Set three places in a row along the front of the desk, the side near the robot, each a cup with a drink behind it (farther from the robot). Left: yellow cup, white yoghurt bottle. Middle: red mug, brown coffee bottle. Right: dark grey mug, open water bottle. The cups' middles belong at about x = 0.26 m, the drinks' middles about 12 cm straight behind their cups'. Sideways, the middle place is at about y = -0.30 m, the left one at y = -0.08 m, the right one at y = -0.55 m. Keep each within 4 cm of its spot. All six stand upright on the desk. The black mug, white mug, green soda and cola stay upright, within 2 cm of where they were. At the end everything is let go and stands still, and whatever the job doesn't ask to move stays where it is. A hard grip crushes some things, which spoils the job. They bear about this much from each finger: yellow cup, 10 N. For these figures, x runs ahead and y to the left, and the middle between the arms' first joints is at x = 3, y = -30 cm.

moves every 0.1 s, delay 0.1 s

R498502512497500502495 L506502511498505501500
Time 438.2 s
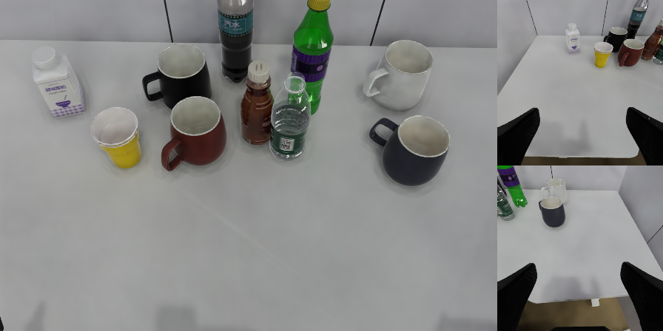C558 R579610271510550586600495492100 L421611276504552586600498497100

R497505523495501503500 L511504521496510502500
R495506533493500504491 L517505532494513502489
R495506537493500504493 L521505538494513502489
R495505537493499503500 L522504541494513502495
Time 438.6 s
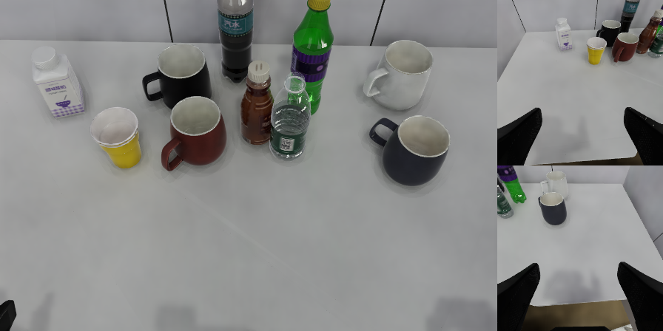C558 R578612279507557582600498493089 L424613284511558581599500486090

R497503527496500502500 L516502530496509501500
R497503526496498501492 L517502530496507500493
R497504530494497500492 L519501534496507500493
R496505535493496500500 L522501540495507500500
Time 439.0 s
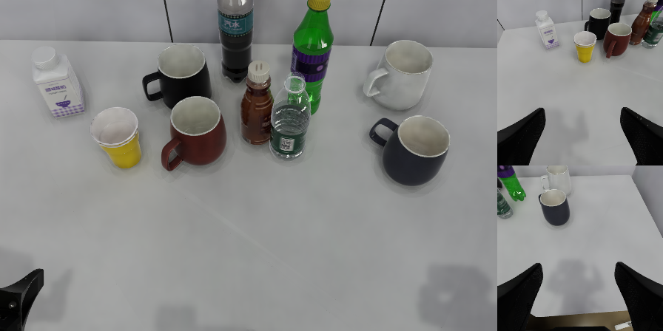C558 R577615288505564577600500494082 L430616293518565574597500476083

R497501528496497500500 L516498532498505500500
R496498529497497500493 L516498532498504501492
R496498532496497500493 L519500535497505502492
R495499537495497500500 L523501541495505502500
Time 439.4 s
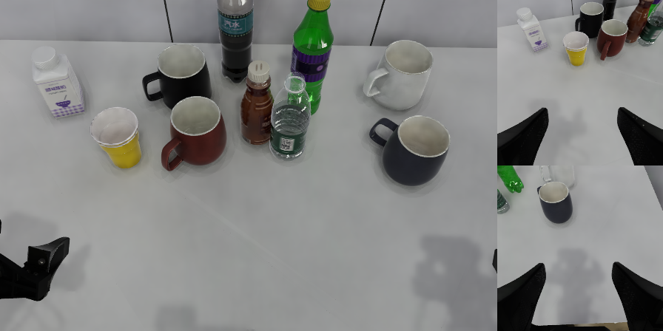C558 R575617297502570571600500498075 L435617303521570568596501471076

R497498530497498499500 L517500532497504502500
R497498530497498498492 L517500532498504503492
R497499533495499497492 L519502535497504504492
R497500537494499496500 L522502541496505505500
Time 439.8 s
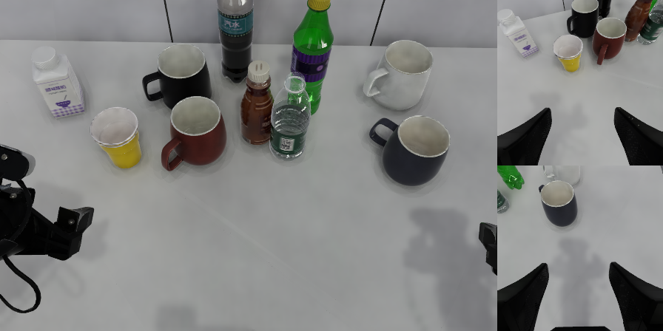C558 R574619306500575566600499501068 L440618314520576562594503466068

R499499530497500497500 L517501532498504503500
R499500530497500496493 L517502532497504504493
R498501533495500496493 L519502534497504505493
R498501538494500495500 L522503539495505505500
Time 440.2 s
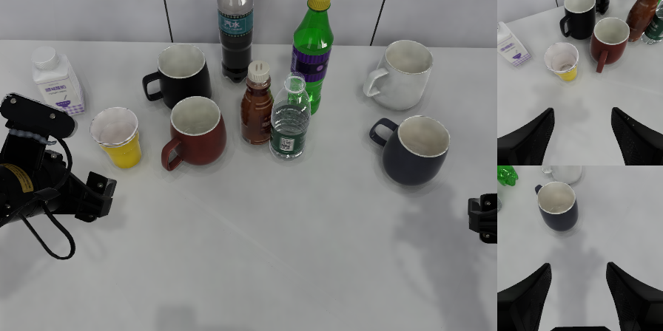C558 R573620315502580560600496501061 L446620326518580557592506462062

R499501529496500496500 L517504528496504504500
R499503527495500496492 L517506527495504505492
R499503530493499496492 L519506530494505505492
R498505534492499496500 L521507536493505506500
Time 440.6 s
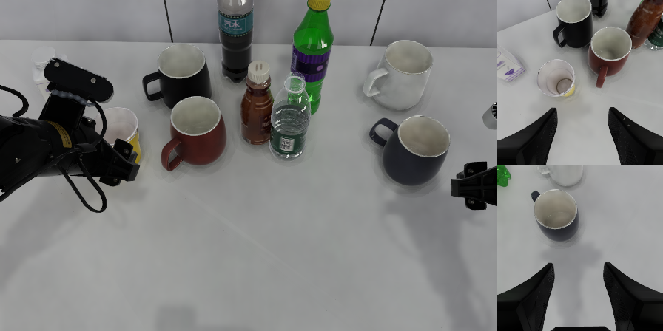C558 R572622325505584554600493502054 L451622336516584552591508459055

R499504526494499496500 L516506527495505505500
R499504526494499496493 L517506526494505505493
R499504527493499496493 L518506527494505505493
R499504529493499496500 L519506528494505505500
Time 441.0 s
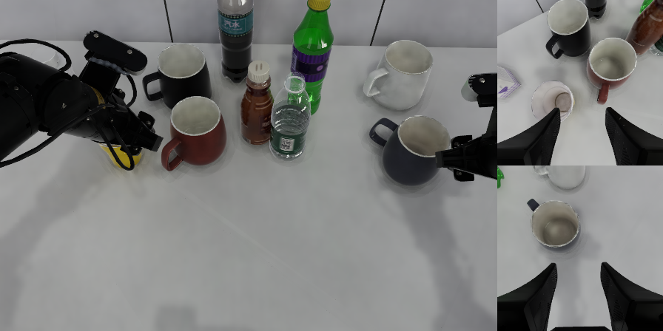C558 R570624335507588548600491503047 L456624347514588546588511454048

R499504525494499496500 L517507524494504504500
R500502516496499497500 L512505514496503503500
R501501512496499498495 L511504511496503502494
R501501512497499498495 L511503511497503502494
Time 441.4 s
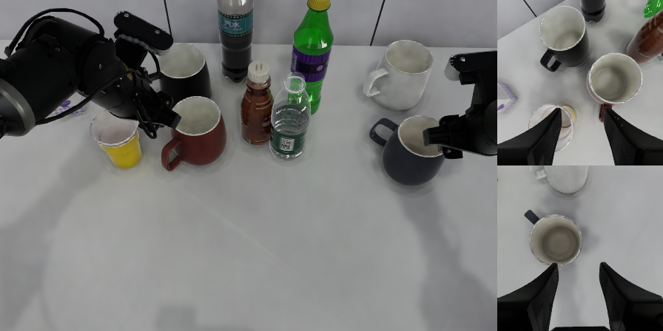C558 R570626341508590543599489504045 L459625354511590542587512451045

R501501512497499498500 L511502511497503502500
R500501511497500498500 L510503509497503501500
R500501509 L510503507497503501500
R500500508498500499500 L509503506497502501500
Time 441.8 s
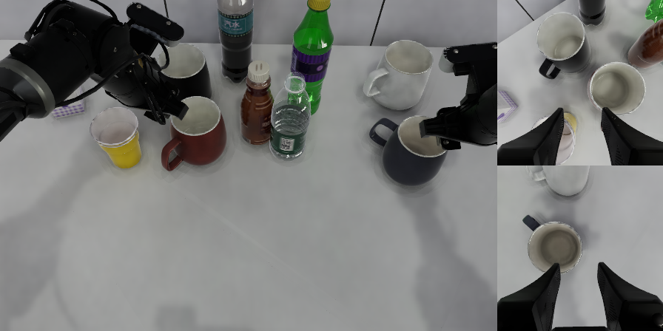C558 R569626344509591540599488505043 L461626358510591540585513449042

R501500508 L509503505497502500500
R501500508498499499500 L509502505498502500500
R501500507 L509502504
R500500505 L508501501
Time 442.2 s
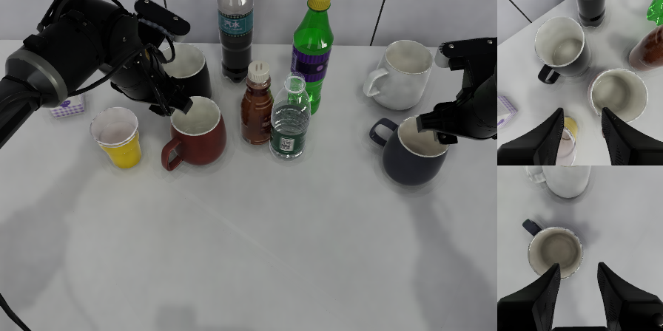C558 R569626346509592539599488506043 L462627361510592538585513448042

R500500503 L507501499
R500500502 L506501498
R501499502 L506501498
R501499502 L506501498
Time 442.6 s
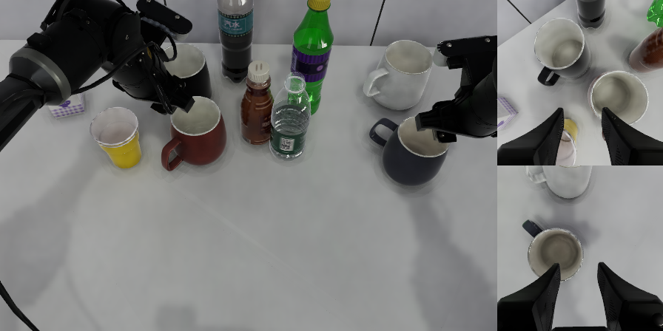C558 R569627346509592538599488506043 L463627361510592538585513448042

L505501499
L503500499
hold
hold
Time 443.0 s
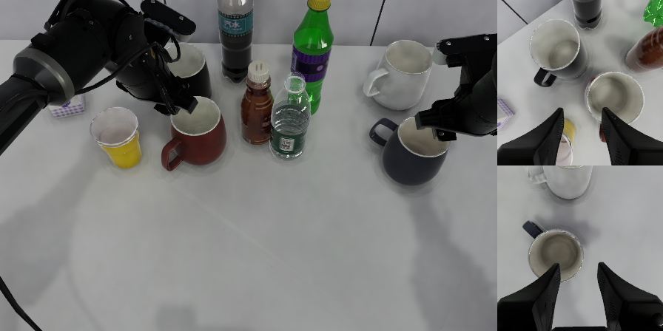C558 R569626347509592538599487506043 L464627361510592537584512447042

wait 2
R502511504 L503510504
R504521508 L506520508499500501500
R504530512 L508529512
R505535513500501500500 L509531515
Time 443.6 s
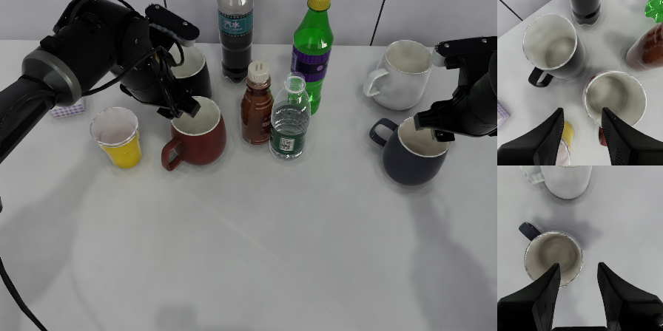C558 R570631349509592537599488506043 L465633361509594534584511446042

R504531511 L508525515
R504525509 L507519514
R503515505501500499479 L504510510503500499479
R503508503501500499479 L502503508503500499480
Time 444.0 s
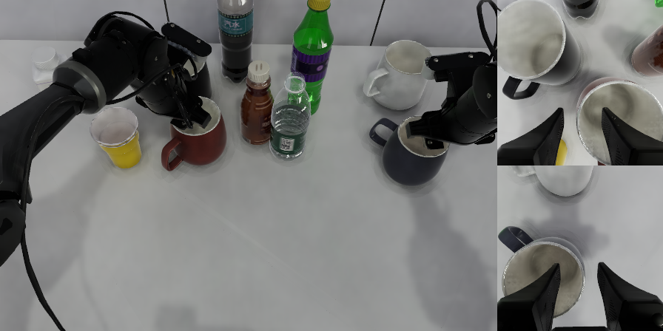C558 R571640352509593537599488506032 L467641364510594533583511446032

R502504501501500499490 L500499506503499499490
R502503500 L499498505
R502502500 L499498505
R502502499 L499499505
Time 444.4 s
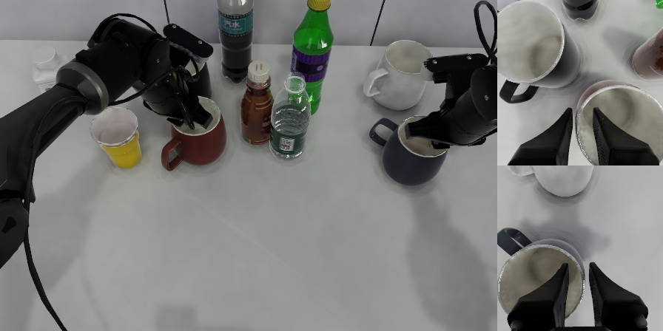C558 R571640352509592537599488506022 L468641365510593534583511446022

R502502499500500499477 L499499504501499500478
R501501500500500499478 L499499502501500500478
R501500500501500500490 L499500501500500500492
R500500500500500500490 L499501501500500500493
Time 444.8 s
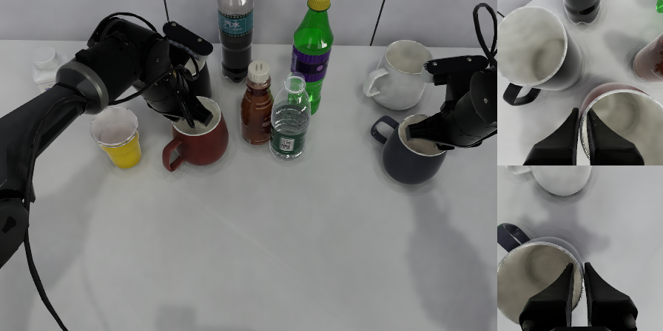C558 R571640352510592537599487506011 L468640365510593536584511446008

R500500500500500500490 L499501500500500500493
R500493497 L500493498
R500486495 L502486496
R500478492 L503479493
R499470489 L504471490
R498471494 L505472493
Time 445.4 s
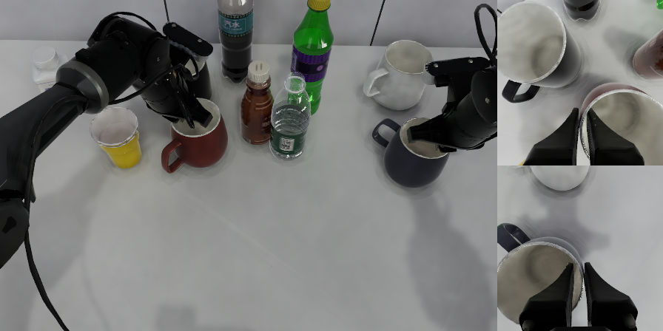C558 R572639349511594534599486506011 L468640364509594533583511446008

R497475499504499501490 L504474497
R496479504505499501490 L503477499503500499493
R496481505505499502490 L502480500503500499493
R496482505504500502490 L502481499503500499493
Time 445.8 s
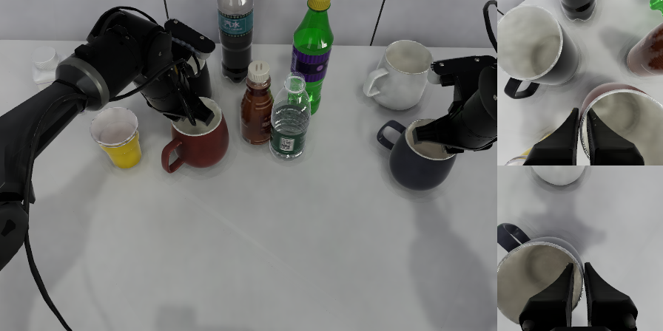C558 R572637348511594533599486506011 L468638363509594532583511446008

R495482505504500502490 L503482499503500498493
R496484504504500501490 L502485500503500498493
R497489503503500501490 L502490500
R498495502 L501495500
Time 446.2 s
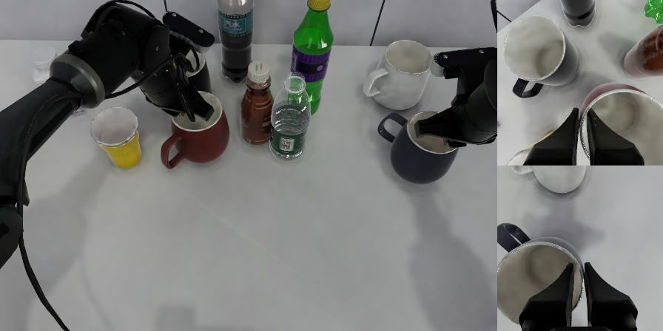C558 R572633349511592537599486506011 L468634363510593535583512446008

hold
hold
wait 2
R500502488 L506501487500502500493
R500502476 L513501473500505500493
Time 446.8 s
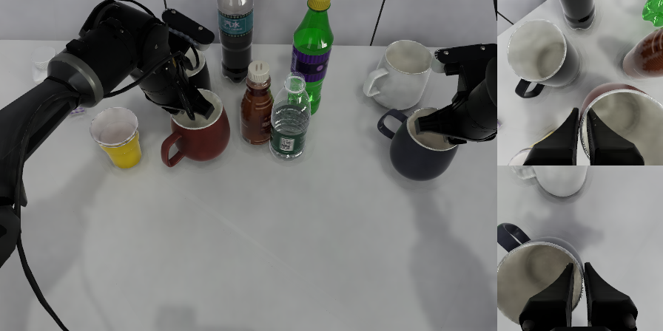C558 R572633348510592537599487506011 L469633362510593535583511446008

R500503475 L514502473500506500493
R500503472500499500490 L517502471501507500493
R500503470 L517502470502508500493
R499503465 L518503465502509500493
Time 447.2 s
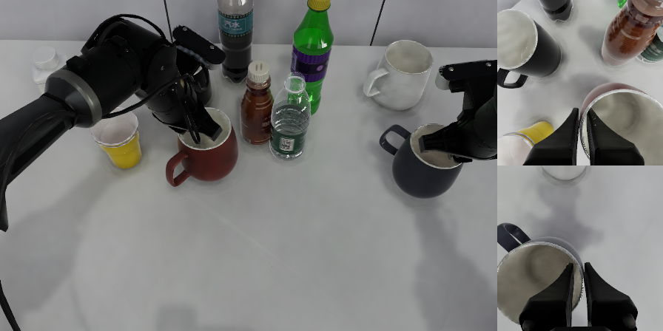C558 R571632338510593536599487507011 L474633351512593533579511440008

R500504473 L515503473501507499493
R500504473 L515503473501508499493
R501504471501499499490 L516503470501509499493
R501504465 L519503465501510500493
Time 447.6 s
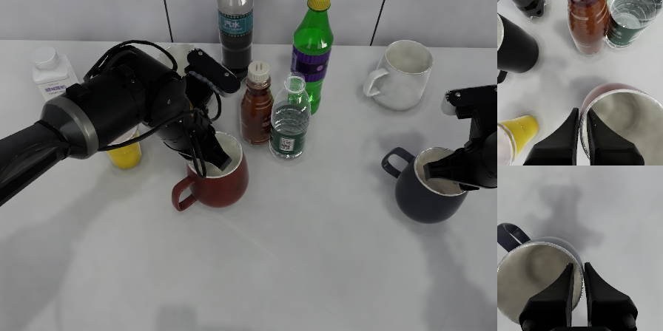C558 R570632328509593537599488507011 L478632340516593533573511433008

R502504473 L516503472501509500493
R502504473501499499490 L516504472501509500493
R501504470 L516504469501510499493
R501505464500498499490 L519504464501511499493
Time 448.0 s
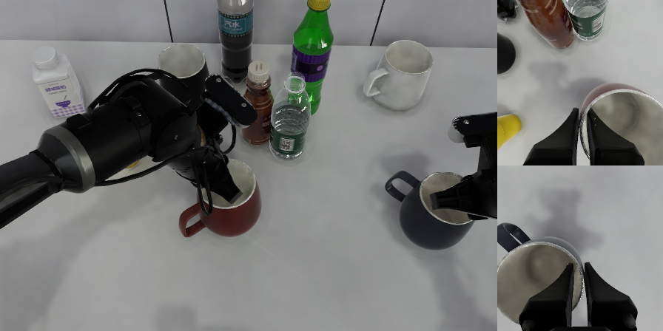C558 R570632318508592538599488508011 L484632329519593531566511425008

R501506472 L516504472501509500493
R502510474 L515507473501509500493
R502514475499499499490 L514509475501509499493
R503515476 L513510475501509499493
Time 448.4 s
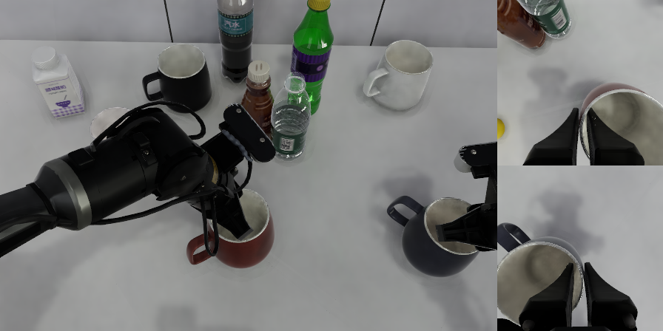C558 R569633309507592538599488510011 L489633319523593529557511419008

R503514480 L512510479501508500493
R502511487 L509508484501506500493
R501511493 L506511491501504500493
R502512497 L504513496
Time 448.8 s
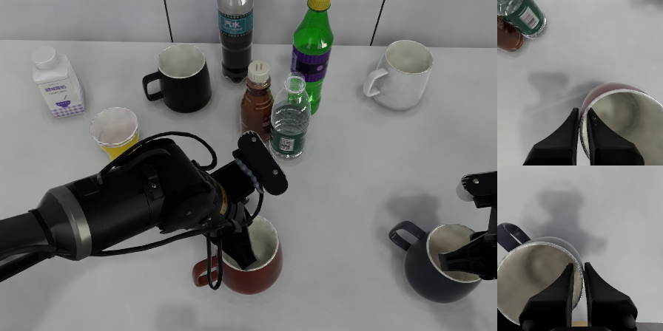C558 R570636303507592538599488510011 L492635312525593527551511415008

R502512499 L502514498
R502511499 L502514498
R502511499 L502514498
R502512499 L502515499500501500493
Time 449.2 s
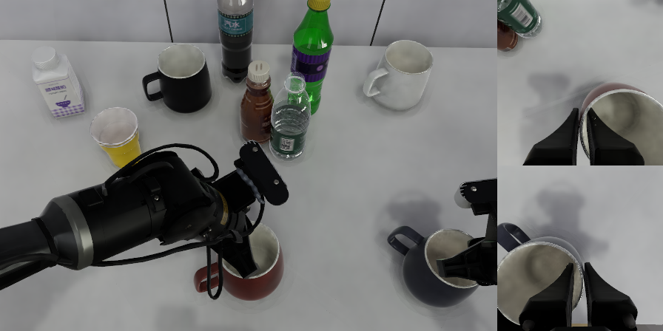C558 R570638303507592538599488510011 L492637311525593528551512415008

R502512499 L502516499
R501510499 L502514499
R501509499 L502512499
R502508499 L501510500
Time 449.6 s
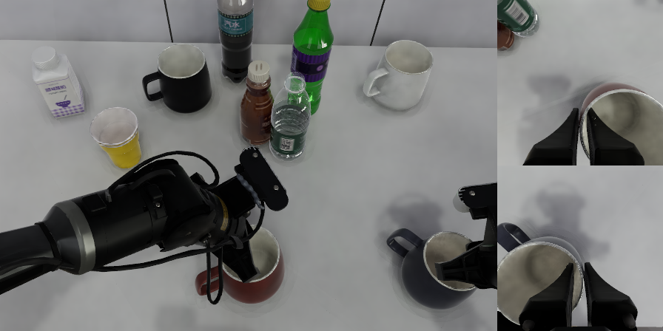C558 R570639302507592539599488510011 L492639311526592528551512415008

R502507500 L501509500
R502507500 L501509500
R502507499499499499524 L501509500499501501527
R501506499499499499524 L501508500499501501527
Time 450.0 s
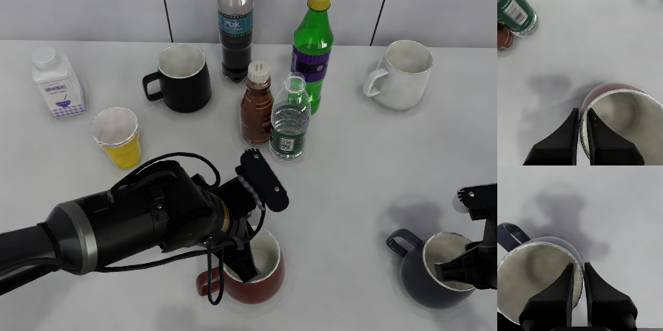C558 R569640303507592540599488510017 L492640311526592528551512415015

R501505499499499499517 L500505500500501501519
R502506496497500499500 L498506499
R502506495497500499500 L497506498
R502505496 L497505498
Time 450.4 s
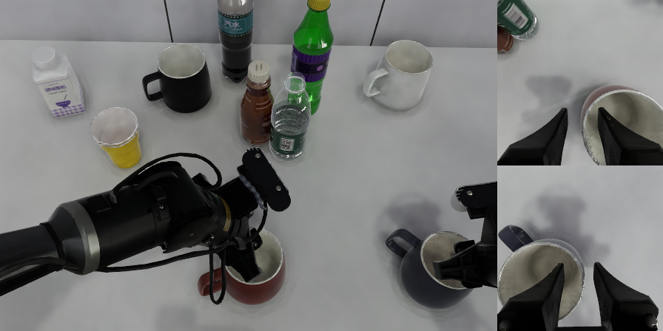C558 R569640303507591540599488511033 L493640312527592529551512415033

R502503497 L498504498
R501502498 L498503498
L498502499
L498501499
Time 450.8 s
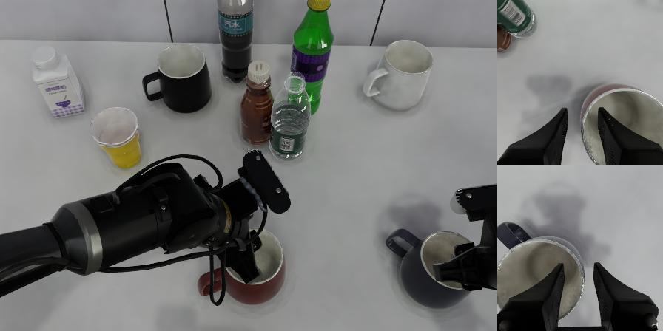C558 R570641303507592540599488511033 L493641311526592528550512414033

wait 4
R500486494 L496485496
R499471489 L493471492
R490454492502496501500 L482456495500497499505
R480443497504493502500 L475446500500493497505
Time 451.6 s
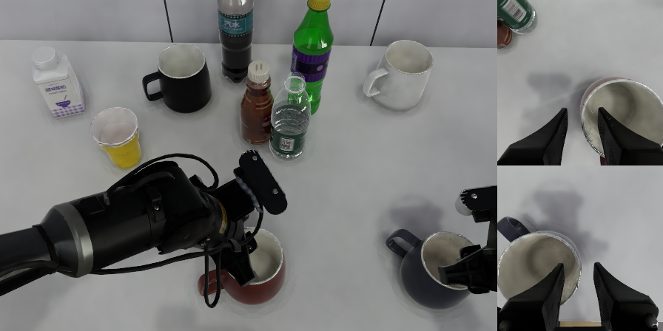C558 R570635300509593537598486512033 L490635310525593528550513414036

R471455512506490503514 L471459510501489496513
R467472522507488504514 L469477518500486495511
R465485529507488504506 L469489522500484495505
R474490523506491504500 L479494515500489496500
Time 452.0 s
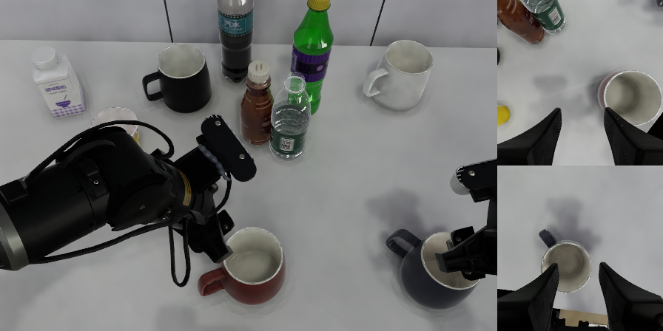C558 R561625304502591542597487523047 L480625315524592532560512421048

R473490526507492505510 L480496515500488496510
R469490529507491505510 L478497519501487495510
R464489535508490506505 L474496524501484494505
R471489527507493505500 L482495518501488494500
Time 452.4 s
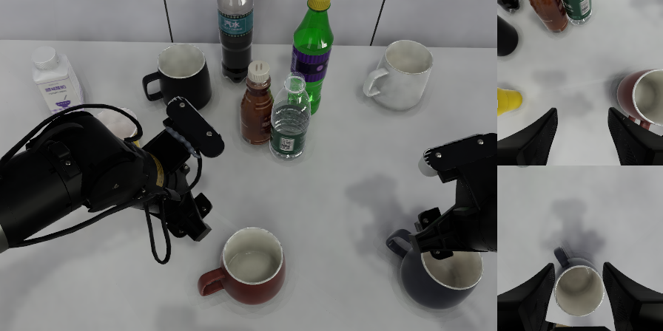C558 R554625312496589545594488531056 L472626320520591535570511430058

R471489527507494506509 L482495519502488494511
R468489529508494506509 L479495521502487493511
R463488534508492507505 L474496526502485493506
R471488526507494506500 L482495519502489494500
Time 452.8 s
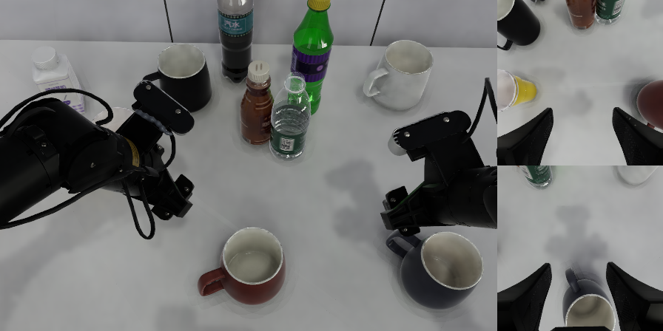C558 R546624320490587549592490537065 L465626326519590538579509439068

R471488526507494507510 L481495519503489494512
R468488529507495507510 L478496523503487494511
R463487535508494508505 L473497527503485494505
R471488526506495507500 L481497520502488495500
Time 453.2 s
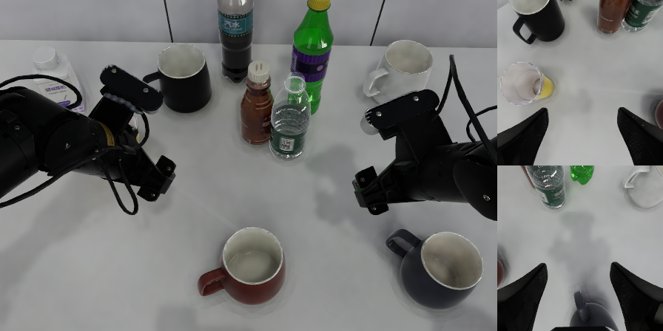C558 R537624329484584551591492542074 L457626333517589542586507450079

R471487526506495507509 L480497522502488495512
R470487526506495507509 L479496525503488494512
R469487528507496507505 L477496527503487494506
R472487525506496507500 L480495525504489494500
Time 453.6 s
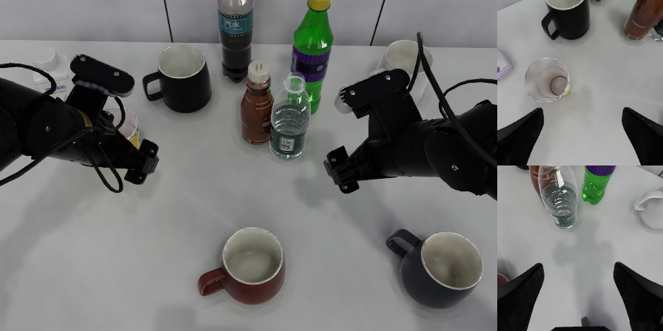C558 R530624336477582552589495546083 L449627339514588545592505461091

R475487521506497506507 L484495521503491495509
R479487518505497506507 L487495518503492495509
R482487515505498505500 L490495516503494496500
R484487513505498505500 L492495515503495496500
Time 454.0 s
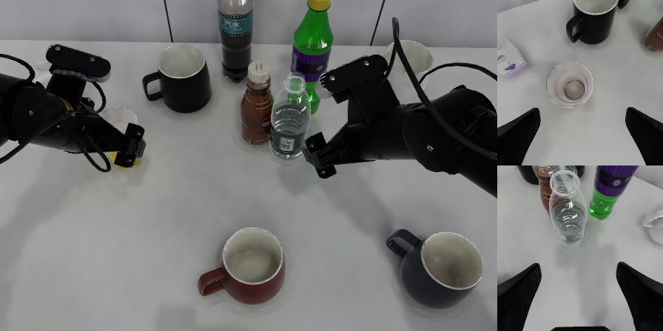C558 R525623341473580553588497548089 L444627343513588547595503469099

R486488512505499505500 L493494513503495497500
R486488512504498505500 L493494513503496497500
R486487511504498505500 L493494512503496497500
R486487511504499504500 L493494512503496497500
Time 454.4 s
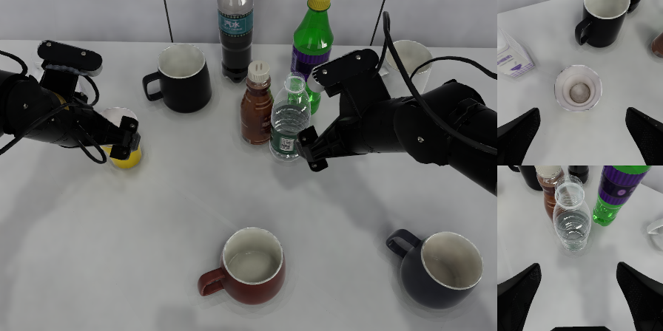C558 R522623344471579553587499550089 L442627345512587547596501472099

R489488509504499504500 L495494511503496497500
R491488508504500504500 L498494509503497498500
R493488506504500503500 L499495507503498498500
R494488506504500503500 L500495507503498498500
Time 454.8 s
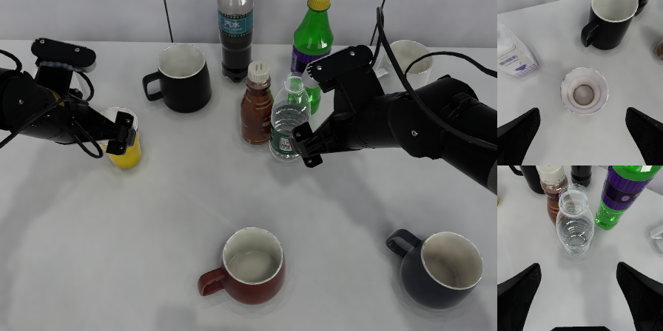C558 R521623345470579553587499550089 L441627346512587548596501474099

R494488505504500503500 L499495507503498498500
R494488505504500503500 L499495506502499498500
R495490504503500503500 L500496505
R497493502 L500497503
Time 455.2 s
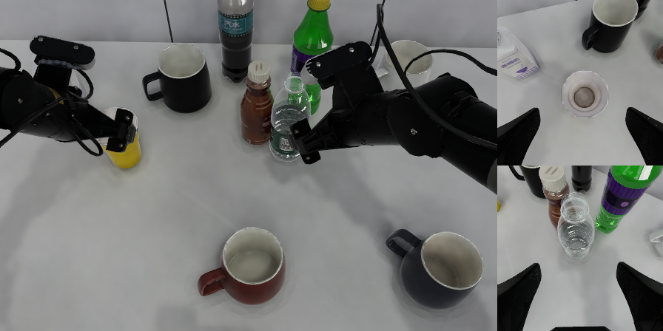C558 R520622346469577555587499550089 L441626348513586550597500475099

R498495501 L500498501
R499497500
R499498500
hold
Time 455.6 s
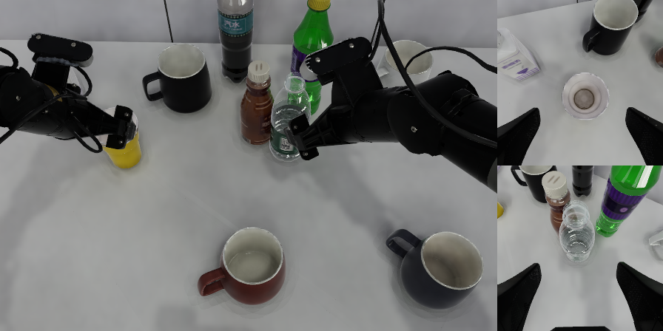C558 R519621346468577556587500550089 L441626348513586550597500475099

hold
R494505510 L502510506
R487510520 L505519512
R482516528501500500500 L507527517
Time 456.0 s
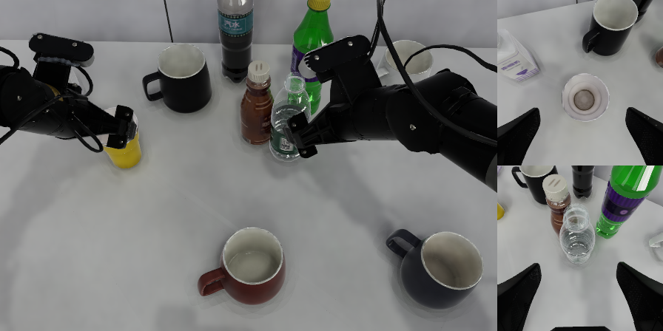C558 R518621349468576556587500550089 L441628350513586550597500475099

R481521530 L507529518501499500500
R488516520 L505519512
R491513517 L505515509
R491512517 L505515507
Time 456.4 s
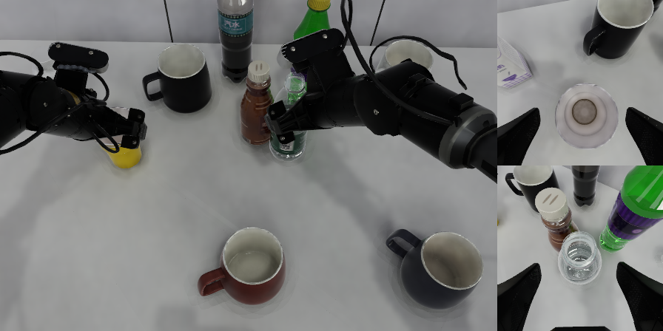C558 R512626357467576556587501550089 L443635355513585551597499476099

R493509513501500499478 L504512504500500501483
R497508506500499499478 L504507502500500501483
R501505502500499498489 L503503500500501501491
R501504501 L502502499
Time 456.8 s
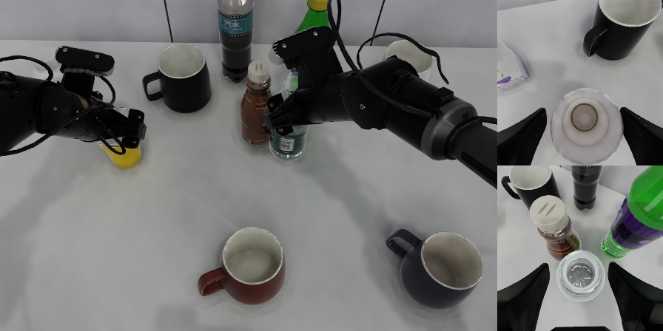C558 R510627359467575557587501550068 L443638356513585551597499477083

R501504501 L502501499
R501504501 L502501499
R501504501500500499475 L502501499499501501489
R502503500500500499475 L501501499500501501489
R501502500500500499487 L500501499500500500495
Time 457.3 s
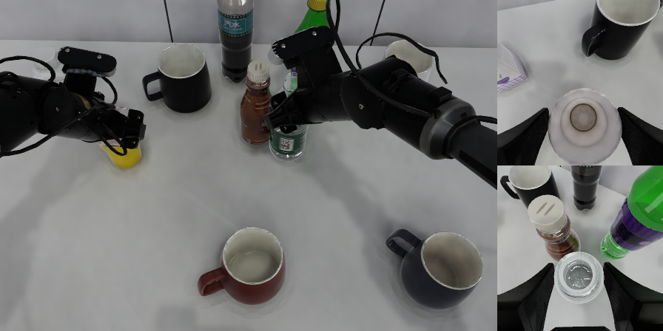C558 R510628360467575557587500550056 L444638356513585551597500476073

R501502500500500499488
R501502500500500499488
R501502500
R504495499 L500494496
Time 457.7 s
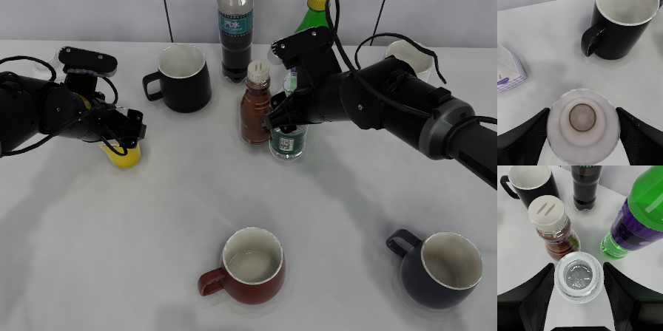C558 R510628360467575557587500550055 L444638356513585551597500475073

R506488497 L500487494
R507479495 L500479491
R510471493 L500473488
R508472496 L500478491
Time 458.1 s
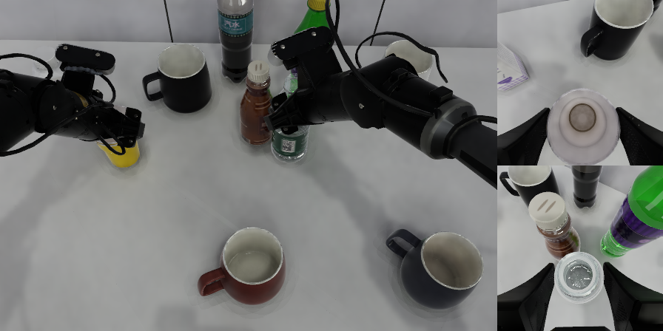C558 R512628358469578554586499551055 L444634354513585551597500476073

R504473500502500503490 L500486495
R500474503504501504490 L499493497
R499475503505501504490 L499495498
R499476503505501505490 L499495498
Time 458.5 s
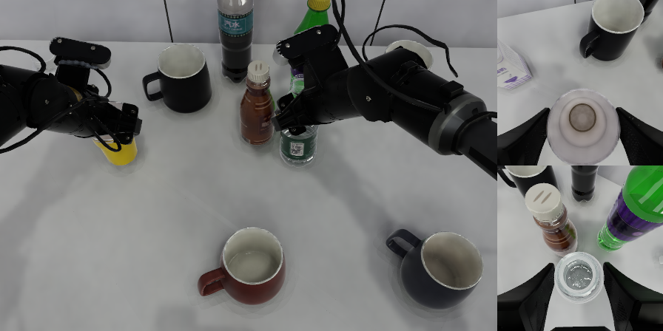C558 R513627357470580553586498551055 L444632353513585551597500475073

R498476502504501505490 L499495498
R498479503504501504490 L500495499
R499486502503501503490 L500496500
R500494501
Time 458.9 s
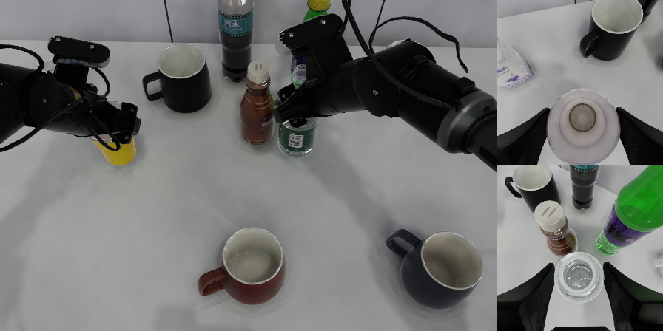C558 R513621358468577556586499551055 L444631353513585551597500476073

hold
hold
hold
R513502493500502500490 L501501486
R526503486500504500490 L502501473
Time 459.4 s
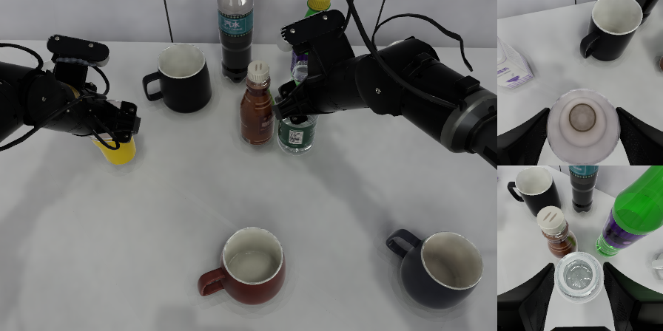C558 R514620358468576557586499550055 L444630352513585551597500476073

R525503486499504500490 L502502474
R528503485499505500490 L502503472
R531503483500505500490 L502503469
R536504479500506500490 L503503463
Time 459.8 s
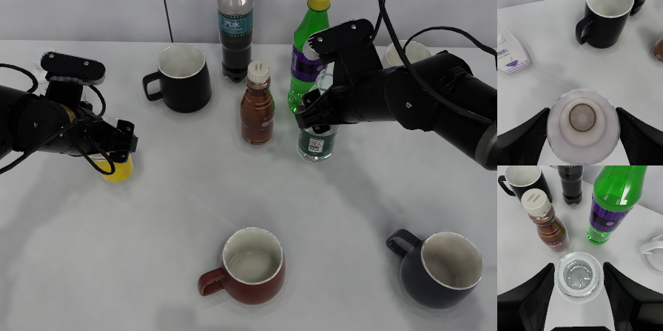C558 R523620352471576558589499545055 L444630341512586550597500476073

R527504484499505500490 L503503474
R527505484499505499490 L502503474
R530505482499506500490 L502503470
R537506479499508499490 L502503463
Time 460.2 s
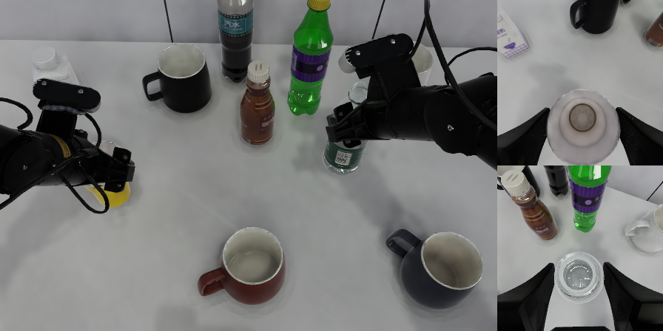C558 R533620346474576560592500539055 L445630331512585551597500476073

R528505485499506499490 L502503473
R528505484499506499490 L500504472
R532505483500507499490 L498505467499500500500
R538506479499509499490 L497505461
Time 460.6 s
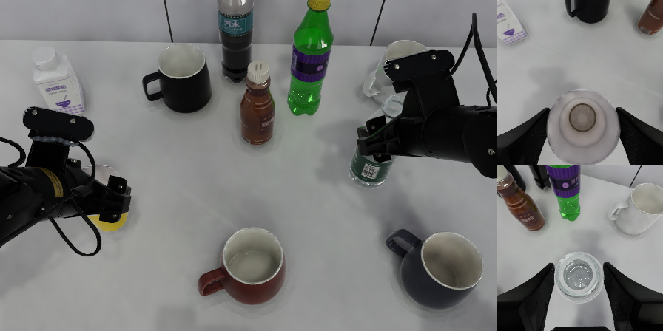C558 R544620341479575562595501531055 L445629321513584552597500476073

R528506484499506499490 L496506470
R526509485499506498490 L495510473
R525512486499506498490 L494513474499499501500
R525514486499506498490 L494514475
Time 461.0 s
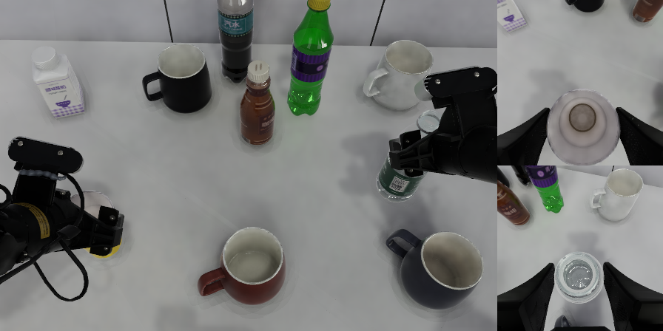C558 R553621335484575564597501523055 L444630311513584552597499476073

R522513488499505498490 L494513478
R517510491499504499490 L495511483
R511512494 L496512489
R506514496 L497514493
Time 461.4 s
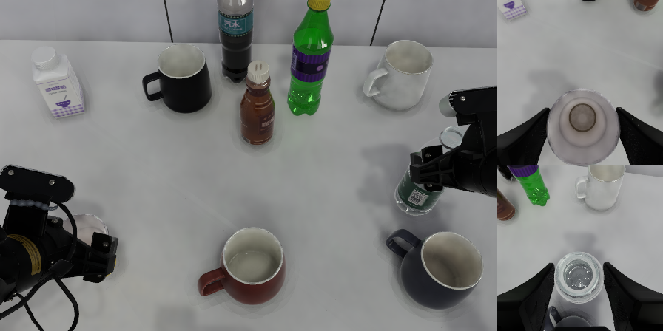C558 R559623332489575565599501517055 L442633305513584553597500477073

R503515497 L498514495498500501500
R502514497 L500512497
R502514498 L502511499
R502515498499500499490 L502512499
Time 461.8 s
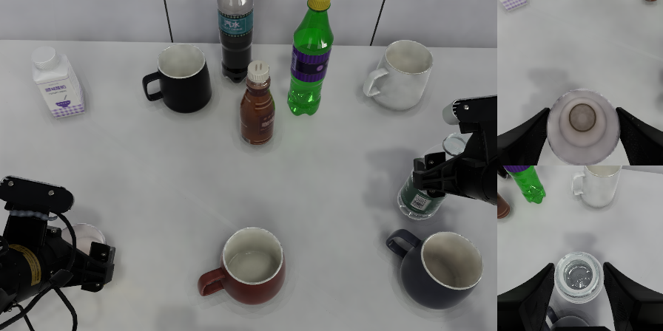C558 R560626332489575565599501516055 L441636304511585552598500478073

R501515498 L502512499
R501513498 L501510499
R501511498497500498490 L501508499
R501510498497499498490 L501507499
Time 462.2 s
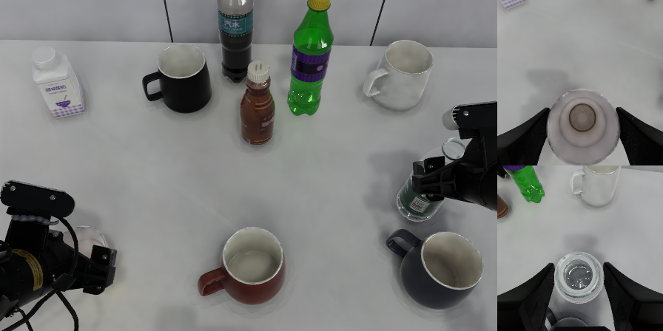C558 R560627332489574566599501515055 L441637304512584552598500478073

R500510498497499498490 L501507499
R500510498497499498530 L501507499499500501523
R500510498497499498530 L501506500499500501523
R500510498497499498520 L501505500500500501512
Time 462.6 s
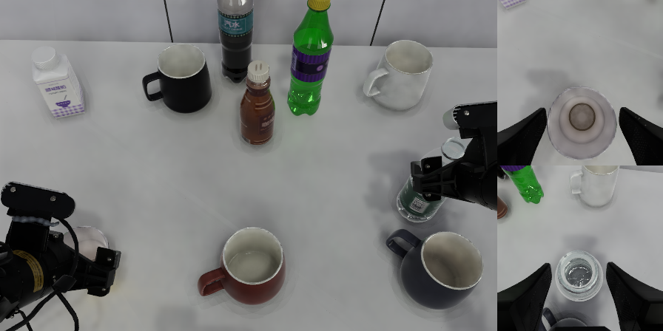C558 R561627332489573567599500515081 L441637304512584553598500478094

R500510497496499499500 L501503500
R500509496497500499500 L501502499
R500507496
R500506497
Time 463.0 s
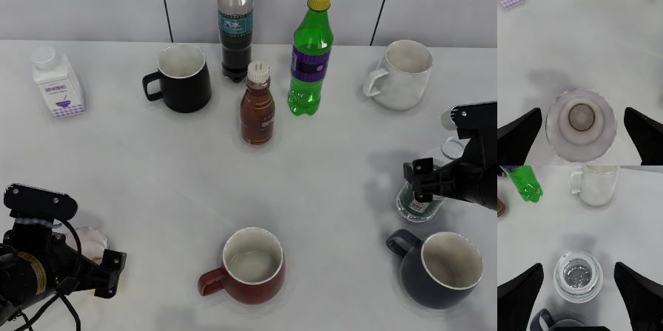C558 R561628332490574566599499516084 L442638304511584553598501478095

R500505497
R500503498
R500502498
hold
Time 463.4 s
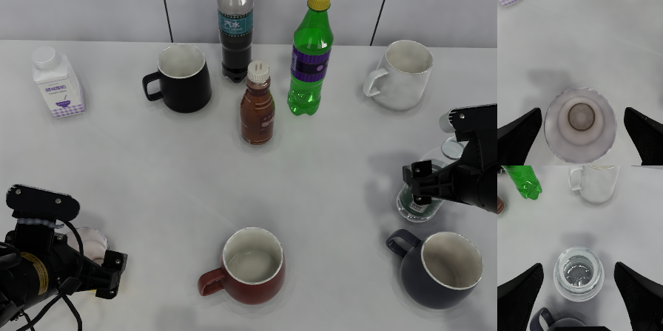C558 R561629332490575565599500516084 L442639304511585552598501478095

hold
hold
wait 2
R502486490 L498486493
R504472480 L496471486
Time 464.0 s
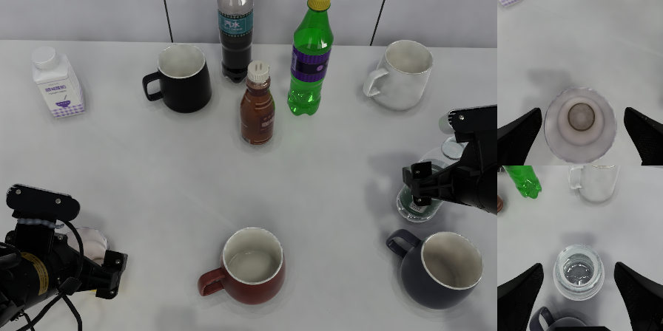C558 R561629331490576564599499515084 L442638303511585552597501478095

R501453473500498500500 L490460496500494499500
R497438471502497501500 L484456508500488499500
R485442487502495501500 L484470524500486499500
R476453501502493502500 L483485533500486499500
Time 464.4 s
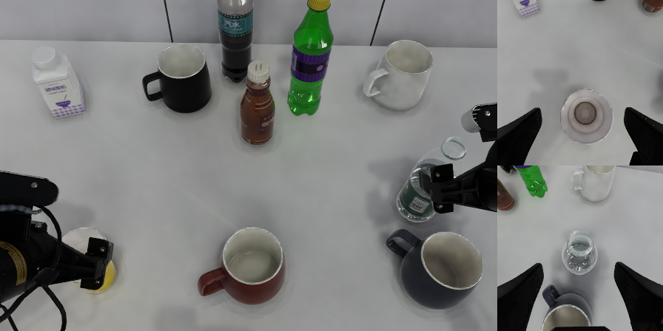C558 R560614322489577563598499518084 L438625305507583555599501487095

R470462511502493502500 L484496538500486499500
R478474511502495501500 L490500529500491499500
R475484514501495501496 L492498532501492499500
R470490519501494500500 L490497537502491498500
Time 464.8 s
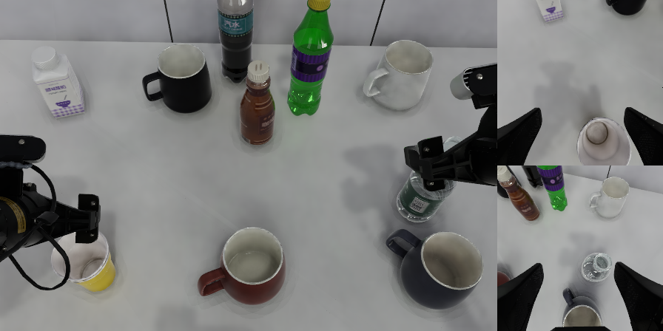C558 R552605325483576563597500526083 L434627315498585552600502499095

R464492523501493501500 L488496543503489498500
R472493519502495501500 L490496534503492498500
R472497519502496501500 L490496535503492499500
R469500522503496501500 L488497538503492499500
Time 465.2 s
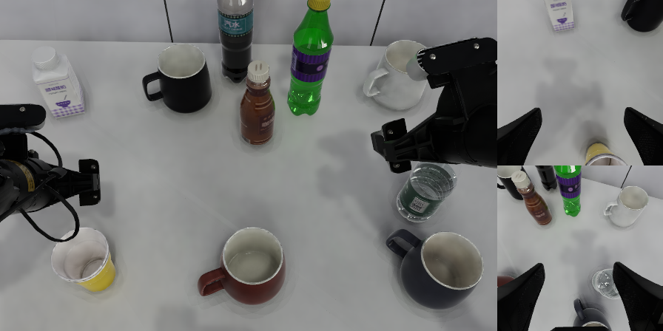C558 R542606331480577560595500532081 L431627326494585552600501509095

R463502526504495502500 L486497543503491499500
R471499522504496502500 L489496534503494499500
R470500522504496502494 L489496535502494500500
R467501523504496502494 L487496538502494500500
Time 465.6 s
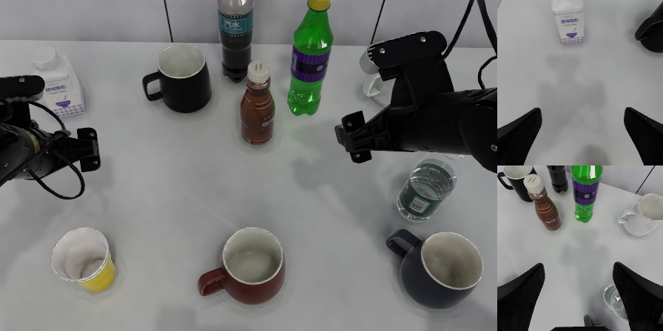C558 R532609337477577559593500537078 L428628338490585552599501517095

R463504525504496502500 L485497543503493500500
R471502521504497502500 L487497533502494500500
R471501521504498502500 L487497532502494500495
R469501522504498502500 L486496534502494500495
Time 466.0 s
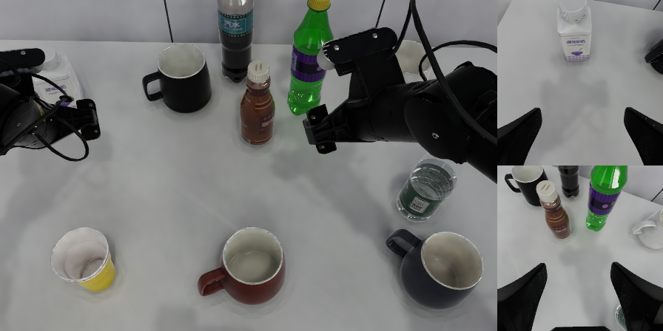C558 R522614343475577559591499540075 L424629350487584552597501523093

R467501523504498503500 L485497535502494500500
R470501521504498503500 L485498530501494500500
R480497515504498502500 L489497518500496500500
R484495513504499502495 L491497514500497500500
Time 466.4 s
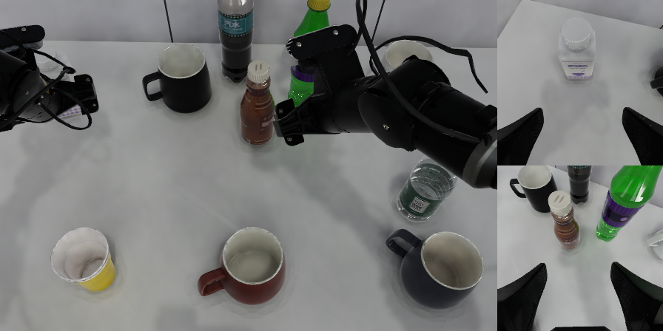C558 R513618348473577559591499542075 L422630360484584552596501528091

R485495513503499502495 L491497513500497500500
R484495513503499503500 L492497513500497500500
R485495511503499502500 L492497511500497500500
R487494509503499502500 L493497510
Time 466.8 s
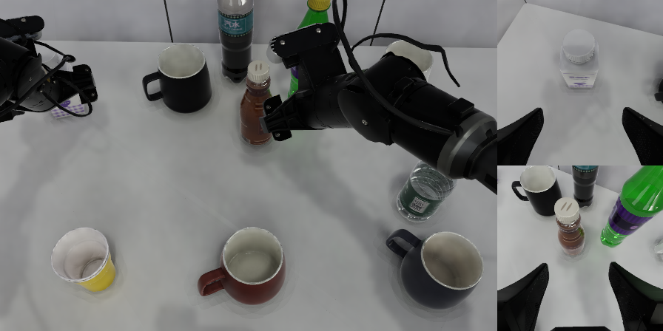C558 R510619351473576558590499543071 L420630364483584552595501530091

R488493509503499503500 L493496509
R490493509503499502500 L493496508500498500500
R490494509503499502500 L493496508
R489493508503499502500 L494497507500498499500
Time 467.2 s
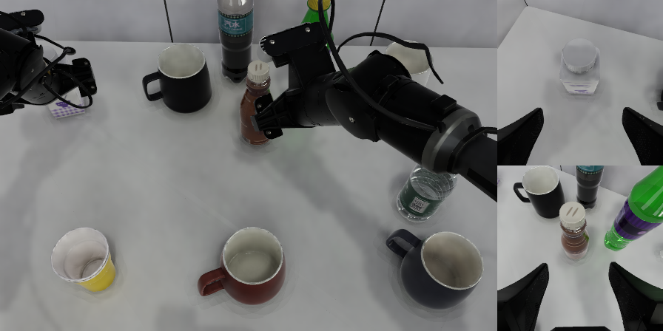C558 R507620353472576558590499544071 L419630367482583552595501531091

R492493506503500502500 L495497504
R495491505503500502500 L496496501
R496491505503500502500 L496496500
R497491505503500502500 L496496500
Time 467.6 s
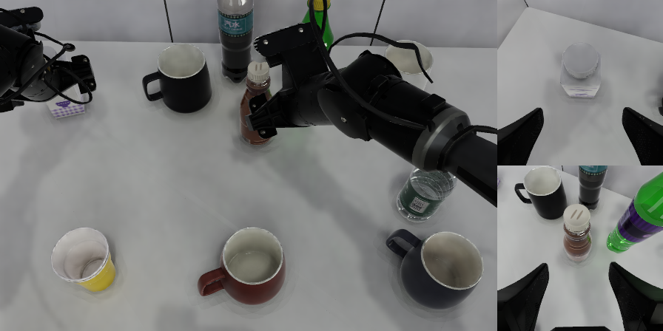C558 R506621353472576558590499544071 L419631368482584552595501532091

R497491505503500502500 L496496500
R497491505503500502500 L497497500
R497492504503500502500 L499498500
R498494503
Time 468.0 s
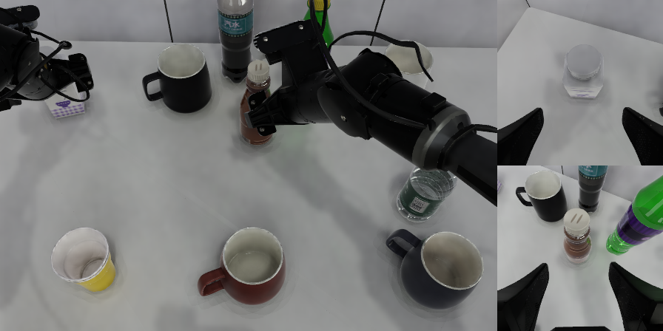C558 R505619354472575560590499544071 L418630368482584552595501532091

R499497501
R499498500
hold
hold
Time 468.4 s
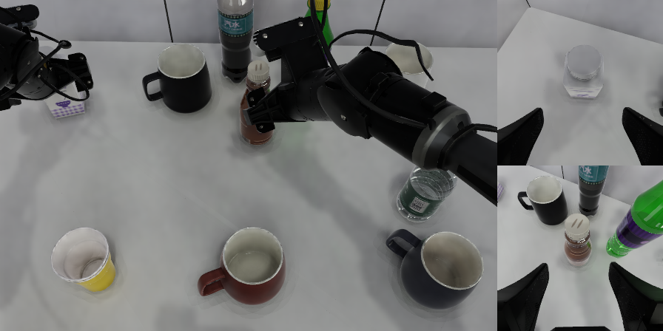C558 R505619354471574561590499544071 L418630368482584552595501532091

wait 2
R495505510 L495506512
R490511520 L491512525501499501500
R486517527 L487518533
R485521528 L487522535
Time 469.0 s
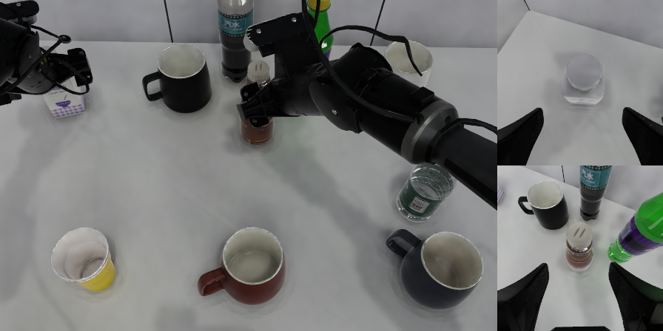C558 R502620359471573561590499544071 L416633374481583552594501534091

R491516520 L491515525
R494513517 L493512522
R495511516 L494511521
R496508512 L496508516
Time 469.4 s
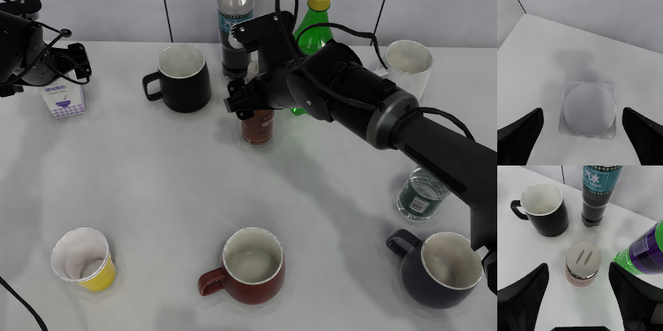C558 R498625366471573562590498544071 L412637383480583552594501534091

R500507506498500500460 L498506507500500500460
R502505501498500500460 L499504502500500500460
R503504500498500500466 L500502501500500500464
R503504499498500500485 L500502501500500500483
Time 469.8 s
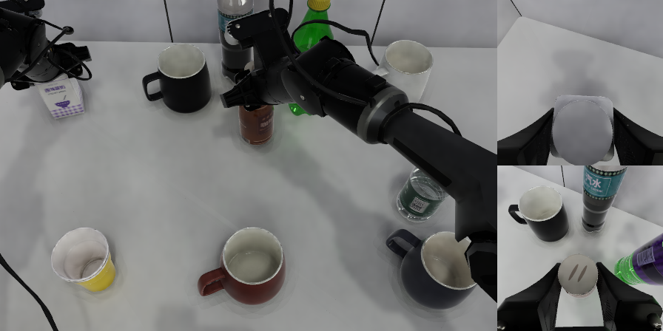C558 R497626368470573562590499544037 L412639385481583552594501533055

R503504499498500500485 L500502501500500500485
R502504499499500500485 L500502500500500500485
R502504499 L500502500500500500485
R502496496 L501495498
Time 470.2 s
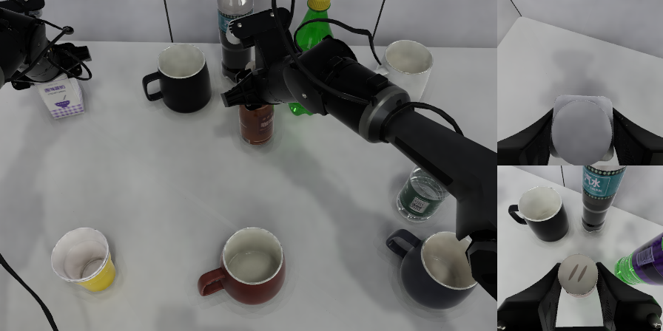C558 R497626368470573561590500544037 L412639385481583552594501533055

R502489494 L503488496
R502481491 L504480493
R501473488 L505472491
R500474492 L505473493
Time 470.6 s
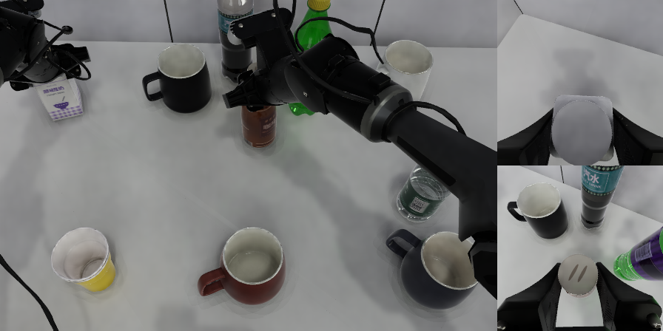C558 R499625366472576559590499544037 L412638383480585549594502534055

R497475496503499502490 L505477498
R496478499504499502490 L505483500
R496481500503499502490 L505487501
R496481500503500502490 L505487501
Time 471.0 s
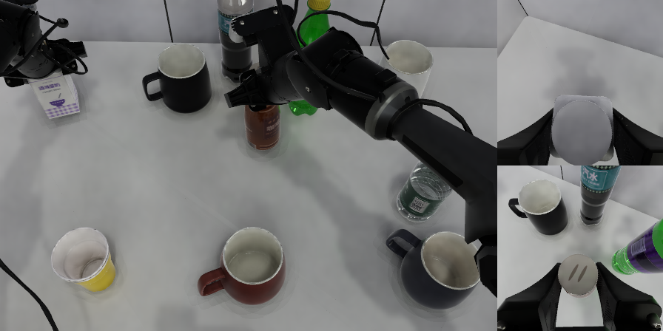C558 R499624365473577558590499544037 L412635382480584550594502535055

R496482500504500503490 L505487500
R497485500503500502490 L504488501
R498489500 L502492501
R499494501 L501496500
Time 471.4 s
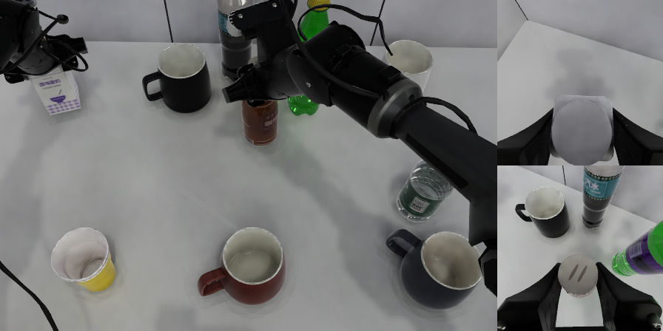C558 R498620364471575560590499544037 L413632382480583552594501534055

R500498501
hold
hold
hold
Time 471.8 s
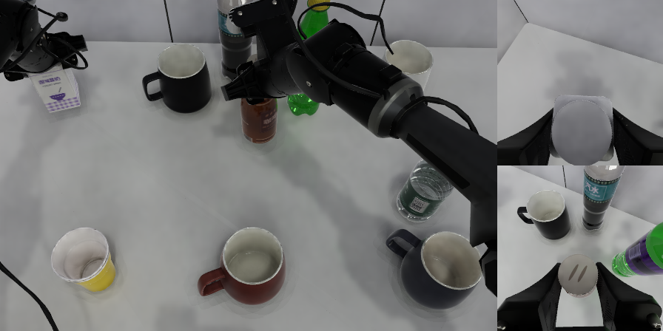C558 R498619364471575560590499544037 L413631382480583552594501534055

hold
hold
R500500492500499500490 L507502487500502500490
R500501483500498500490 L516502474500505500490
R500502483 L516501477500506500490
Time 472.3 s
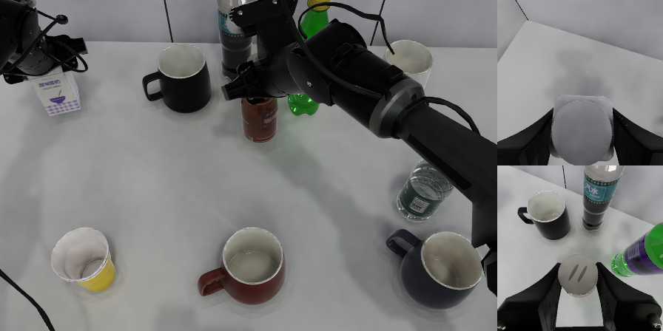C558 R498618363470574560589499545037 L415632377482584550595502532055

R500504480500497500490 L518500477502507500490
R501506477500497500490 L519499474502508500490
R501506473500496500490 L522500469502509500490
R500505479499497500490 L518500478502508500490
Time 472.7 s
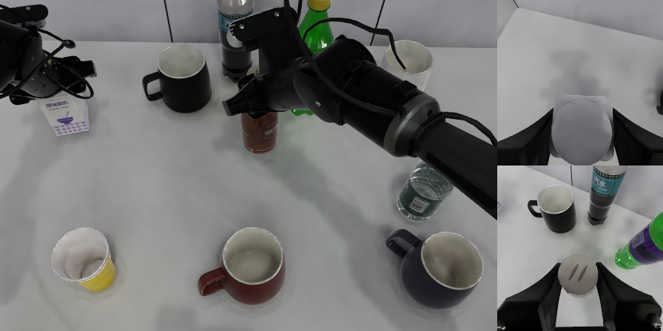C558 R498618356468573560588499548037 L421632367486585551597501524055

R500505479499497500490 L518500478502509500490
R501506476499496499490 L519501474502510500490
R501507471499496499490 L523501468502511500490
R501507477500497499490 L519501476502509500490
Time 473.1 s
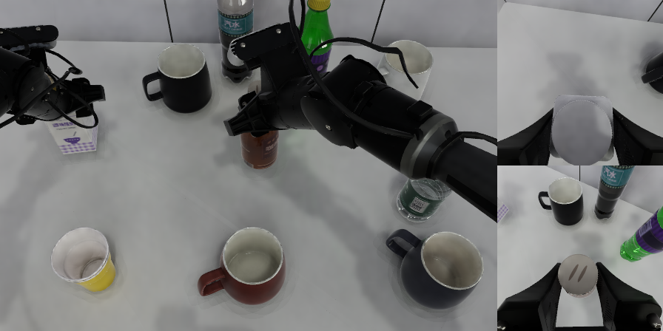C558 R498618348466573559586499551037 L427631357491584553599501515055

R501507478500497500490 L519501476502509500490
R501508476500496500490 L521501474502510500490
R501509473499496499490 L524502468501512500490
R501508478499496499490 L519502476501510499490
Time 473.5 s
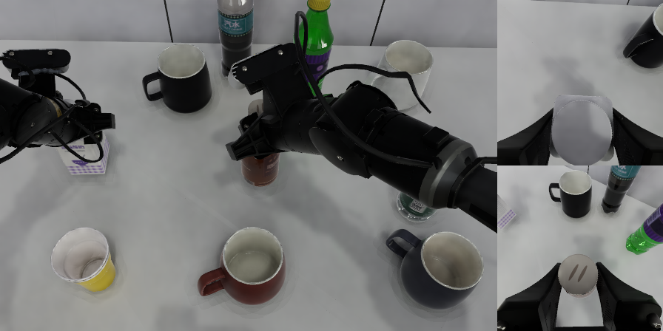C558 R498618340463573558584499555037 L434631347497584554600501504055

R501513483 L518505478501510499490
R501516487 L517507479501509499490
R501518489499498499490 L518508479501509499490
R501517490 L515508482501508499490
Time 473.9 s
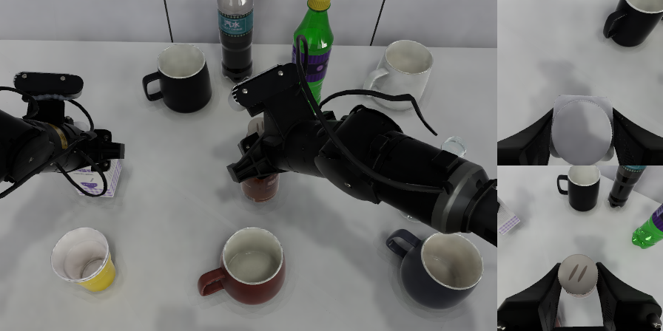C558 R498621336462573557583499556037 L439632338503584554600501494055

R502514492 L512506487502506499490
R501513494 L509508493502504500490
R501512496 L506510497502503500490
R501512497 L504510500
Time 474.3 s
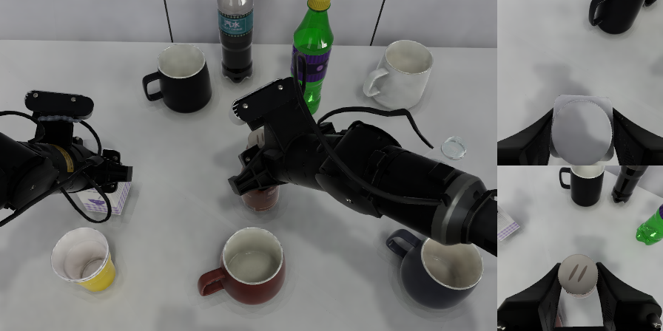C558 R498623334461573557582499557037 L442635334506584554599501488055

R502512497 L502510501
R502512497 L502510501
R502513498 L502512501501501499490
R502513498 L503512501
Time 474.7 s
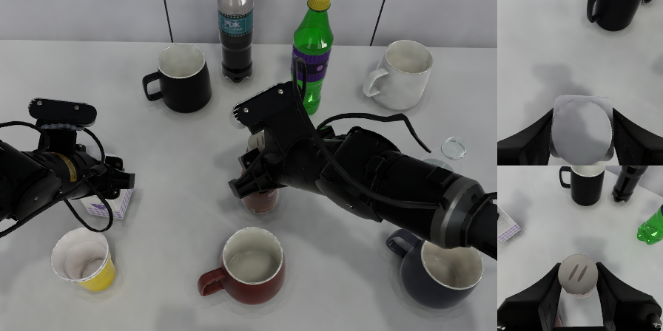C558 R498624334461572557582499557037 L442637333506583555599500488055

R502512498 L502510501
R502512498 L501508502
R502511498 L501507502
R502511498 L501507502
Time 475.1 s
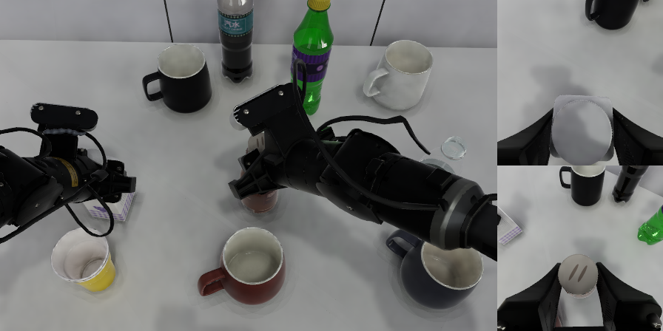C558 R498625334461572557582499557037 L442637333507583555599500487055

R502510498498499499528 L501507502499501501531
R501508499499500499528 L501507502499501501531
R500506499499500499519 L501505501499501501521
R501507498 L500504500
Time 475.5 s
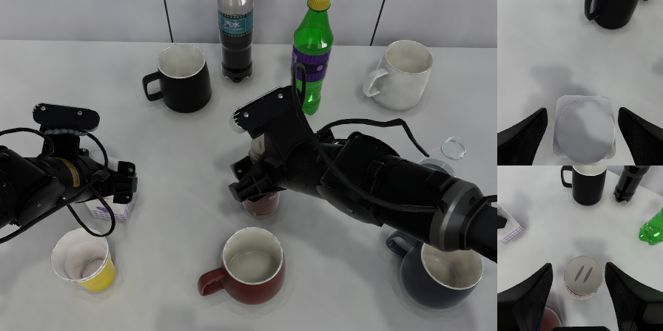C558 R498625334460572557582499558064 L443638334507583555599500487084

R502507499 L500502500
R502505499
R502504499
R502502499
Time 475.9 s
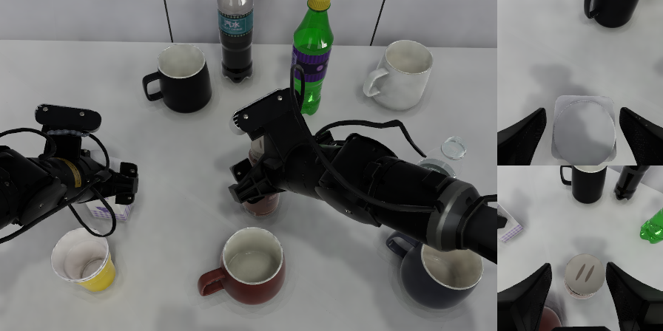C558 R498626334461572557582499558064 L443639334507583555599500487084

R502501499
hold
hold
hold
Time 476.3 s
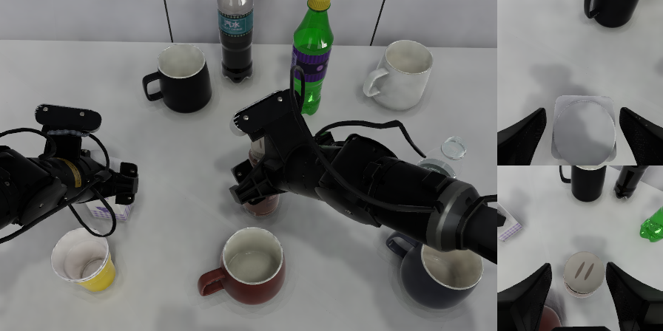C558 R498627333461573556582499558064 L443639334507583555599500487084

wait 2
R504490495 L499490494
R507480489 L498479488
R513466482 L497464481
R515455477 L497454477
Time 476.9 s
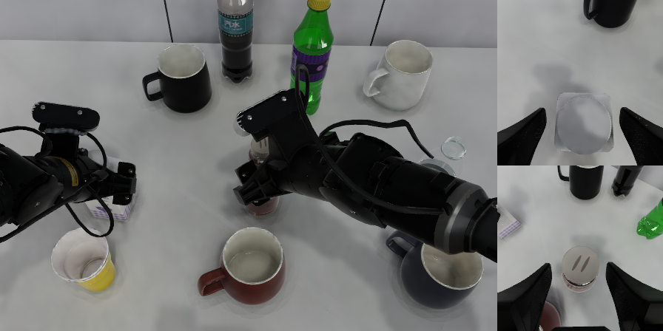C558 R501623331463574556582498557064 L442634331507583555599501486084

R514455477 L497455476
R513458479 L497459477
R507469487 L497475484
R502480494 L498488490
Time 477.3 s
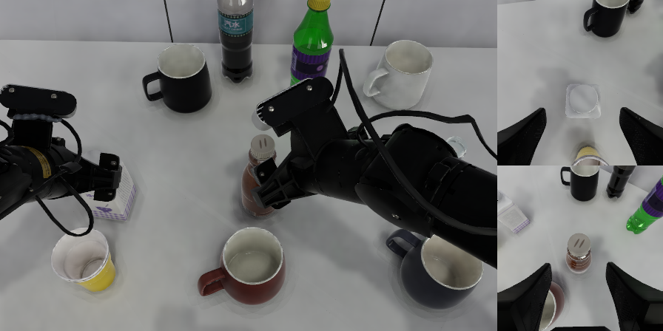C558 R506612324463574556582498557064 L441620325507583555599501486084

R498488498 L499496495
R497490499 L500498497
R497489500501499502500 L500497497
R497489500501499502500 L500497497
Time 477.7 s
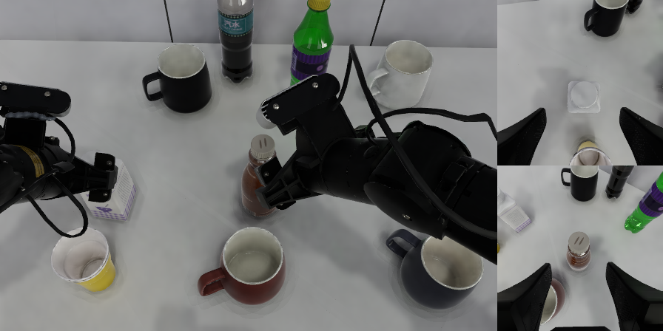C558 R506611324463575556582498557064 L441620325506584555599501486084

R498491500 L500498498
R499495500
R500497500
hold
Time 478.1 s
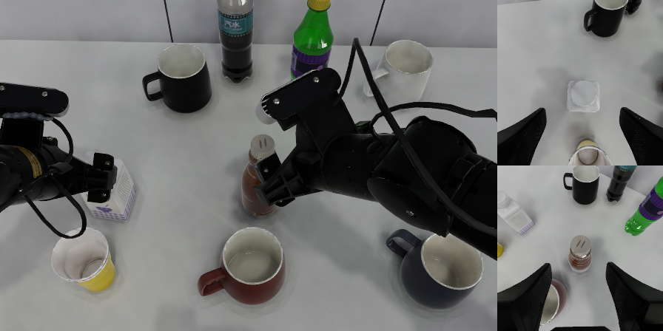C558 R505609324462574556582499558064 L441619324507583555599501486084

hold
hold
hold
hold
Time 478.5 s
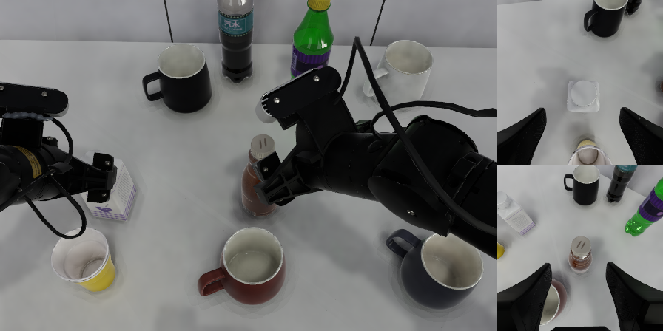C558 R505609324461573556582499558064 L441619324507583555599501486084

hold
hold
hold
hold
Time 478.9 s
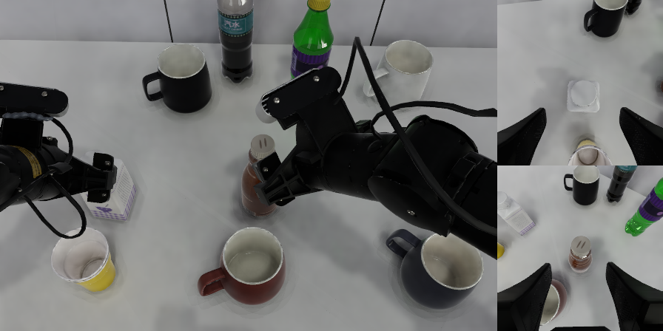C558 R505609324461574556582499558064 L441619324507583555599501486084

hold
hold
hold
hold
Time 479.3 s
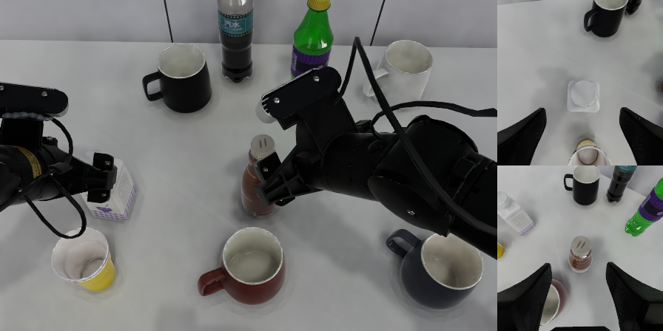C558 R505609324461574556582499558064 L441619324507583555599501486084

hold
hold
hold
hold
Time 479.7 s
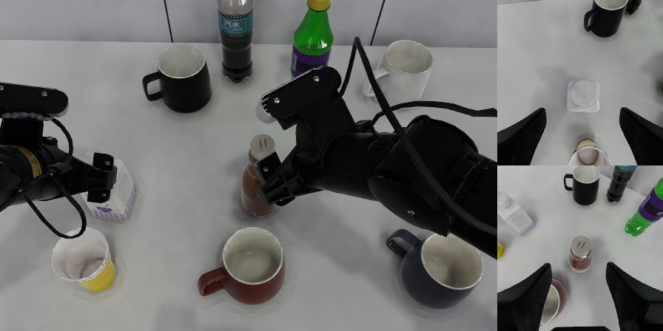C558 R505609324461574556582499558064 L441619324507583555599501486084

done
